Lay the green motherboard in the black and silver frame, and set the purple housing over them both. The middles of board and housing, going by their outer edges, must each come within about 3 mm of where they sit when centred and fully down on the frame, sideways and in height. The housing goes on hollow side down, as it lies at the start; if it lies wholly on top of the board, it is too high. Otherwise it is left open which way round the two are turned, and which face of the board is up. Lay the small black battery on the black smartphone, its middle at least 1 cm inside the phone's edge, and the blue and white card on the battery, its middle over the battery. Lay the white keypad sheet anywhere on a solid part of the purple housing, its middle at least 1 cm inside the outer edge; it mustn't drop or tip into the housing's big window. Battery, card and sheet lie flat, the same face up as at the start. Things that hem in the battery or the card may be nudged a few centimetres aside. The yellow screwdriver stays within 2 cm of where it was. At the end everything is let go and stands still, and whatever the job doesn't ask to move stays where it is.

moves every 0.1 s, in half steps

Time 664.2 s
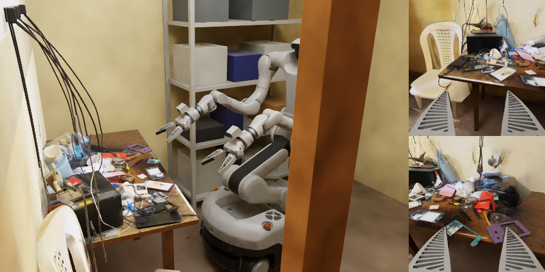C520 R442670727424544451445497583119e577650805 L507671627427544448442500582119e642649707 E500530

R518504505506488494460 L518502505503506492460 E500498
R534506511512476489460 L537504510504510483460
R540504515516470487474 L550500512506512477460
R538502518517470485500 L555500515505514475460
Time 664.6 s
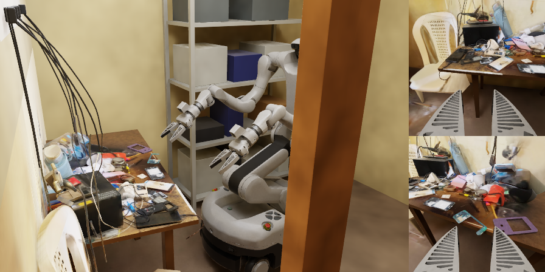C520 R450673728438554444431496572074e570650812 L515673630430555455449504586054e644647701 E500530

R537500520517470485500 L559496513505516475460
R537498520518470488500 L558498510502518479470
R518498517511484495500 L536494500501508484486
R518502519510484492500 L539500502503506481500e563398381
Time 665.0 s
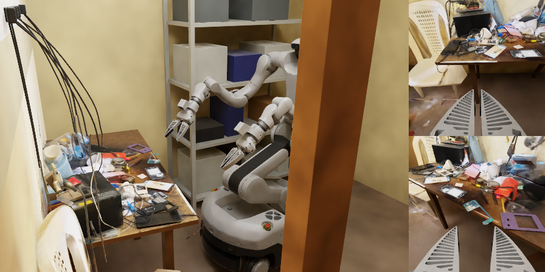C520 R457673731453564440419496558074e558645822 L522673634432564464458507591011e650639689 E500530

R546508514513474487500 L558502503505510472500e563358367
R547504527516470487500 L583502498506514463500e562332365
R552504530517470485500 L604502495506514458500e558314375
R550504533521474490500 L620498487507514457500e549306391
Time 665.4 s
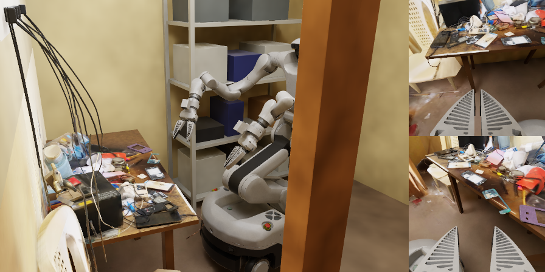C520 R469676734474575439408499539074e548637831 L528676641439575474470508595011e656621673 E500530

R548504532525476495500 L624494480507514457500e539308413
R553502528527476496500 L620486468505512460500e526318436
R553496528527478499500 L593468454498508470500e514348461
R549492531528478502500 L558462471499508480500
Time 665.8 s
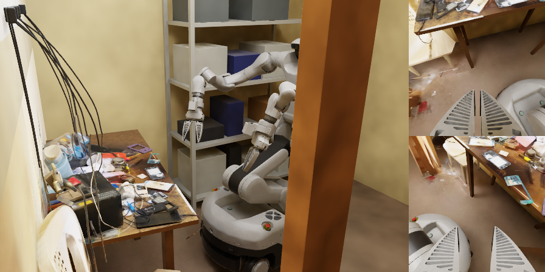C520 R485680739488587451402498521074e538625838 L549679642459590484483510598011e659592662 E500530

R545490540529478503500e439386534 L544466489502510482500
R508474524516490506500 L527474492502508489500e492424494
R508470513513490506500 L521468490501508491500
R552498520522482500500 L531478497501510484500
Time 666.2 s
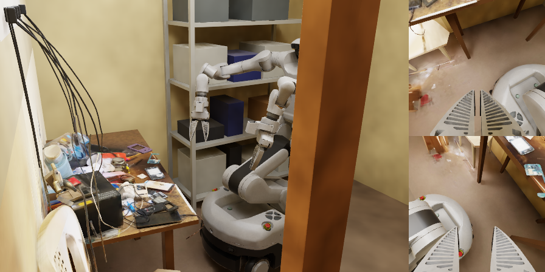C520 R494682745494594466400496508074e530610841 L558679644470595490492507599011e657578661 E500530

R533484512515486503500 L526482498502508487500
R526476508514486504500 L514468493499508490500
R552496520522482500500 L535488505502512482500
R534484506513486502500 L517476500501508491500
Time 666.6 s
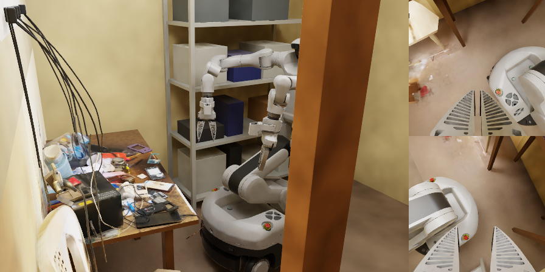C520 R504683749497598478400496497074e526598838 L566679645481598495499505600011e652567662 E500530

R532482502512486503500 L514474500501508491500
R549500516519484501500 L533494505503510485500
R540490508516484501500 L519482501501510488500
R518486498508490503500 L509488501500506493500
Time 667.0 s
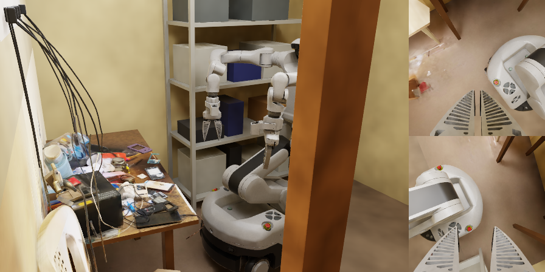C520 R512683752499599489401497486074e524589833 L571678646490600498506503600011e648560663 E500530

R521494502507494500500 L507490500501504496500
R525502510510492499500e496466481 L516496501500504493500e483470510
R522498507507492500500 L515498503500506493500e479464513
R515492496504494501500 L494482501501506498500
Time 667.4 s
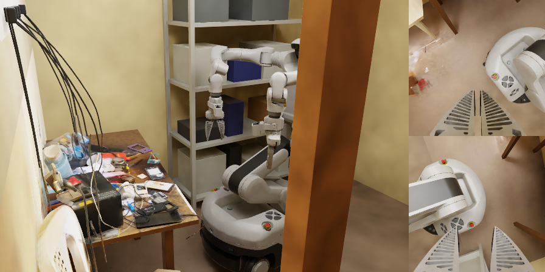C520 R516683753499600494402498482074e523584830 L576678647496600499509501600011e645556665 E500530

R518500502506496499500 L496486499
R516502508506496499500e498468484 L501494498499502497500
R513502509506496499500e499460487 L506500502501504496500e482474512
R506490492502496501500 L507500500e480470515
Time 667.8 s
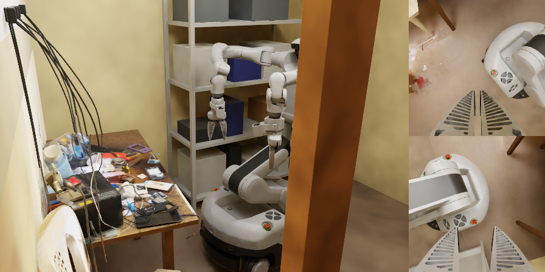C520 R519683755500600498402500479074e523580827 L578679648500600500511500599011e643553666 E500530

R509494497503496502500 L491486499500504500500
R509500504 L492488497
R508500503e500474493 L494494498
R504500501e501474496 L497498498e494490506
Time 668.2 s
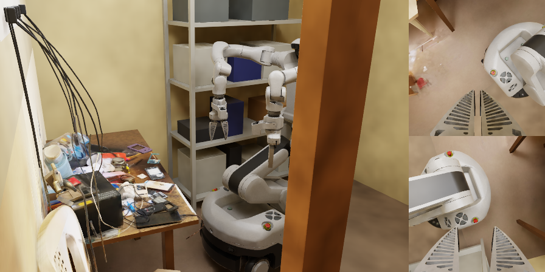C520 R521684756500600500403500477074e523577826 L578678648500600501512499599011e642550667 E500530

R495492489
R498496496 L491494499
L496496499
hold
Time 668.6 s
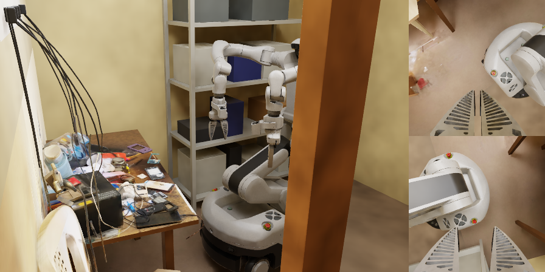C520 R521683755499600500403499477074e523576825 L577677648500600500512500599011e641549668 E500530

hold
B505501499
B509502497
B514503496
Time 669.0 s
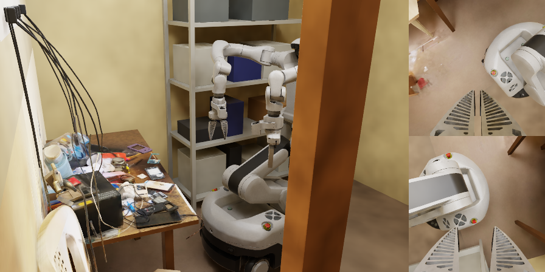C520 R520683754499600500403499477074e523576825 L577677647500600500512500599011e640549667 E500530

B518505495
B520506494
B521506494
B521506494
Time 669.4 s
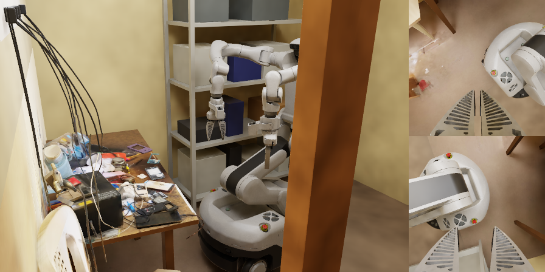C520 R517683752499600500402499479074e520576823 L572677644500600500513500599011e636549664 E500530

B522506494
B522507494
B522507494
B521507494
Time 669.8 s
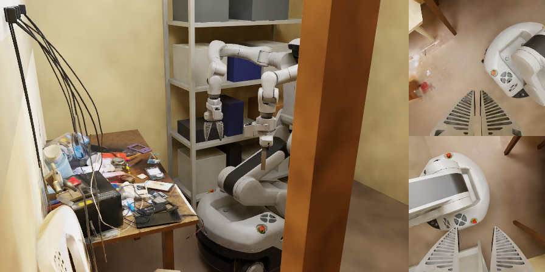C520 R513683749499600500402499480074e518576820 L568677641500600500515500599011e632549659 E500530

B521507494
B521507494
B521506494
B521506494
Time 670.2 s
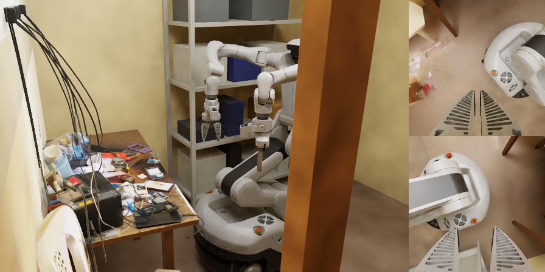C520 R510683746499600500402499481074e515576817 L563677637500600500516500599011e627549655 E500530

B521506494
B521507495
B521507495
B521507494
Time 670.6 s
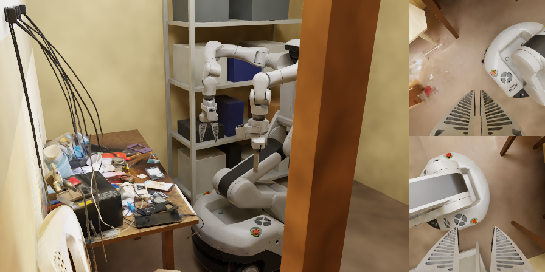C520 R507683744499600500402499482074e512576814 L558677634500600500517500599011e623549651 E500530

B521507494
B521507494
B522507494
B522506494
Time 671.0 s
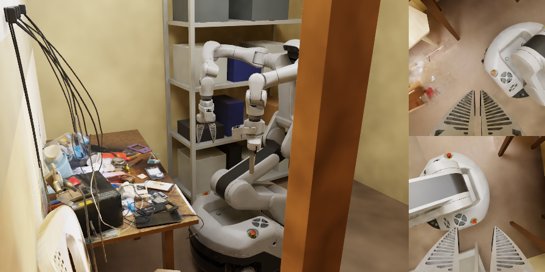C520 R503683741499600500401499483074e510576811 L553677630500600500518500598011e618549647 E500530

B522506494
B521506494
B521507494
B521507494
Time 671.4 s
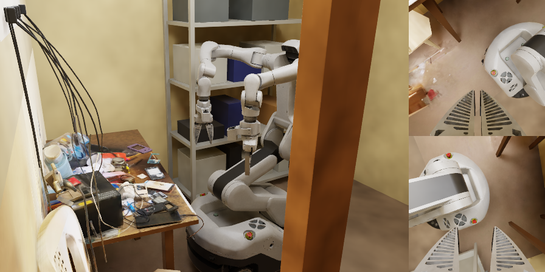C520 R499683738499600500401499484074e507576808 L548677627500600500519500598011e613549643 E500530

B521507494
B521507494
B521507494
B521507494
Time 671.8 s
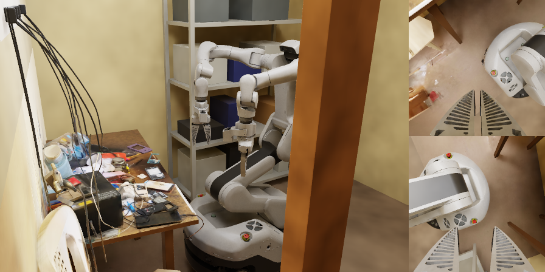C520 R496683735499600500401499486074e504576805 L543677624500600500520500598011e608549639 E500530

B521507495
B521506495
B521506494
B521506494
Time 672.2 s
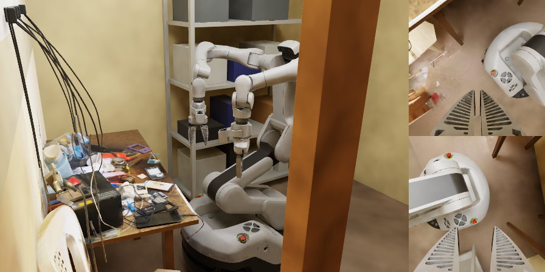C520 R492683733499600500401499487074e501576803 L538677621500600500522500598011e604549635 E500530

B521507494
B521507494
B521507494
B521507494
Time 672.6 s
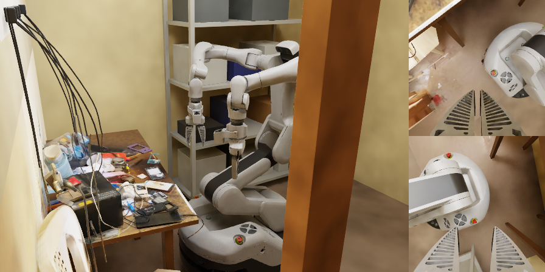C520 R488683730499600500401499488074e498576800 L533677618500600500523500597011e599549631 E500530

B521507494
B521507494
B521507494
B521507494
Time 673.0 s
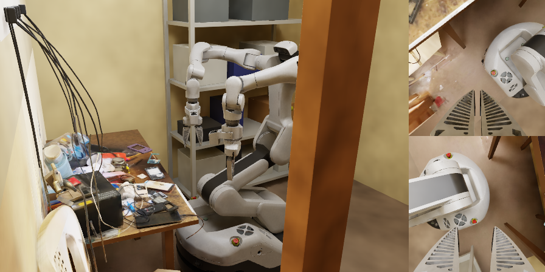C520 R485683728499600500401499489074e495576797 L528677614500600500524500597011e594549627 E500530

B521506494
B521506495
B521506494
B521507494
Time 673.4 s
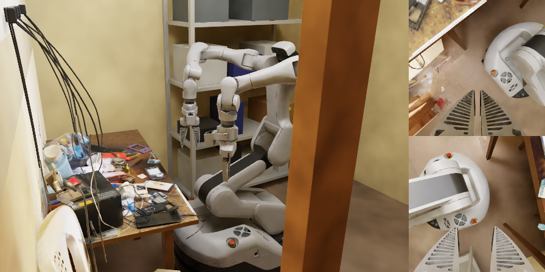C520 R481683725499600500400499490074e492576795 L523677612500600500525500597011e589549623 E500530

B521507494
B521507494
B521507494
B521507495
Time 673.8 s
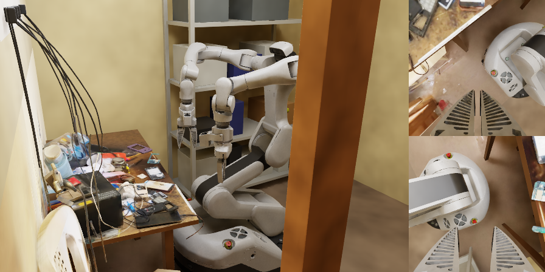C520 R477683723499600500400499491074e489576792 L518677609500600500526500597011e584549620 E500530

B521507494
B521507494
B521507494
B521507494
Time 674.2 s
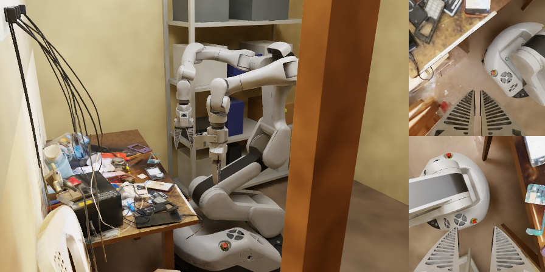C520 R473683720499600500400499493074e486576790 L513677606500600500527500596011e579549616 E500530

B521507494
B521507494
B521506494
B521506494
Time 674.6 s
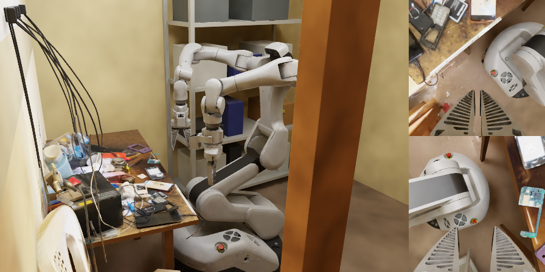C520 R469683718499600500400499494074e483576787 L508677603500600500528500596011e574549612 E500530

B521506494
B521507495
B521507495
B521507494
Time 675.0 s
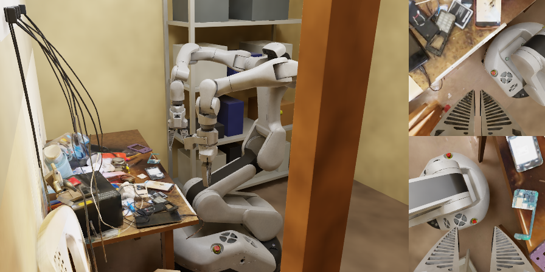C520 R465683716499600500400499495074e480576785 L502677600500600500529500596011e569549609 E500530

B521507494
B521507494
B521507494
B521507494
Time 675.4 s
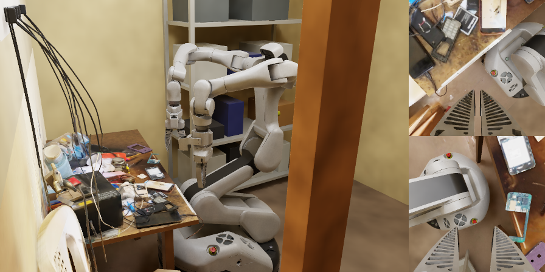C520 R462683713499600500400499496074e477576782 L497677597500600500531500595011e564549605 E500530

B521507494
B521507494
B521507494
B521507494
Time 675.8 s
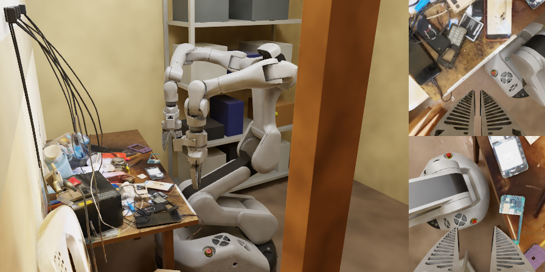C520 R458683711499600500400499497074e474576780 L492677595500600500532500595011e558549602 E500530

B521507494
B521506495
B521506494
B521506494
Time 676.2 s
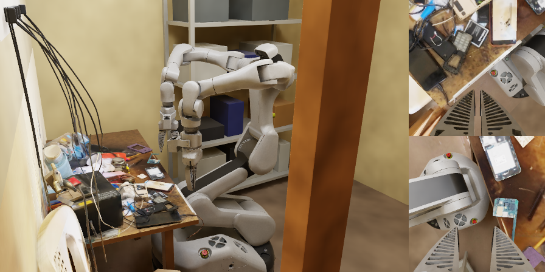C520 R454683709499600500400499498074e471576777 L486677592500600500533500594011e553549598 E500530

B521506494
B521507494
B521507494
B521506494
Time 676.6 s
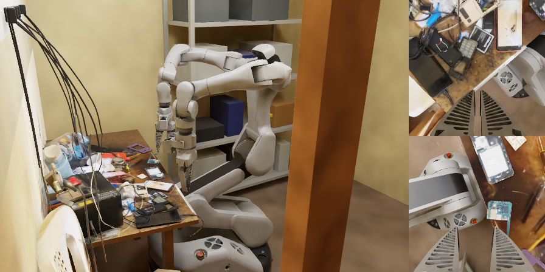C520 R450683707499600500400499500074e468576775 L481677589500600500534500594011e548549595 E500530

B521506494
B521506494
B521506494
B521506494
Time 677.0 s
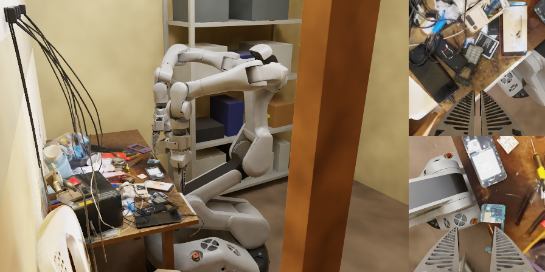C520 R446683704499600500400499501074e464576773 L476677587500600500535500594011e542549592 E500530

B521506494
B521506494
B521506494
B516505496
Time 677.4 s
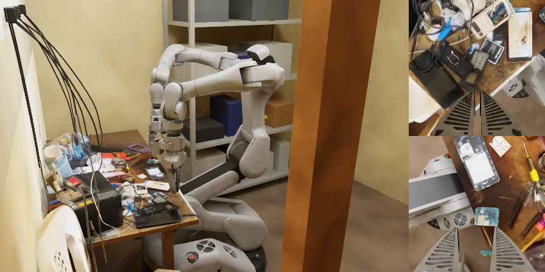C520 R442683702499600500400499502074e461576770 L470677584500600500536500593011e537549589 E500530

B511504498
B506502499
hold
hold
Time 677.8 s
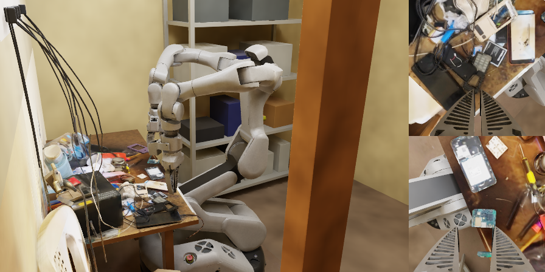C520 R440683701499600500400499502074e460576769 L469677584500600500536500593011e535549587 E500530

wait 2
R486512497501502498500
R474520495501504498500
R478516496
R490518499e500480489
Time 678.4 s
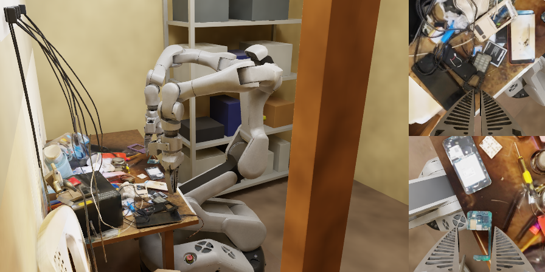C520 R437686701501600500400501504074e459576767 L469677584500600500536500593011e535549587 E500530

R492522499500502500500e500476489
R483510488
R487510493
R496512501
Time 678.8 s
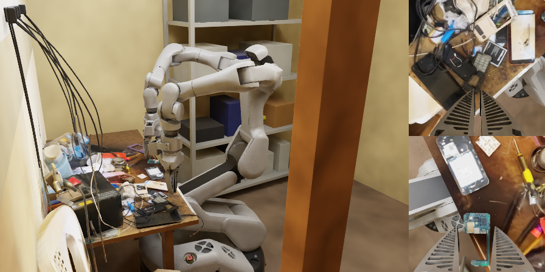C520 R435689700500600500400500505074e459573765 L469677584500600500536500593011e535549587 E500530

R497514501e500486494
R497516501e501482492
R494504492
R497506497
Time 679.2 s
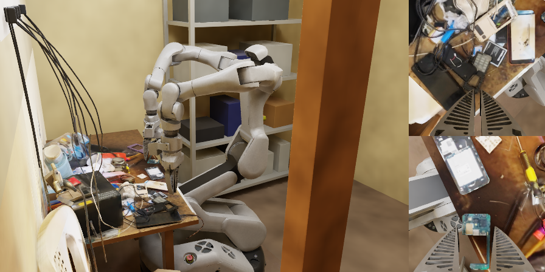C520 R435691700500600500400500505074e459572764 L469677584500600500536500593011e535549587 E500530

R499506502
R501506503
R501504503
R501504503
R501504503
hold
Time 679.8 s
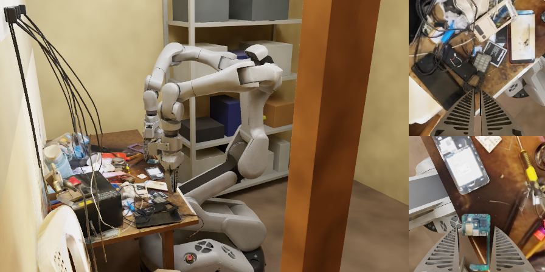C520 R435692700500600500400500505074e459572764 L469677584500600500536500593011e535549587 E500530

hold
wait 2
R500500500500500500495
R500500500500500500495
R500500500500500500494
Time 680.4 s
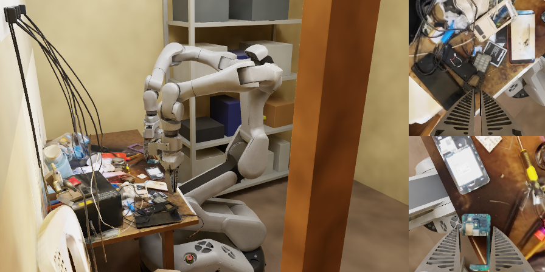C520 R435692700500600500400500505068e459572764 L469677584500600500536500593011e535549587 E500530

R500500500500500500494
R500500500500500500494
R502500501500500500494
R502500501500500500494
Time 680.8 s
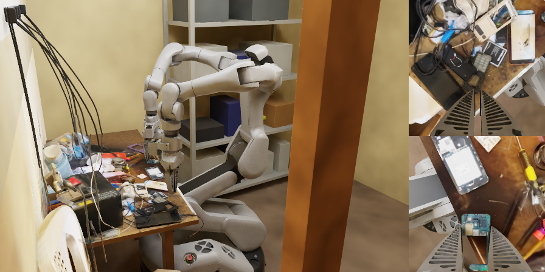C520 R434692700500600500400500505059e459572764 L469677584500600500536500593011e535549587 E500530

R504500499500500500494
R504500499500500500495
R504500499500500500495
R504480499501500498507
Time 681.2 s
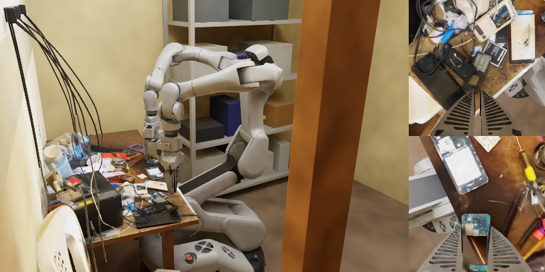C520 R435692700500600500400500505058e459572765 L469677584500600500536500593011e535549587 E500530

R504460499
R498466499
R497482497
R499492496
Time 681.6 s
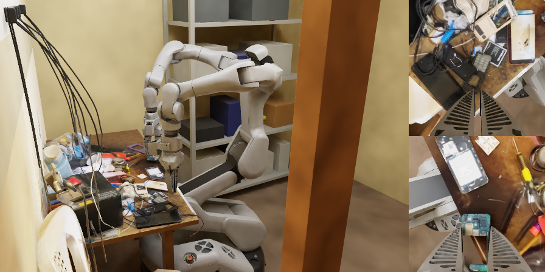C520 R435688701500600500400500505058e460570765 L469677584500600500536500593011e535549587 E500530

R499494496
R499494496
R499494496
hold
hold
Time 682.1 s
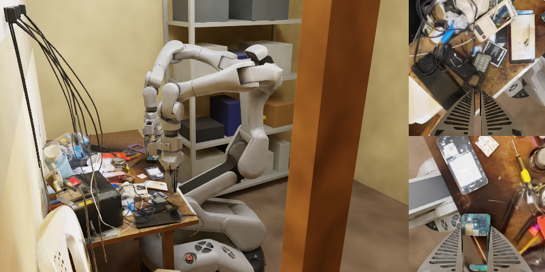C520 R435687700500600500400500505058e459569764 L469677584500600500536500593011e535549587 E500530

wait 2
R504500476500494500500
R509502452500488500500
R509504438499482502500
R510506429499478502500
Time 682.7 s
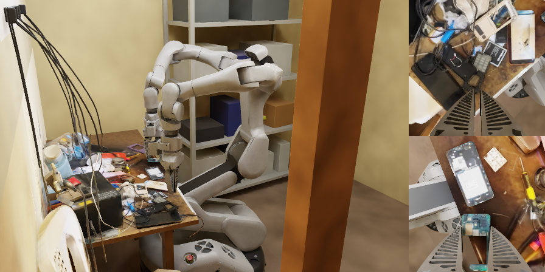C520 R437687691500600500400500497058e459569757 L469677584500600500536500593011e535549587 E500530

R510506429499478502500
R511504427499478502500
R511504427500478500500e504498434
R510506425500478500500
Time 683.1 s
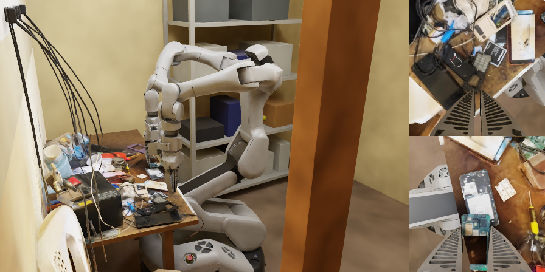C520 R440686676501600499402501482058e459569744 L469677584500600500536500593011e535549587 E500530

R506506430501478503500
R509508433501480503500
R508508441499482502500
R506508460500486500500
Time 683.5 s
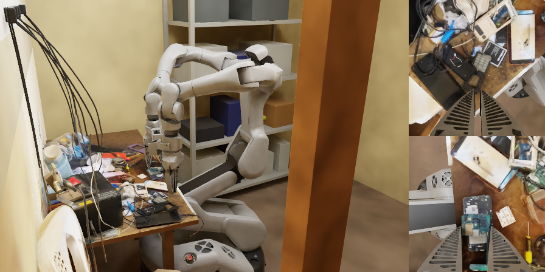C520 R442686663501600499405500470058e462570733 L469677584500600500536500593011e535549587 E500530

R503508469502488501500
R501508473501490503500
R501508475499490502500
R498508480500492500500
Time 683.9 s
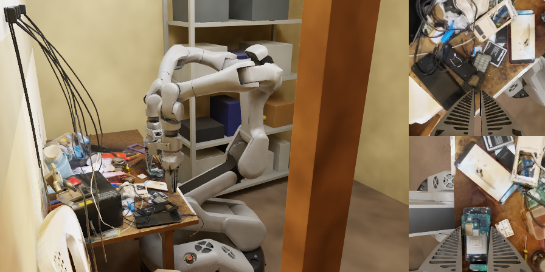C520 R444687657501600499407500464058e463571728 L469677584500600500536500593011e535549587 E500530

R499508485502494501500
R497508490
R497512497
R493518502
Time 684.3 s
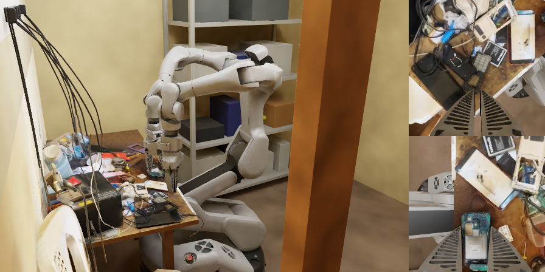C520 R444687655501600500407501462058e464572726 L469677584500600500536500593011e535549587 E500530

R493520502499496502500
R493520502
R494514504
R494510506
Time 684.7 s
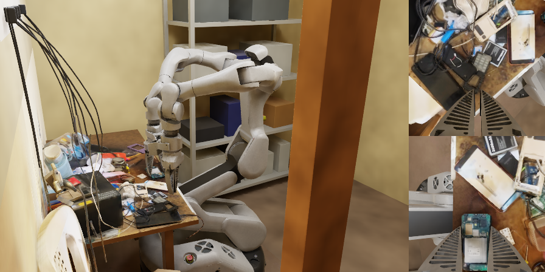C520 R445689654501600499408500461058e464573726 L469677584500600500536500593011e535549587 E500530

R492508506
R492508506
R492506506
R492506506
R495504502
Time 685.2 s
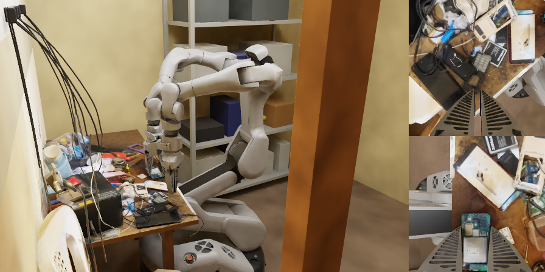C520 R444690655500600499408500461058e464573726 L469677584500600500536500593011e535549587 E500530

R497504501
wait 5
R499502502
R499504502
R502506501
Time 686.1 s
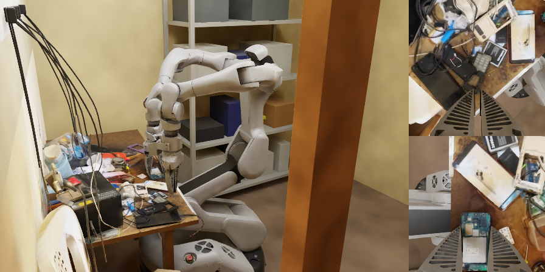C520 R443691655500600499408500461058e464574726 L469677584500600500536500593011e535549587 E500530

R502504501
hold
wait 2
R500502500500502500514
R500502500500502500506
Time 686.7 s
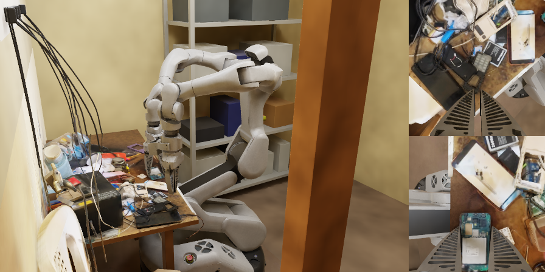C520 R443691655500600499408499461065e464574726 L469677584500600500536500593011e535549587 E500530

hold
hold
hold
hold
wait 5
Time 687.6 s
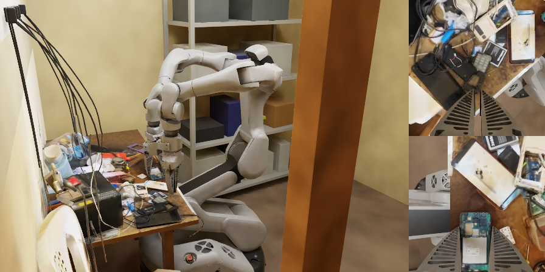C520 R443691655500600499408499461064e464574726 L469677584500600500536500593011e535549587 E500530

R499478502500498500521
R499456504500498500521
R485460531500496500512
R475478557500492500500
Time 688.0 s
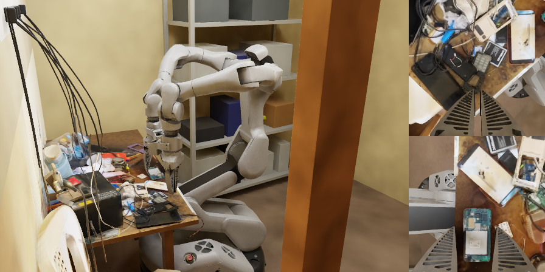C520 R443686659501600499409500459084e463569730 L469677584500600500536500593011e535549587 E500530

R468490567501490503500
R466494566501488503500
R467496569499488502500
R466496571500488500500e489490573
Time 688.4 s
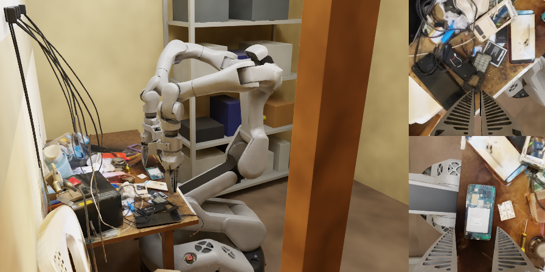C520 R438685672500600500412500452084e460565742 L469677584500600500536500593011e535549587 E500530

R466496571500488500500e492494571
R470498572500490500500
R472498573500490500500
R469496570499488502500
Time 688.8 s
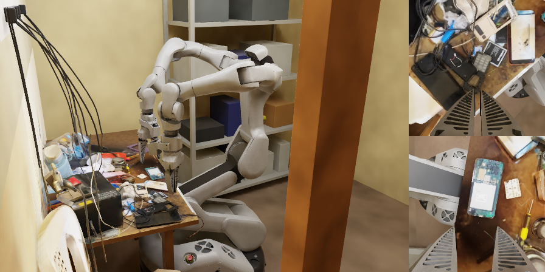C520 R432685686500600500416500446084e460563754 L469677584500600500536500593011e535549587 E500530

R469496570499488502500
R471496570500488500500
R471496570500488500500
R471496570500488500500e511502563
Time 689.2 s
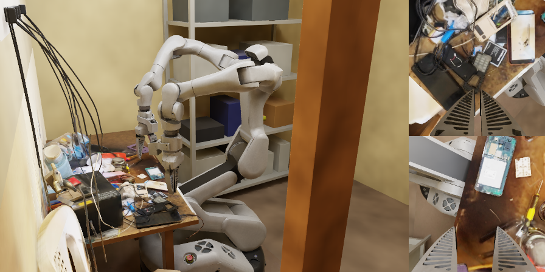C520 R426685700500600500421500439084e461561766 L469677584500600500536500593011e535549587 E500530

R473496571500490500500e511506563
R474500573500490500500
R474500573500488500500
R473498571500488500500
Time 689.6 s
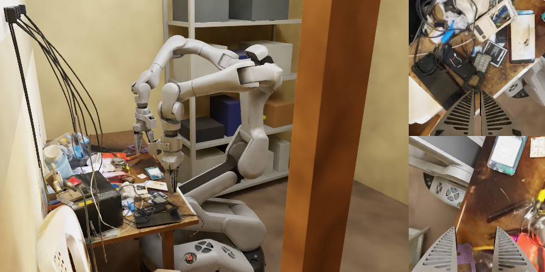C520 R421685714500600500426500433084e464562776 L469677584500600500536500593011e535549587 E500530

R470496572499490502500
R472496573499490502500
R474496567500490500500
R482498545500492500500
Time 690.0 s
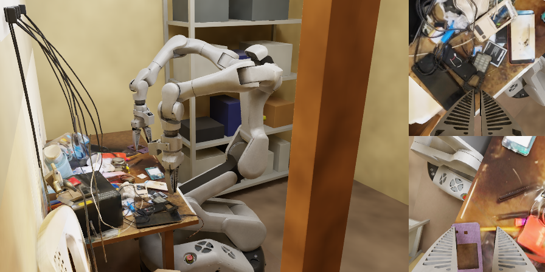C520 R416685727500600499430500428084e467563784 L469677584500600500536500593011e535549587 E500530

R485498537500494500500e509512522
R486500540502494501500
R487500536500494500500
R491502531
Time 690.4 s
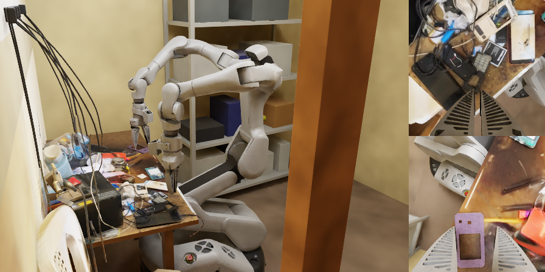C520 R414685733500600499433499426084e468564788 L469677584500600500536500593011e535549587 E500530

R494502530502496501500
R495502526
R495500521
R495500521502496501500
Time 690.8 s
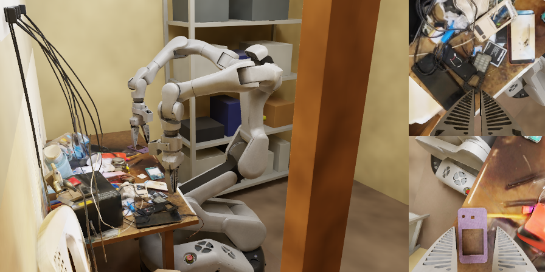C520 R413685736500600499434499425084e469565789 L469677584500600500536500593011e535549587 E500530

R495500521
R495500521
R495500520503498499500
R497502514
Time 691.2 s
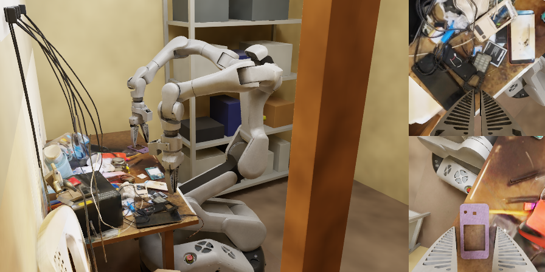C520 R412684738500600499435499424084e469565790 L469677584500600500536500593011e535549587 E500530

R501502509
R504502506
R502502505
R502502507
R502502507
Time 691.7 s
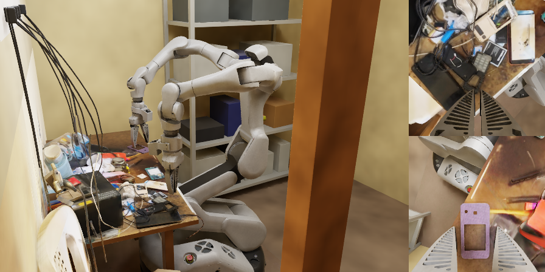C520 R412685739500600500435500424084e469565790 L469677584500600500536500593011e535549587 E500530

R501502504
hold
hold
R499510502
R497520503
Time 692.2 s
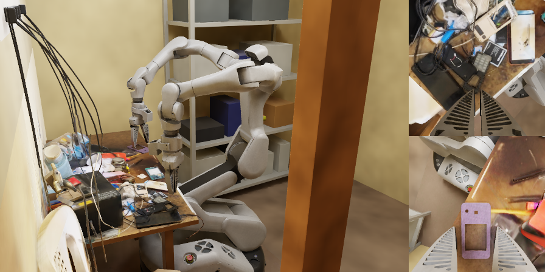C520 R412686739500600500435500424084e469565790 L469677584500600500536500593011e535549587 E500530

R497522503
R497520503
R497512501
R498510499
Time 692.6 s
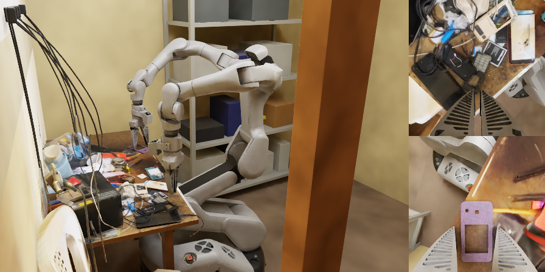C520 R411689740500600500435501424084e469567789 L469677584500600500536500593011e535549587 E500530

R499512497
R499510497
R499510497
R496510499
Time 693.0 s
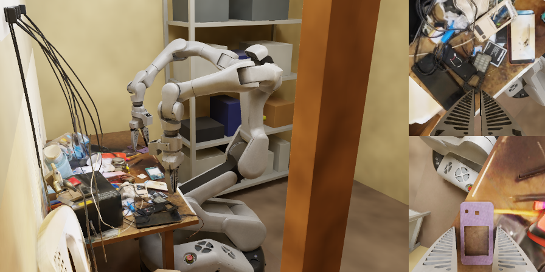C520 R411691740500600500435501424084e468568789 L469677584500600500536500593011e535549587 E500530

R496508499
R497504497
R498500495
R498500495
R498500495
R498500495
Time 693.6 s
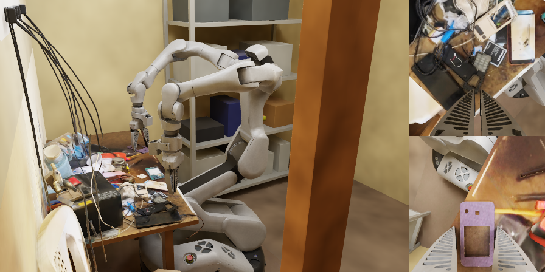C520 R411692740500600501435501424084e468568789 L469677584500600500536500593011e535549587 E500530

R497498497
hold
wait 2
R500500500500498500495
R500500500500498500495
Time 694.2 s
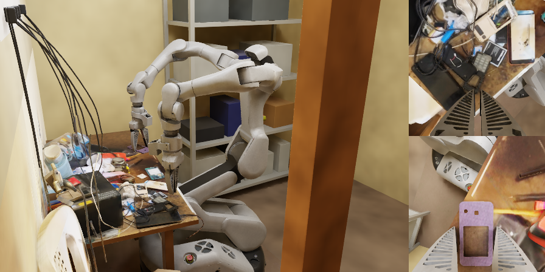C520 R411692740500600500436500423080e468568789 L469677584500600500536500593011e535549587 E500530

R500500500500500500494
R500500500500500500494
R500500500500500500494
R500500500500500500494
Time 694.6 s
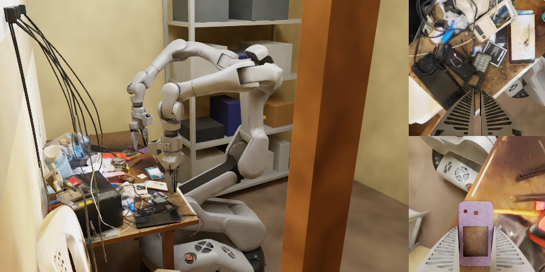C520 R411692740500600500436500423072e468568789 L469677584500600500536500593011e535549587 E500530

R500500500500500500494
R500500500500500500495
R500500500500500500495
R500474500500500500507
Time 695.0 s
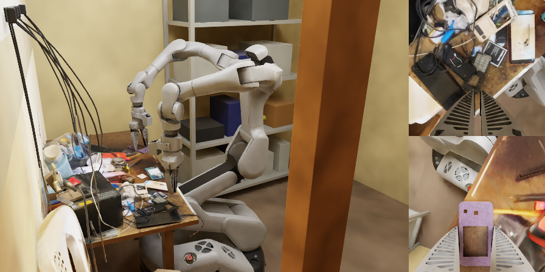C520 R411691740500600500436501423071e468568789 L469677584500600500536500593011e535549587 E500530

R500450500
R499462497
R501486496
R507498498
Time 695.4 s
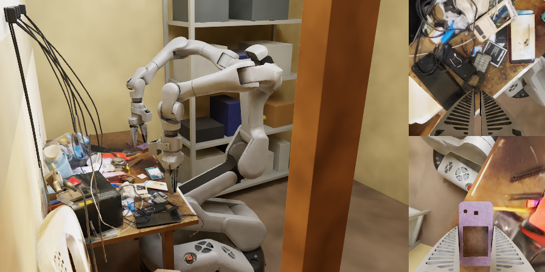C520 R410685740499600501436500423071e469566790 L469677584500600500536500593011e535549587 E500530

R506500500
R506500500
R504500501
hold
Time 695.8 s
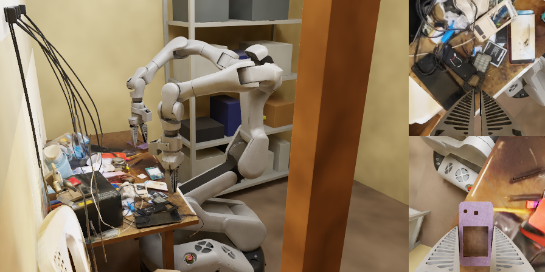C520 R411685740500600500436500423071e469565789 L469677584500600500536500593011e535549587 E500530

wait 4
R511500474500504500500
R520500450500510500500
R520498431499510502500
R522500427499510502500
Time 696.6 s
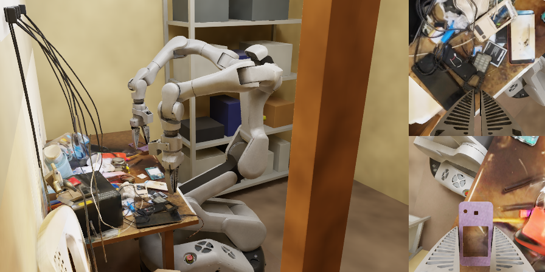C520 R415685730500600500431500428071e467564786 L469677584500600500536500593011e535549587 E500530

R526502427500510500500
R516502455
R515504457500506500500
R521502440499510502500
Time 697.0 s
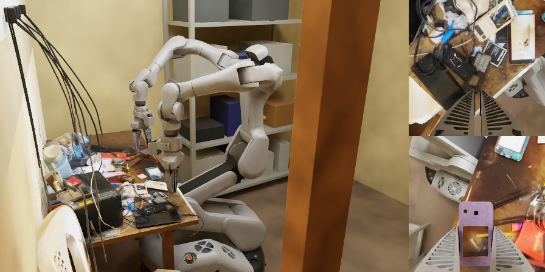C520 R419685720500600500426500432071e465564780 L468677584500600500536500593011e535549587 E500530

R527502429499510502500
R519504454e488512474
R516504455502506501500e487516472
R522506444502510501500
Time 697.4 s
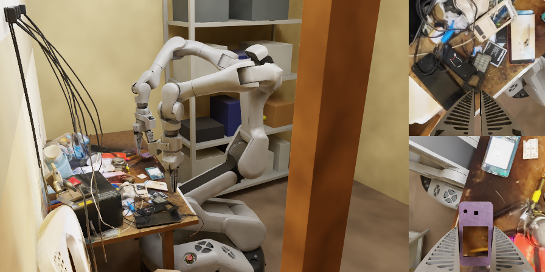C520 R423685708500600499422499437071e463565774 L468677584500600500536500593011e535549587 E500530

R530506432501510498500
R520504456
R516504455502506501500
R520502437499510502500
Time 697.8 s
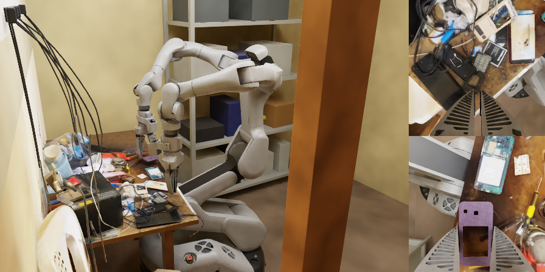C520 R427685698500600500419500442071e460566766 L468677584500600500536500593011e535549587 E500530

R525504428499510502500
R517504457502506501500
R517504457502506501500
R522502438500510500500
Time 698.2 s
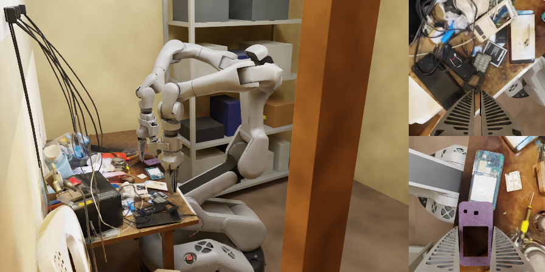C520 R431685687500600500415500447071e459568757 L468677584500600500536500593011e535549587 E500530

R527502429500512500500e495530443
R518504455500508500500e498526465
R520508461501508498500
R525504443500510500500
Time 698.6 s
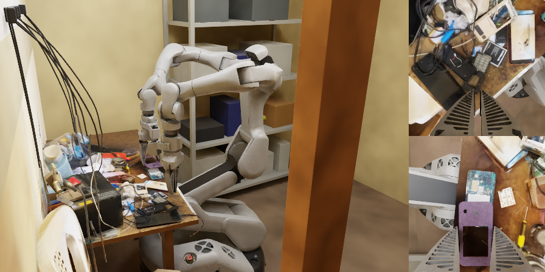C520 R435685676500600500412500453071e459572748 L468677584500600500536500593011e535549587 E500530

R527504437500508500500
R521504454502506501500
R515508463500506500500
R514512467
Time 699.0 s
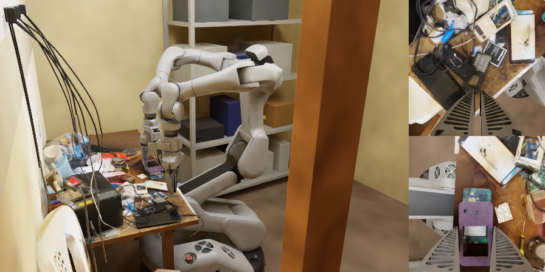C520 R438686667500600500409500457071e460574740 L468677584500600500536500593011e535549587 E500530

R513512471500504500500
R511510474
R510508478
R509506482500502500500
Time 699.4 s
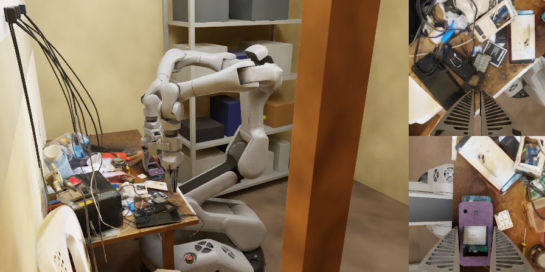C520 R440688663500600500409500459071e461577735 L468677584500600500536500593011e535549587 E500530

R508504484
R508506484500504500500
R508506484
R507504486
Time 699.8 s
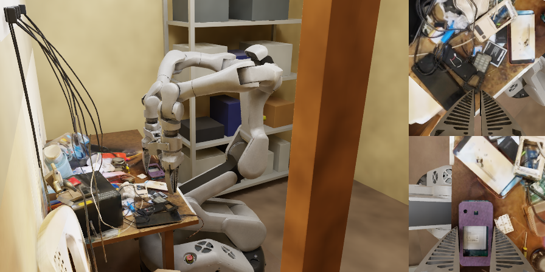C520 R441689661500600500408500461071e461578733 L468677584500600500536500593011e535549587 E500530

R506502489
R505500493
R504500495
R504500495
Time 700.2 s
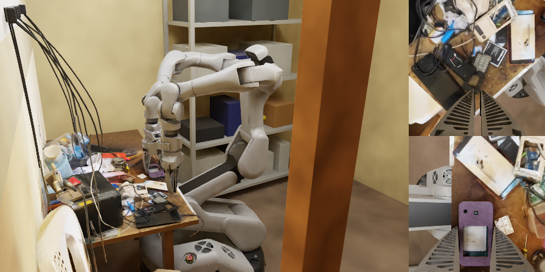C520 R441689661500600500408500461071e461579732 L468677584500600500536500593011e535549587 E500530

R504500495
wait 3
R500502500
R500506500
R500508500
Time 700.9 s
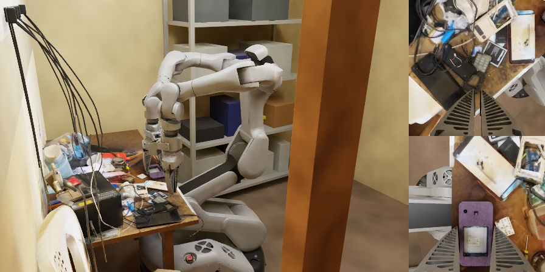C520 R442690660500600500408500461071e462579732 L468677584500600500536500593011e535549587 E500530

R500508500
R500506500
hold
hold
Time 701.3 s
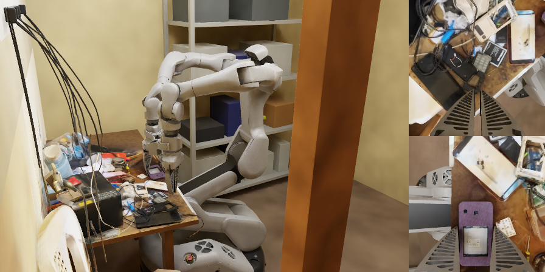C520 R442691660500600500408500461071e462580732 L468677584500600500536500593011e535549587 E500530

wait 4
R497502501
R497504501
R497506501
R497506501
R499504502
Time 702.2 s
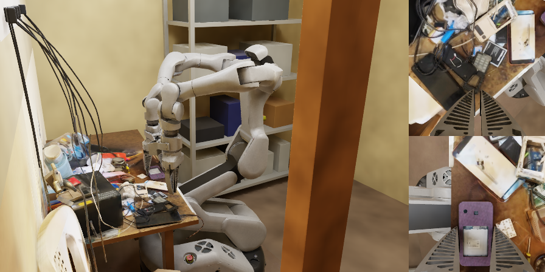C520 R442691660500600500408500461071e462580732 L468677584500600500536500593011e535549587 E500530

R497502503
R499502504
R499502504
R499502504500500500514
R499502504500500500510
R499502502500500500505
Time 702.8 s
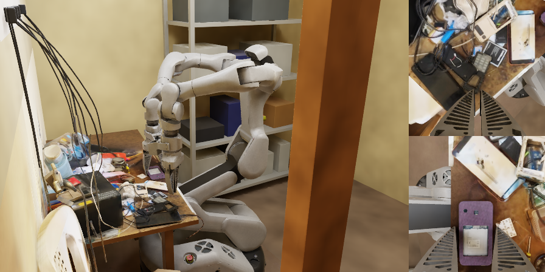C520 R442691660500600500408500461081e462580732 L468677584500600500536500593011e535549587 E500530

hold
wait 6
R498480499
R498460499
R473462493499488502500
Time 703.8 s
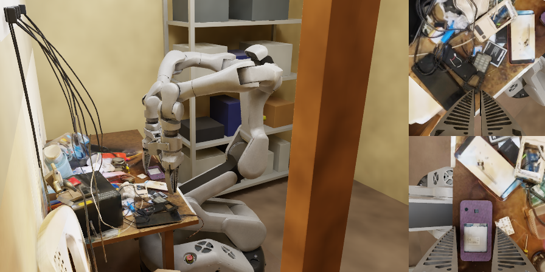C520 R441688660500600500409500459081e461578732 L468677584500600500536500593011e535549587 E500530

R454474486499474502500
R447486481499470502495
R454490479498474499495
R464494483498480499494
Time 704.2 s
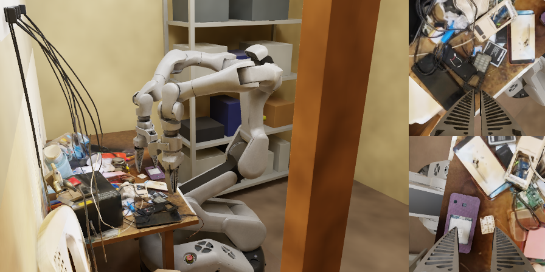C520 R431686658500600500418500443075e462577731 L468677584500600500536500593011e535549587 E500530

R481498489500490500494
R486500493500490500494
R483500494500488500494
R483498494500490500494
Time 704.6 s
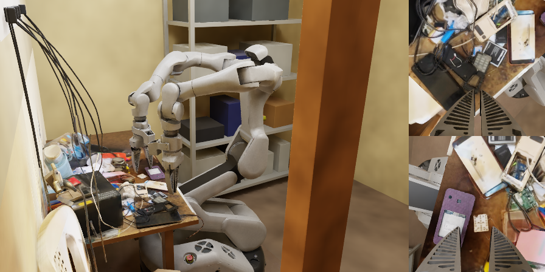C520 R427685657500600500423499436064e462579729 L468677584500600500536500593011e535549587 E500530

R487498493500492500494
R489500494501492498494
R489500494501492498494
R487500493500494500494e504498489
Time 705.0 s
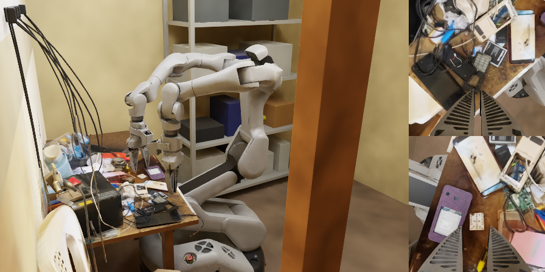C520 R425686656500600500427500432054e463580727 L468677584500600500536500593011e535549587 E500530

R489500496500494500494e503494491
R495492490498496499494
R501494492498500499494
R504496495
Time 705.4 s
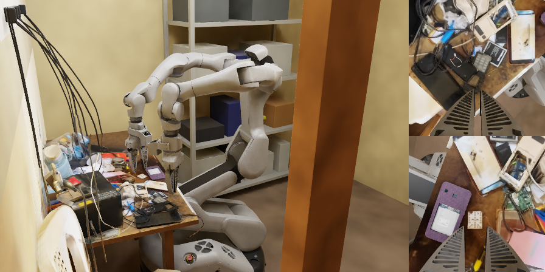C520 R423686656500600500428500430044e464580726 L468677584500600500536500593011e535549587 E500530

R503496497
R503496497
R501496498
R501496498
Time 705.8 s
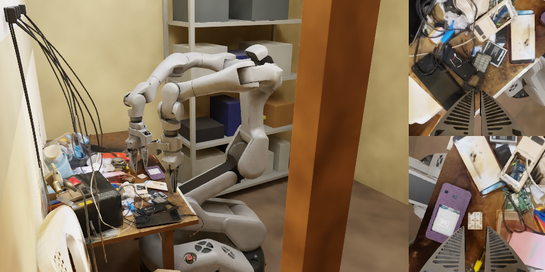C520 R424686655500600500428500431044e464580726 L468677584500600500536500593011e535549587 E500530

hold
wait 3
R500510500
R500520500
R501524503
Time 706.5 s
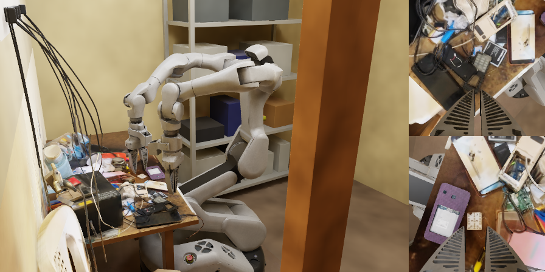C520 R424687655500600500427500431044e464581726 L468677584500600500536500593011e535549587 E500530

R501522503
R501514503
R499512502
R499514502
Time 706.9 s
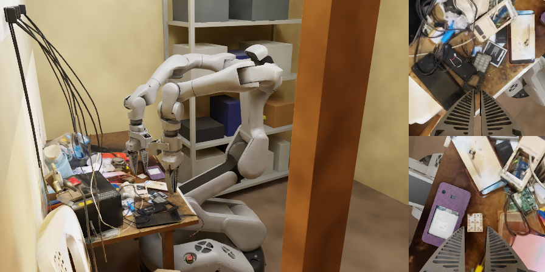C520 R424689655500600500427500431044e464582726 L468677584500600500536500593011e535549587 E500530

R499514502
R499512502e501496496
R497512501e502494494
R498504493
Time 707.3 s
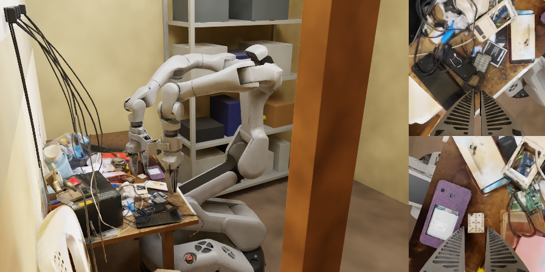C520 R424692656500600500427500431044e464582726 L468677584500600500536500593011e535549587 E500530

R499502496
hold
hold
hold
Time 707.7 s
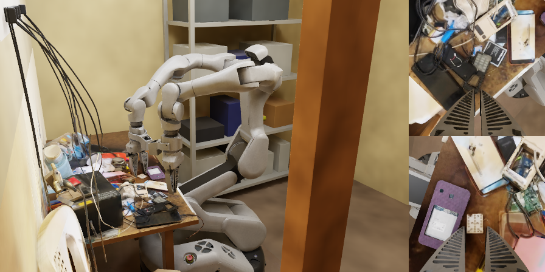C520 R424692656500600500428500431043e464582725 L469677584500600500536500593011e535549587 E500530

R502502501500500500495
R503502499500500500495
R501502498500500500495
R500502500500500500495
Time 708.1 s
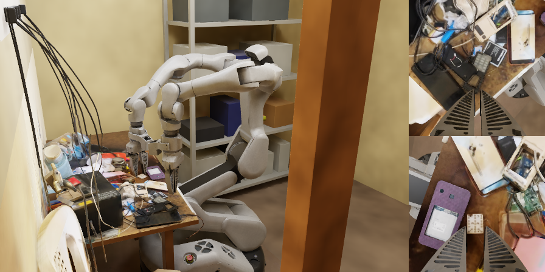C520 R424692656500600500428500431036e464582725 L468677584500600500536500593011e535549587 E500530

R500502500500500500495
R500502500500500500495
R500502500500500500495
R500502500500500500495
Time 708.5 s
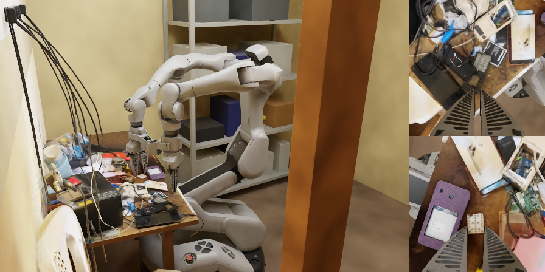C520 R424692656500600500428500431033e464582725 L468677584500600500536500593011e535549587 E500530

R500502500500500500495
R494496498500500500508
R489492494
R491474495
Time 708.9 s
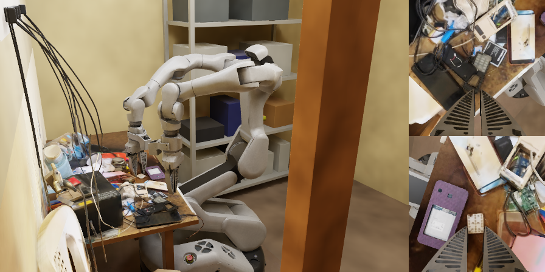C520 R423691655500600500427500431033e464582725 L468677584500600500536500593011e535549587 E500530

R497458497
R495464496
R496480494
R500492494
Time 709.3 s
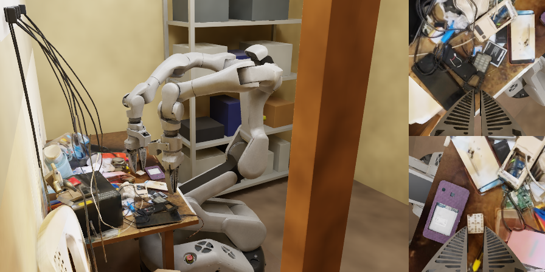C520 R422687656500600500428500431033e464580725 L468677584500600500536500593011e535549587 E500530

R500492494
R500492494
R499494496
R501498498
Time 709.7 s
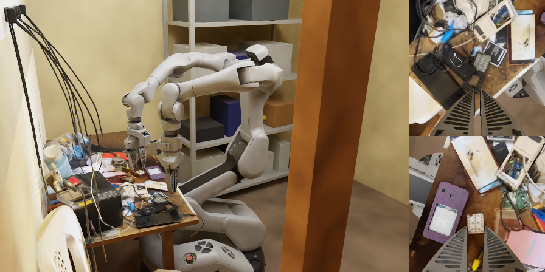C520 R422686655500600500428500431033e464579725 L468677584500600500536500593011e535549587 E500530

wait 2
R525500496
R549500494
R557498495
R550496497
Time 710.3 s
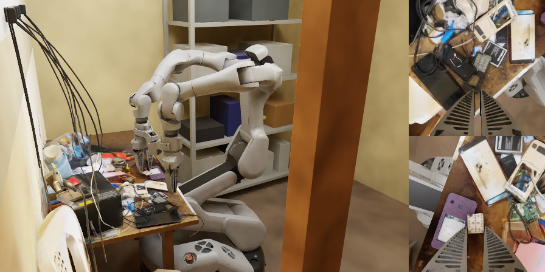C520 R432686654500600500428500431033e464575726 L468677584500600500536500593011e535549587 E500530

R541498498
R530498498
R526500499
R513500500
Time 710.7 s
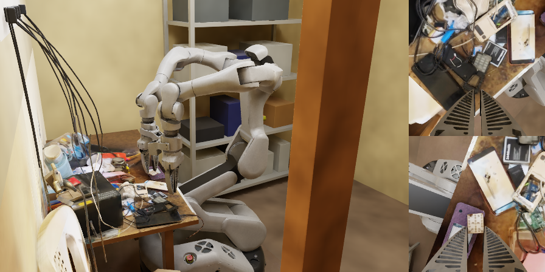C520 R438686653500600500428500431033e464572727 L468677584500600500536500593011e535549587 E500530

R508504501
R509510499
R511512498
R513512500
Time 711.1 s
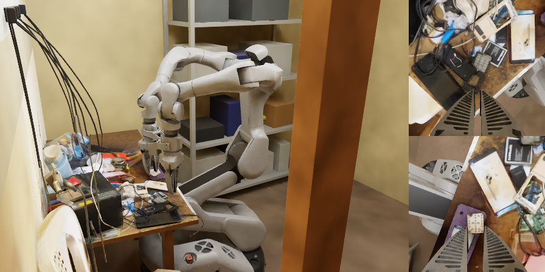C520 R439687653499600500428499431033e464572727 L468677584500600500536500593011e535549587 E500530

R513512500
R508514501
R504516499
R504512501501500498514
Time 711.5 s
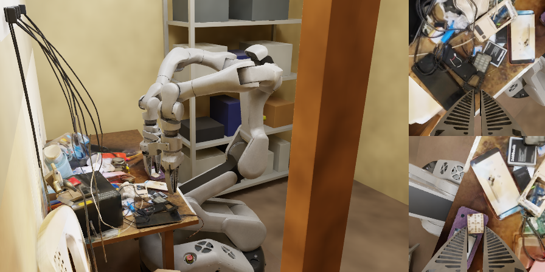C520 R440689653500600500428500431036e464572726 L468677584500600500536500593011e535549587 E500530

R502508501500500500510
R502506501500498500505
R501504503
R501504503
R499504502
R499504502
hold
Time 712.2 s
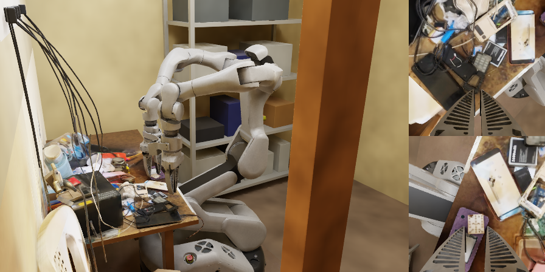C520 R441689653500600499428500431043e464573726 L468677584500600500536500593011e535549588 E500530

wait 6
R499486502 L483506519
R499472502 L465510539
R495464509 L460518552
R493464514 L460520554e439498546
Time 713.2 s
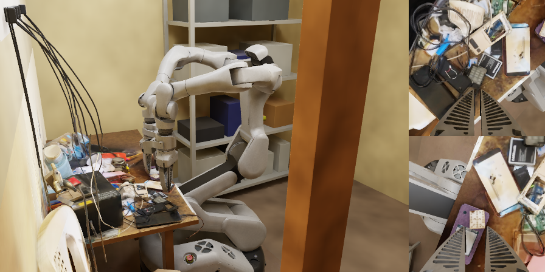C520 R440685655500600500428500430043e463570728 L462679591500600501536499593011e528550591 E500530

R493466519 L460520554e439496553
R496476511 L459504532
R494486523 L462508535499504502500
R490492539 L457514549
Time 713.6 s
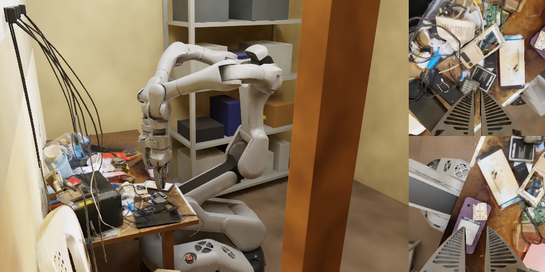C520 R438682659500600500428500430043e462566732 L454681599499600500537500593011e519550599 E500530

R483492547 L451518559e444506561
R487492529 L470514538e458498553
R483492536 L459508537
R477492551 L453512549
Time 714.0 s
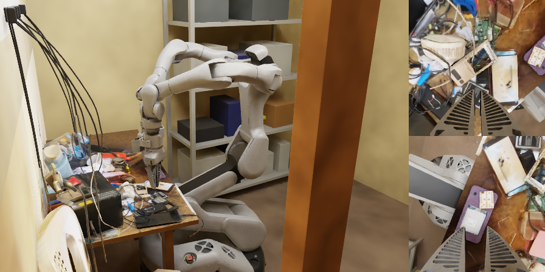C520 R436682668500600500428500430043e461564740 L446684608499600500537500593011e512552609 E500530

R479490546e491496548 L463518544
R480490544e493498549 L485524524
R483492547 L498528512e483510524
R481494546 L500526506e486508522
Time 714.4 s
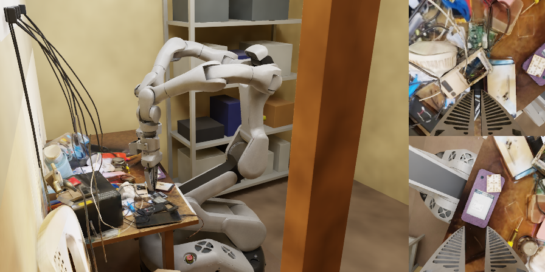C520 R432681678500600500428500431043e460562749 L444689612500600500537500593011e507555615 E500530

R487492525 L489508507
R491492518 L492502506
R490494522 L497504501
R488494521 L499506502
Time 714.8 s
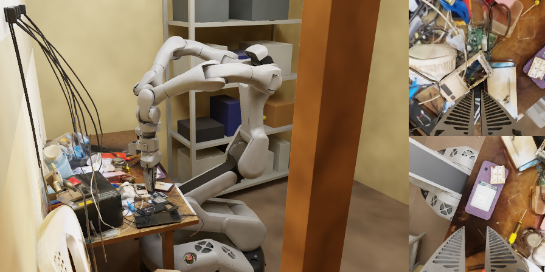C520 R430680683500600500428500431043e460561753 L442690613499600500538500593011e506555616 E500530

R490494516 L499506502
R493494513 L499506502e495498515
R493496513 L499506502e494496517
R494496511 L492496506
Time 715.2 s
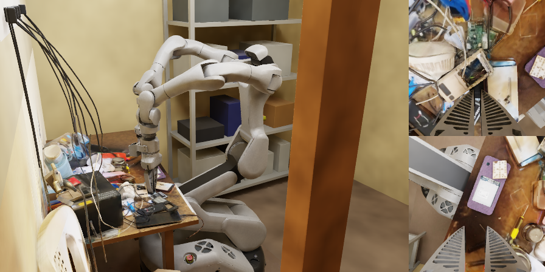C520 R429680686500600500428500431043e460561756 L443691613500600500537500593011e505555618 E500530

R494496511 L495498502
R492496510 L497502501
R494496506
R497496501
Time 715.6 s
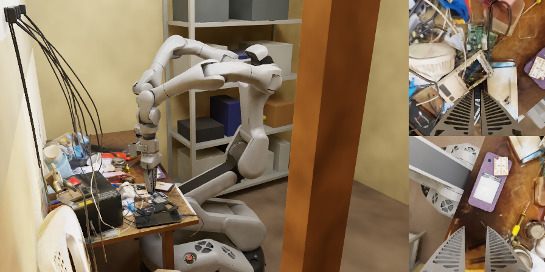C520 R428680688500600500428500431043e460560758 L443691613500600500537500593011e505555618 E500530

R498496499
R498496499
R498496499
R498496499
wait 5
L500502500498502499500
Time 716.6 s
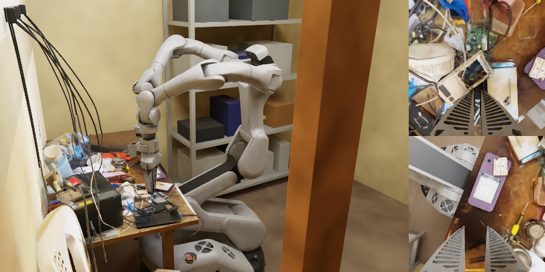C520 R428679688500600500428500431043e460560758 L442691613500600500538500593011e505555618 E500530

L500502500498502499528
L501502498500500500528
L501500496500500500515
L501500496
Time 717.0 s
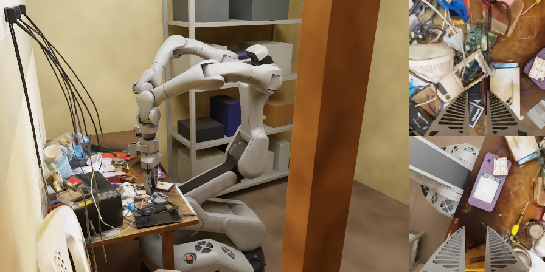C520 R428679688500600500428500431043e460560758 L442691613500600500538500593038e505555618 E500530

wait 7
L501504498
L501508498
L501506498
L501506498
L501506498
L501506498
L501506498500500500495
L501506498500500500495
L500506500500500500494
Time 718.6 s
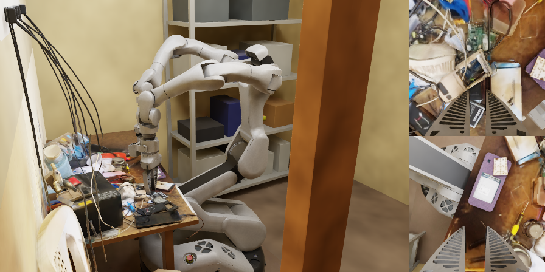C520 R428679688500600500428500431043e460560758 L442691612499600500538501593032e505555618 E500530

L501506503501500498494
L503506503501500498494
L504506508
L506506508
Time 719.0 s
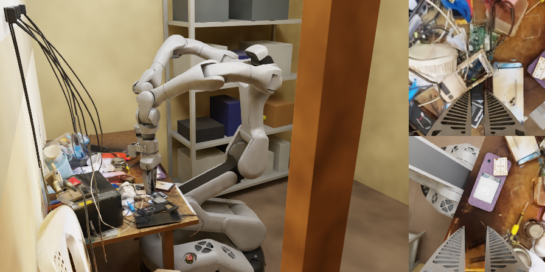C520 R428679688500600500428500431043e460560758 L442691612499600499538501593026e505555618 E500530

L506506508
L506506508
L513504505
L521504501
L529504497
L533504497
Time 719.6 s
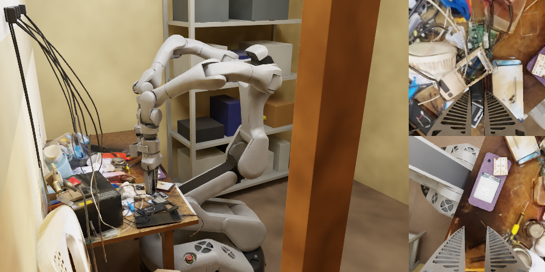C520 R428679688500600500428500431043e461560758 L444691611498600499539501592026e507554616 E500530

L531498496
L527494495
L518470498
L506448500
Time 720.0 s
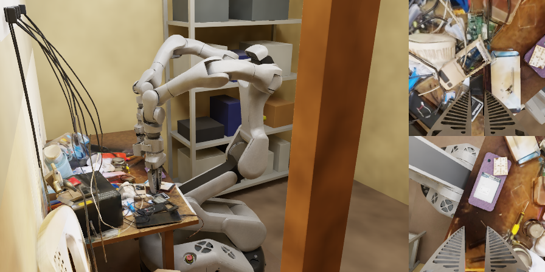C520 R428679688500600500428500431043e461560758 L448688610500600500539501592026e509551613 E500530

L501460504
L499484504
L502496505
L502496505
L501496504
L501496504
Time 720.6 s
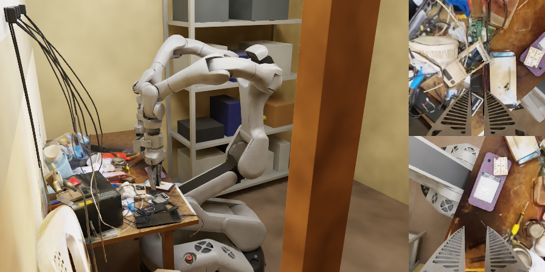C520 R428679688500600500428500431043e461560758 L448685610500600500538500592026e510548613 E500530

L501498504
hold
hold
hold
L489510500500502500514
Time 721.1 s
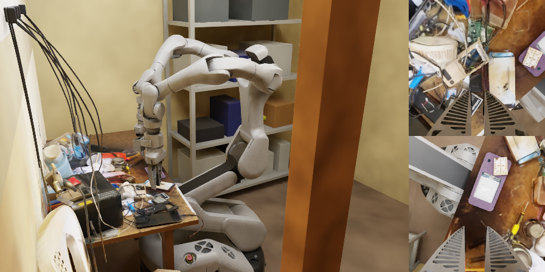C520 R428679688500600500428500431043e461560758 L448685611500600500538500592028e510549614 E500530

L480520502500502500514
L480524503500504500508
L483522505
L489514502
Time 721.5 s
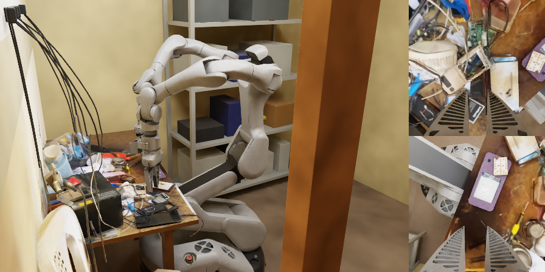C520 R428679688500600500428500431043e461560758 L445688611500600500540500592038e507552616 E500530

L494514500
L496516499
L498518499
L496516499
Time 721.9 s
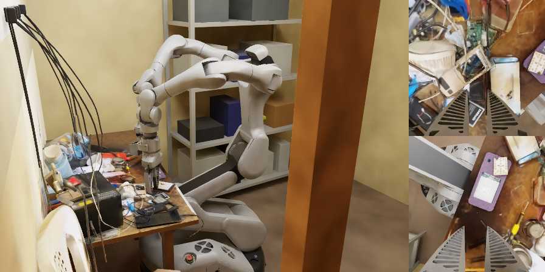C520 R428679688500600500428500431043e461560758 L444690611500600501540499592038e506553616 E500530

L497516497
L497518497
L497514497e495502509
L497508497e495500509
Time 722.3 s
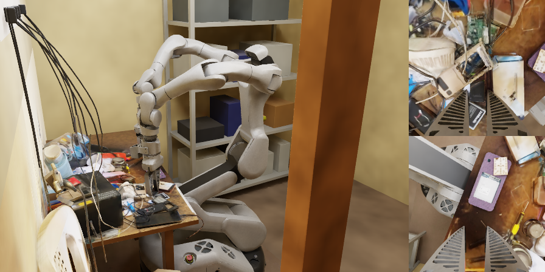C520 R428679688500600500428500431043e461560758 L445692611501600500540500592038e506555617 E500530

L493500502
L495500502
L496500501
L496500501
hold
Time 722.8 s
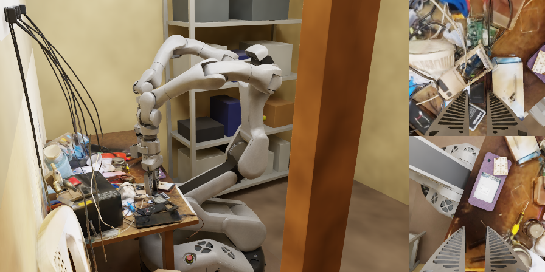C520 R428679688500600500428500431043e461560758 L444692611500600500540500592038e506554618 E500530

hold
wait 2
L500500500500500500495
L500500500500500500495
L500502500500500500492
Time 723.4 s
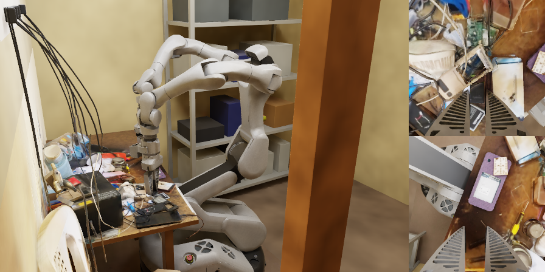C520 R428679688500600500428500431043e461560758 L444692611500600500540500592032e506554618 E500530

L500502500500500500492
L500502500500500500492
L500502500500500500495
L500502500500500500495
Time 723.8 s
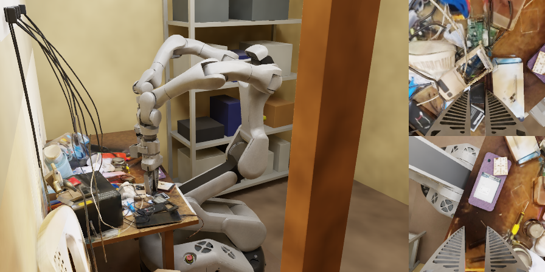C520 R428679688500600500428500431043e461560758 L444692611500600500540500592031e506554618 E500530

L502490501500500500506
L502480501
L499464497
L501454498
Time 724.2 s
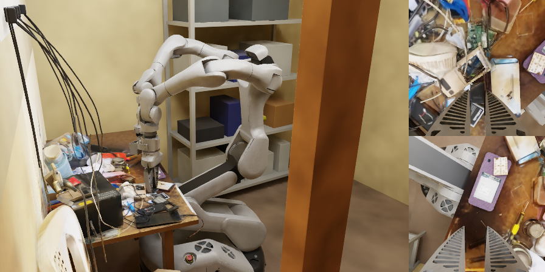C520 R428679688500600500428500431043e461560758 L444688611499600500540500592031e507552617 E500530

L501468498
L501486498
L503496499
hold
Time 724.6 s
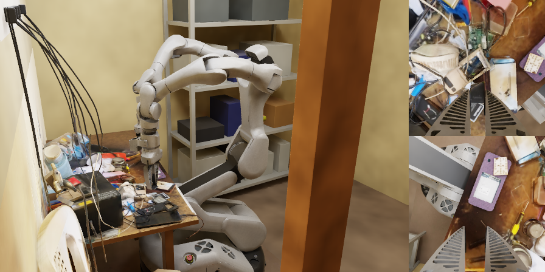C520 R428679688500600500428500431043e461560758 L444685611499600500540500592031e508550617 E500530

hold
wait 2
L511500474
L522500450
L523502434
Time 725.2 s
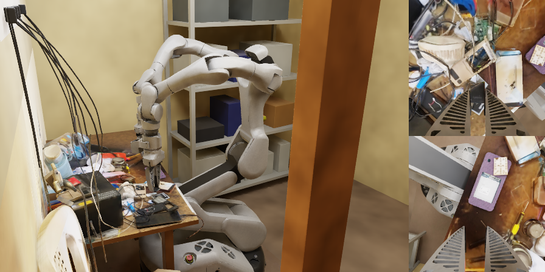C520 R428679689500600500428500431043e461560758 L447685604500600500540500592031e510549614 E500530

L523500434
L523500434
L513500458
L515500458
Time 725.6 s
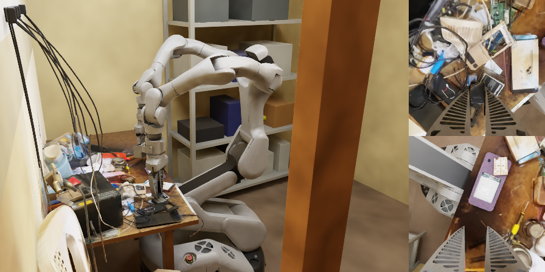C520 R428679688500600500428500431043e461560758 L452685593500600500540500592031e514548608 E500530

L522500444
L526500433
L513500458e519506471
L513500458e521508471
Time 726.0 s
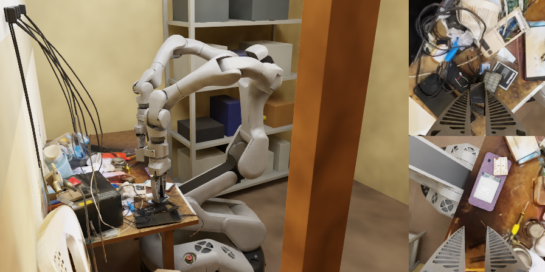C520 R428679688500600500428500431043e461560758 L456684582499600500540501591031e518548603 E500530

L528506444
L532506433
L514500454
L510500459
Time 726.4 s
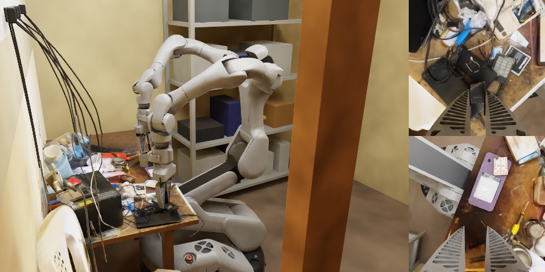C520 R428679688500600500428500431043e461560758 L461685571500600500540500592031e521549598 E500530

L513500458
L513500458
L508500465
L506500470
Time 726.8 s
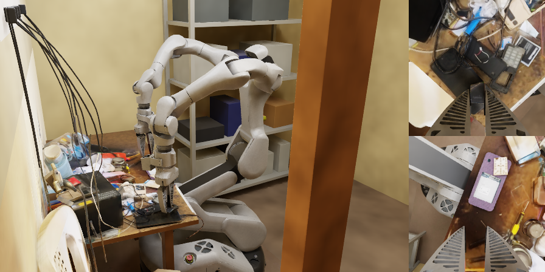C520 R428679688500600500428500431043e461560758 L464685564500600500540500592031e523549596 E500530

L502500484
L499508491
L501514492
L503516492e504514489
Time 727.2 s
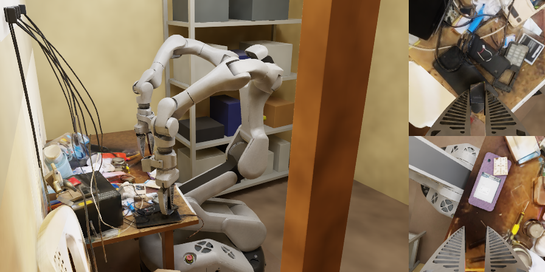C520 R428679688500600500428500431043e461560758 L464686562499600500540500592031e523550596 E500530

L503516492
L509518493
L506516494
L501516496
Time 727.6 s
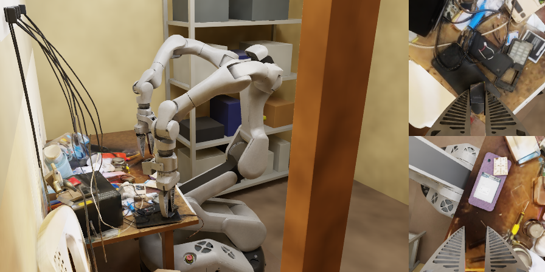C520 R428679688500600500428500431043e461560758 L465688561500600500540500592031e524552594 E500530

L499512497500500500514
L496506499500500500511
L496504501500500500506
L497504503
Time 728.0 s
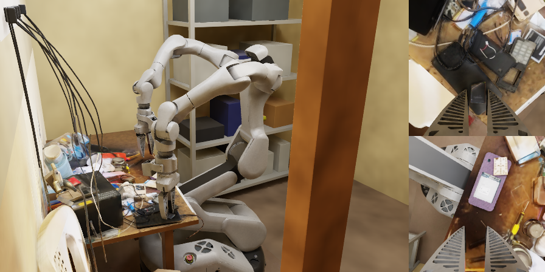C520 R428679688500600500428500431043e461560758 L465689561500600500540500592040e523553594 E500530

L497504503
L497502503
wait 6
L499484502
L496466505
L481472525500502500500
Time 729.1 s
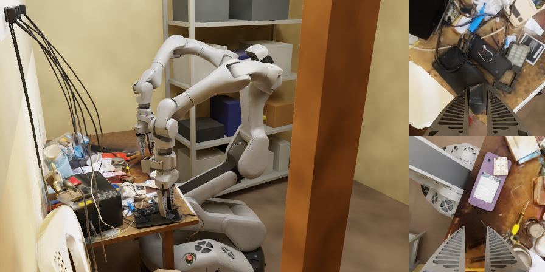C520 R428679688500600500428500431043e461560758 L464686563500600501540500592040e523551595 E500530

L465488545498504499500
L467500546
L472506543498504499495
L466504548498504499495
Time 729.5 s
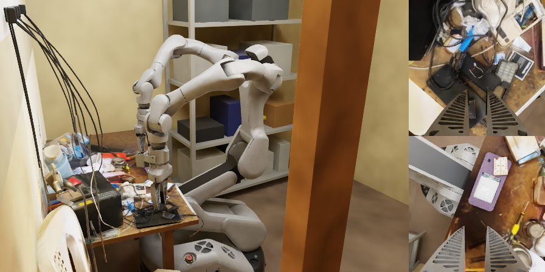C520 R428679688500600500428500431043e461560758 L456685573499600501543500590037e519551600 E500530

L468504550499504497492
L468506548499504497494
L466506548e476518521
L468506544498502499500e478518520
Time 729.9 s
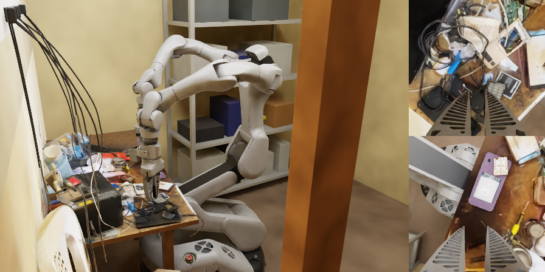C520 R428679688500600500428500431043e461560758 L447685584498600501545500589029e513553605 E500530

L491510520
L490506518499502497500
L484502520
L486502523
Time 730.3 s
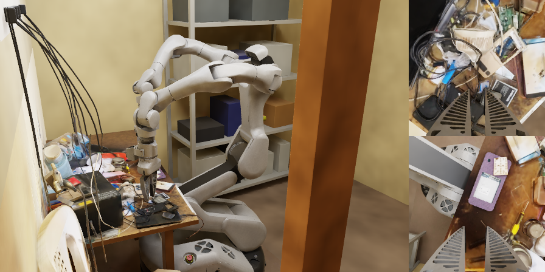C520 R428679688500600500428500431043e461560758 L444686589499600501546500589029e510555608 E500530

L491502518
L493502513
L493502508498502499500
L495502507
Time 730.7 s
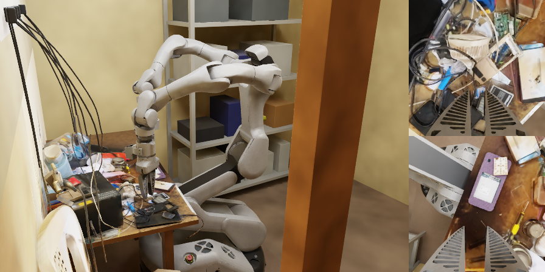C520 R428679688500600500428500431043e461560758 L442686593499600501547500588029e509556611 E500530

L494502506
L494502506
L495502507
hold
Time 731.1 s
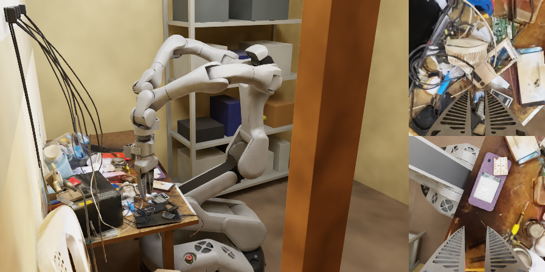C520 R428679688500600500428500431043e461560758 L440686594499600500548500588029e508556612 E500530

hold
L504500499
L504500499
hold
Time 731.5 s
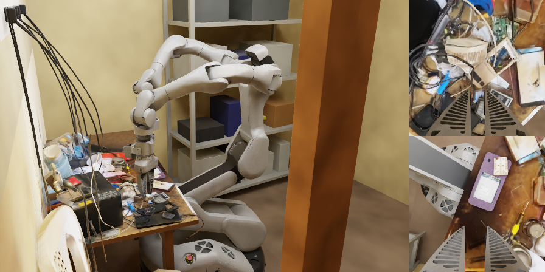C520 R428679688500600500428500431043e461560758 L440686594499600500547500588029e508556612 E500530

hold
hold
L506500502500500500495
L511502504500500500495
L507500498500500500492
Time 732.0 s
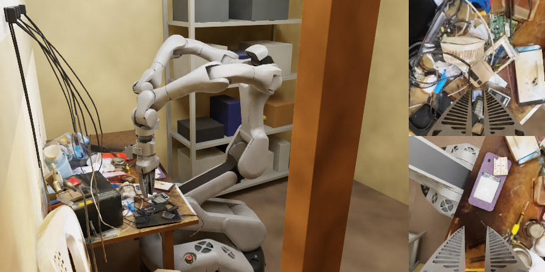C520 R428679688500600500428500431043e461560758 L442687595500600500547500588022e508556612 E500530

L501498496500500500492
L499500496500500500492
L498504495500500500493
L498508493498500499494
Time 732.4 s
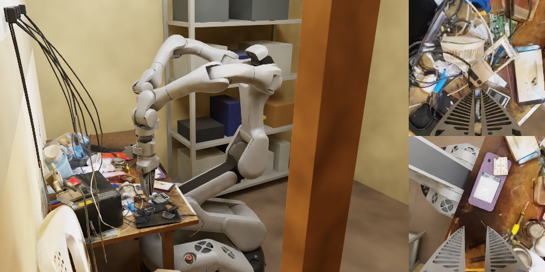C520 R428679688500600500428500431043e461560758 L442687595500600501547500588008e508556612 E500530

L499512496
L499512497
L499512496
L499512496
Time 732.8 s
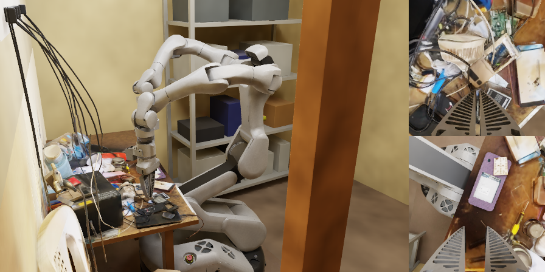C520 R428679688500600500428500431043e461560758 L442689595500600500547500588005e507557612 E500530

L497512497
L496512499
L496512499
L496512499
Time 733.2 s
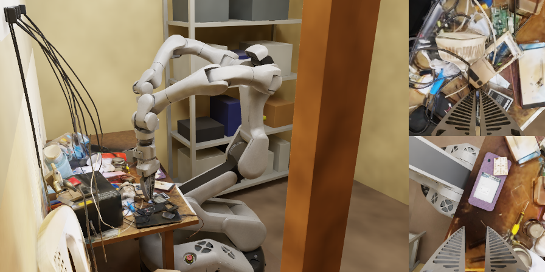C520 R428679688500600500428500431043e461560758 L442691595501600500547500588005e507558612 E500530

L496512499
L496508499
L496504501
L496502501
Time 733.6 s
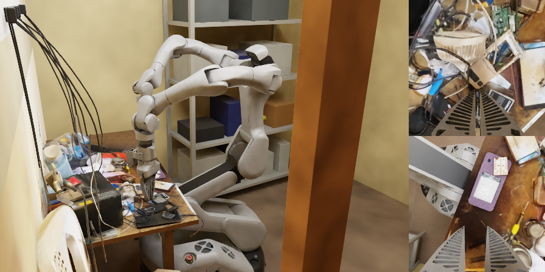C520 R428679688500600500428500431043e461560758 L442692595501600500547500588005e507559612 E500530

L496500501
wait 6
L498502499
hold
L500502500500500500525
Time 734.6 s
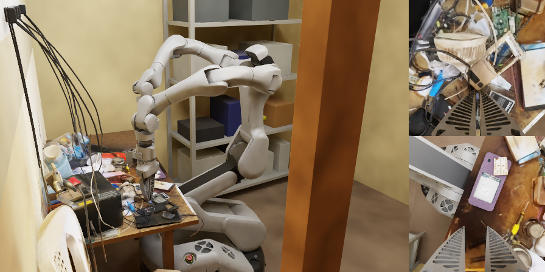C520 R428679688500600500428500431043e461560758 L442692595500600500547500588010e507559612 E500530

L500502500500500500524
L500502500500500500513
hold
hold
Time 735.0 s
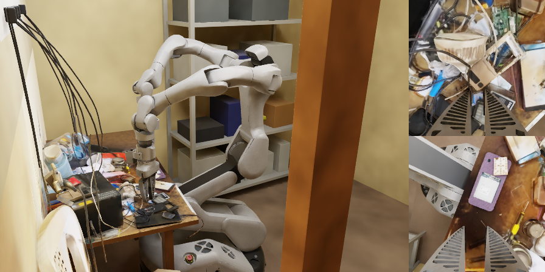C520 R428679688500600500428500431043e461560758 L442692595500600500547500588028e507559612 E500530

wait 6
L502502501
hold
L500502500
L499502502
L500502500
hold
hold
hold
L500502500500500500495
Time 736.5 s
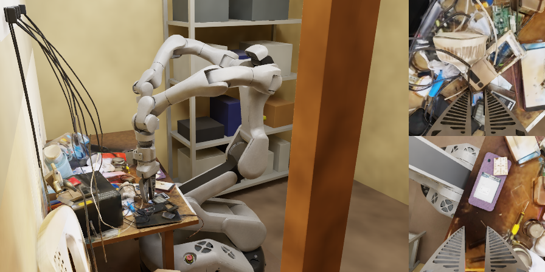C520 R428679688500600500428500431043e461560758 L442693595500600500547500588027e507559612 E500530

L500502500500500500495
L500500500500500500495
L498500499500500500495
L498500499500500500495
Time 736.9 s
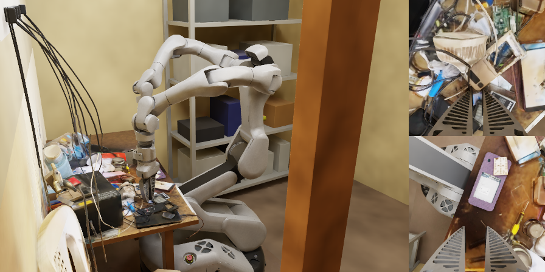C520 R428679688500600500428500431043e461560758 L442693595500600500547500588021e507560612 E500530

L500500500500500500495
L502500501500500500496
hold
L496500492500500500508
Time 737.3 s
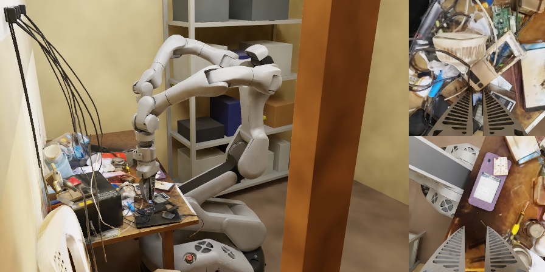C520 R428679688500600500428500431043e461560758 L442693595500600500547500588020e507560612 E500530

L494498487
L491498482
L495500490
L497500490
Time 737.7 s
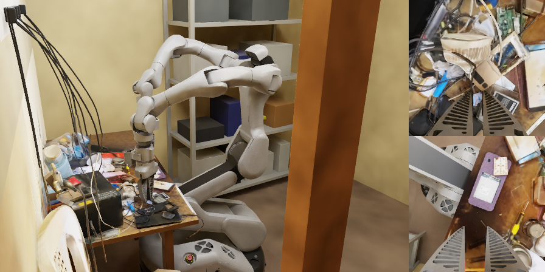C520 R428679688500600500428500431043e461560758 L440692593500600500547500588020e506561613 E500530

L496500488
L493498485
L494500487
L497500490
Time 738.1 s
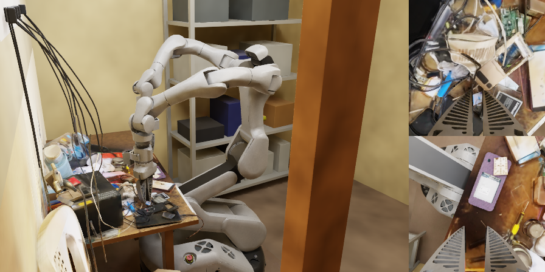C520 R428679688500600500428500431043e461560758 L439692591500600500547500588020e505562614 E500530

L499500496
L499500496
L499500496
L501502496
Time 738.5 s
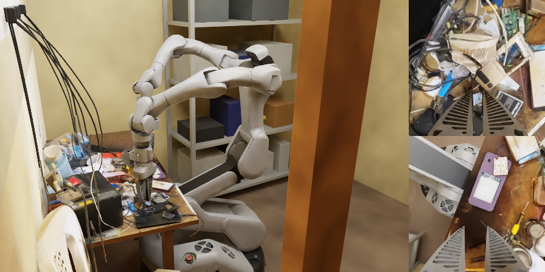C520 R428679688500600500428500431043e461560758 L439692591500600500547500588020e505562614 E500530

hold
hold
L501490498
L501482498
L499464497
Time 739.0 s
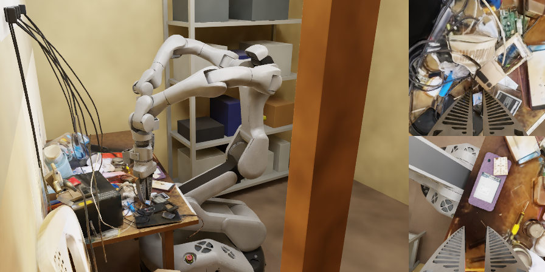C520 R428679688500600500428500431043e461560758 L439690591500600500548500588020e506560614 E500530

L501456496
L499468496
L499486497
L503496499
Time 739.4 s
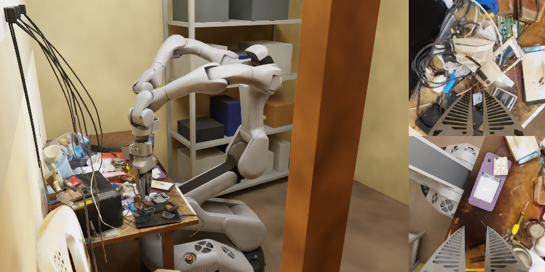C520 R428679688500600500428500431043e461560758 L439685591500600500548500588020e506558614 E500530

L503496497
L501496498
L501498498
L501498498
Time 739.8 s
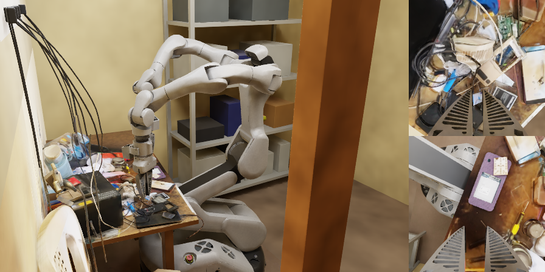C520 R428679688500600500428500431043e461560758 L439685591500600500548500588020e507557613 E500530

hold
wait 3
L514500484
L528500468
L536500451
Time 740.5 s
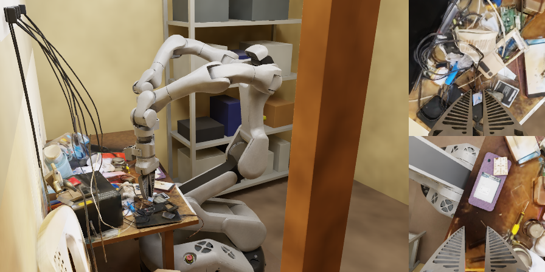C520 R428679688500600500428500431043e461560758 L444685586500600500547500588020e509556610 E500530

L540500446
L536498451
L536498451
L540498446
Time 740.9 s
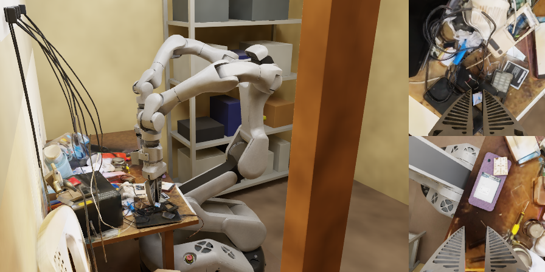C520 R428679689500600500428500431043e461560758 L452685575500600499547500588020e516553602 E500530

L541498451
L533498461e537498462
L526498467e530502468
L529504472
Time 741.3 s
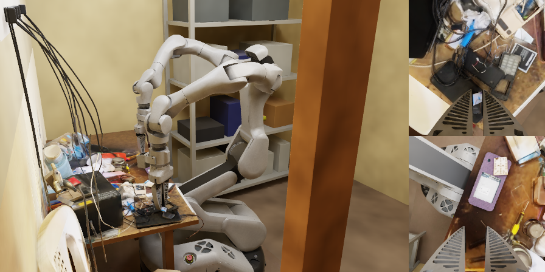C520 R428679689500600500428500431043e461560758 L459685567500600499547501588020e522552596 E500530

L521502478
L512500485
L507500492
L504506495
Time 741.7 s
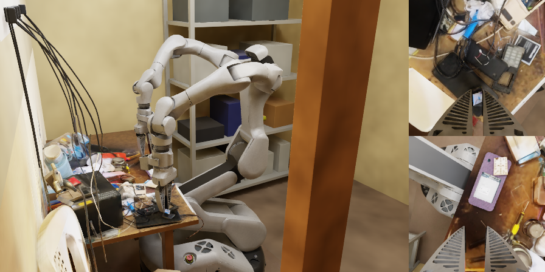C520 R428679689500600500428500431043e461560758 L462685564500600499547501588020e524552594 E500530

L504510495
L506512494
L506514494
L504510495
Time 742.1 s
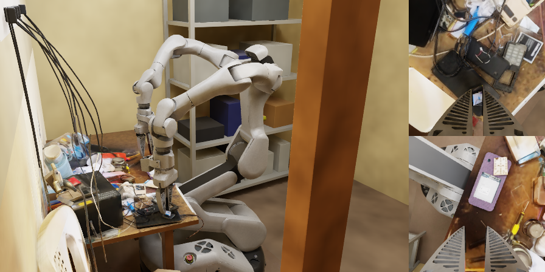C520 R428679689500600500428500431043e461560758 L463686563500600500547500588020e525553593 E500530

L501512496
L501514498
L500510500
L497506501
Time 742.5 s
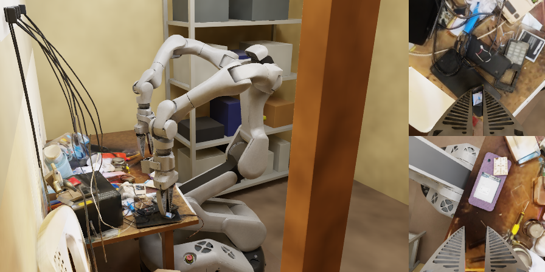C520 R428679689500600500428500431043e461560758 L463688562500600500547500588020e524553593 E500530

L497504501
L497504501
L497502501
L497502501
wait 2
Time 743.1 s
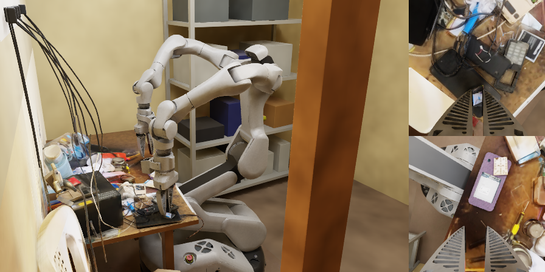C520 R428679689500600500428500431043e461560758 L463688562500600500547500588020e524554593 E500530

hold
hold
L498502499500500500514
L500502500500500500511
L500500500500500500506
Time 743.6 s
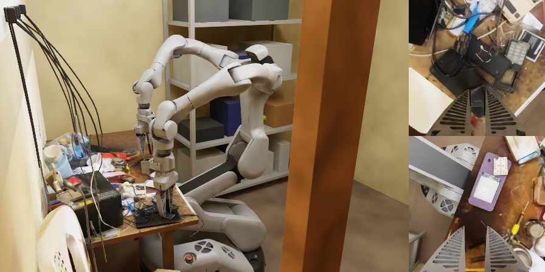C520 R428679689500600500428500431043e461560758 L463688562500600500547500588030e524554593 E500530

hold
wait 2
L499482502
L499466502
L501442496
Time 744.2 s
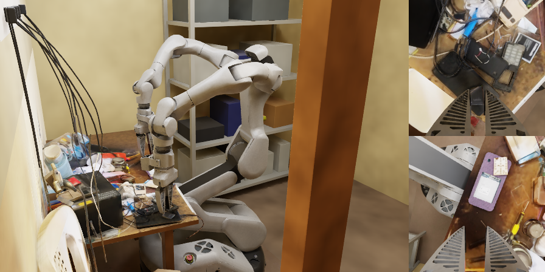C520 R428679689500600500428500431043e461560758 L463684563500600500548500588030e525551593 E500530

L503424497
L499448496
L499480496
L505498498
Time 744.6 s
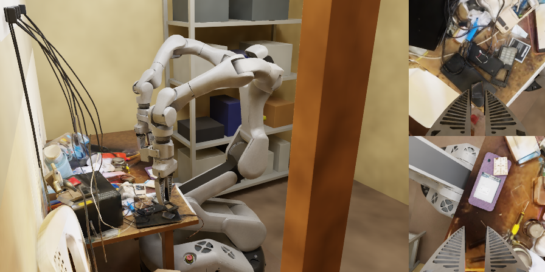C520 R428679689500600500428500431043e461560758 L462676563499600500548500588030e527547594 E500530

L505500498
L505500498
L503500497
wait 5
B496501500
B491501500
B486501500
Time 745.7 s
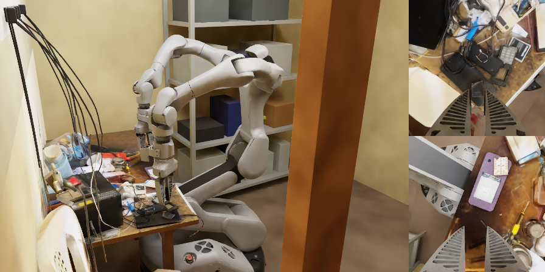C520 R429679689500600500428500431043e461560758 L463676563500600500547500588030e528546594 E500530

B482501500
B485502500
B489502500
B493502500
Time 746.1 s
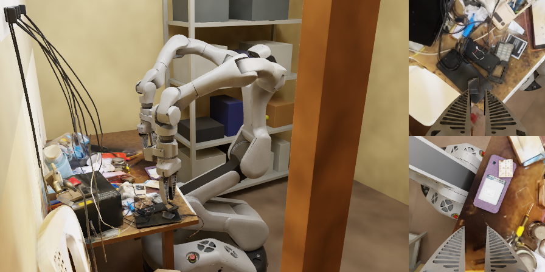C520 R432679690500600500428500431043e464560759 L466676564500600500547500588030e531546595 E500530

hold
hold
hold
hold
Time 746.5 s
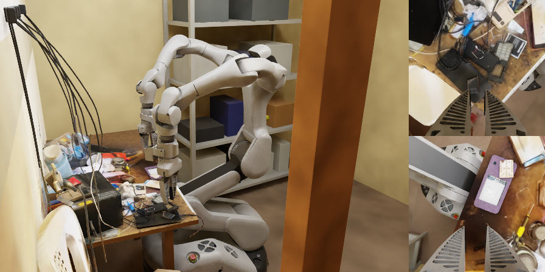C520 R432679690500600500428500431043e465560760 L467676564500600500547500588030e531546595 E500530

hold
hold
hold
hold
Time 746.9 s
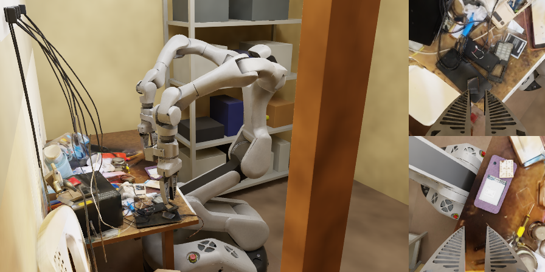C520 R432679690500600500428500431043e465560760 L467676564500600500547500588030e531546595 E500530

hold
hold
hold
hold
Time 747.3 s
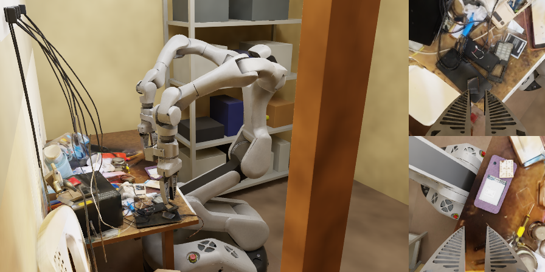C520 R432679690500600500428500431043e465560760 L467676564500600500547500588030e531546595 E500530

done
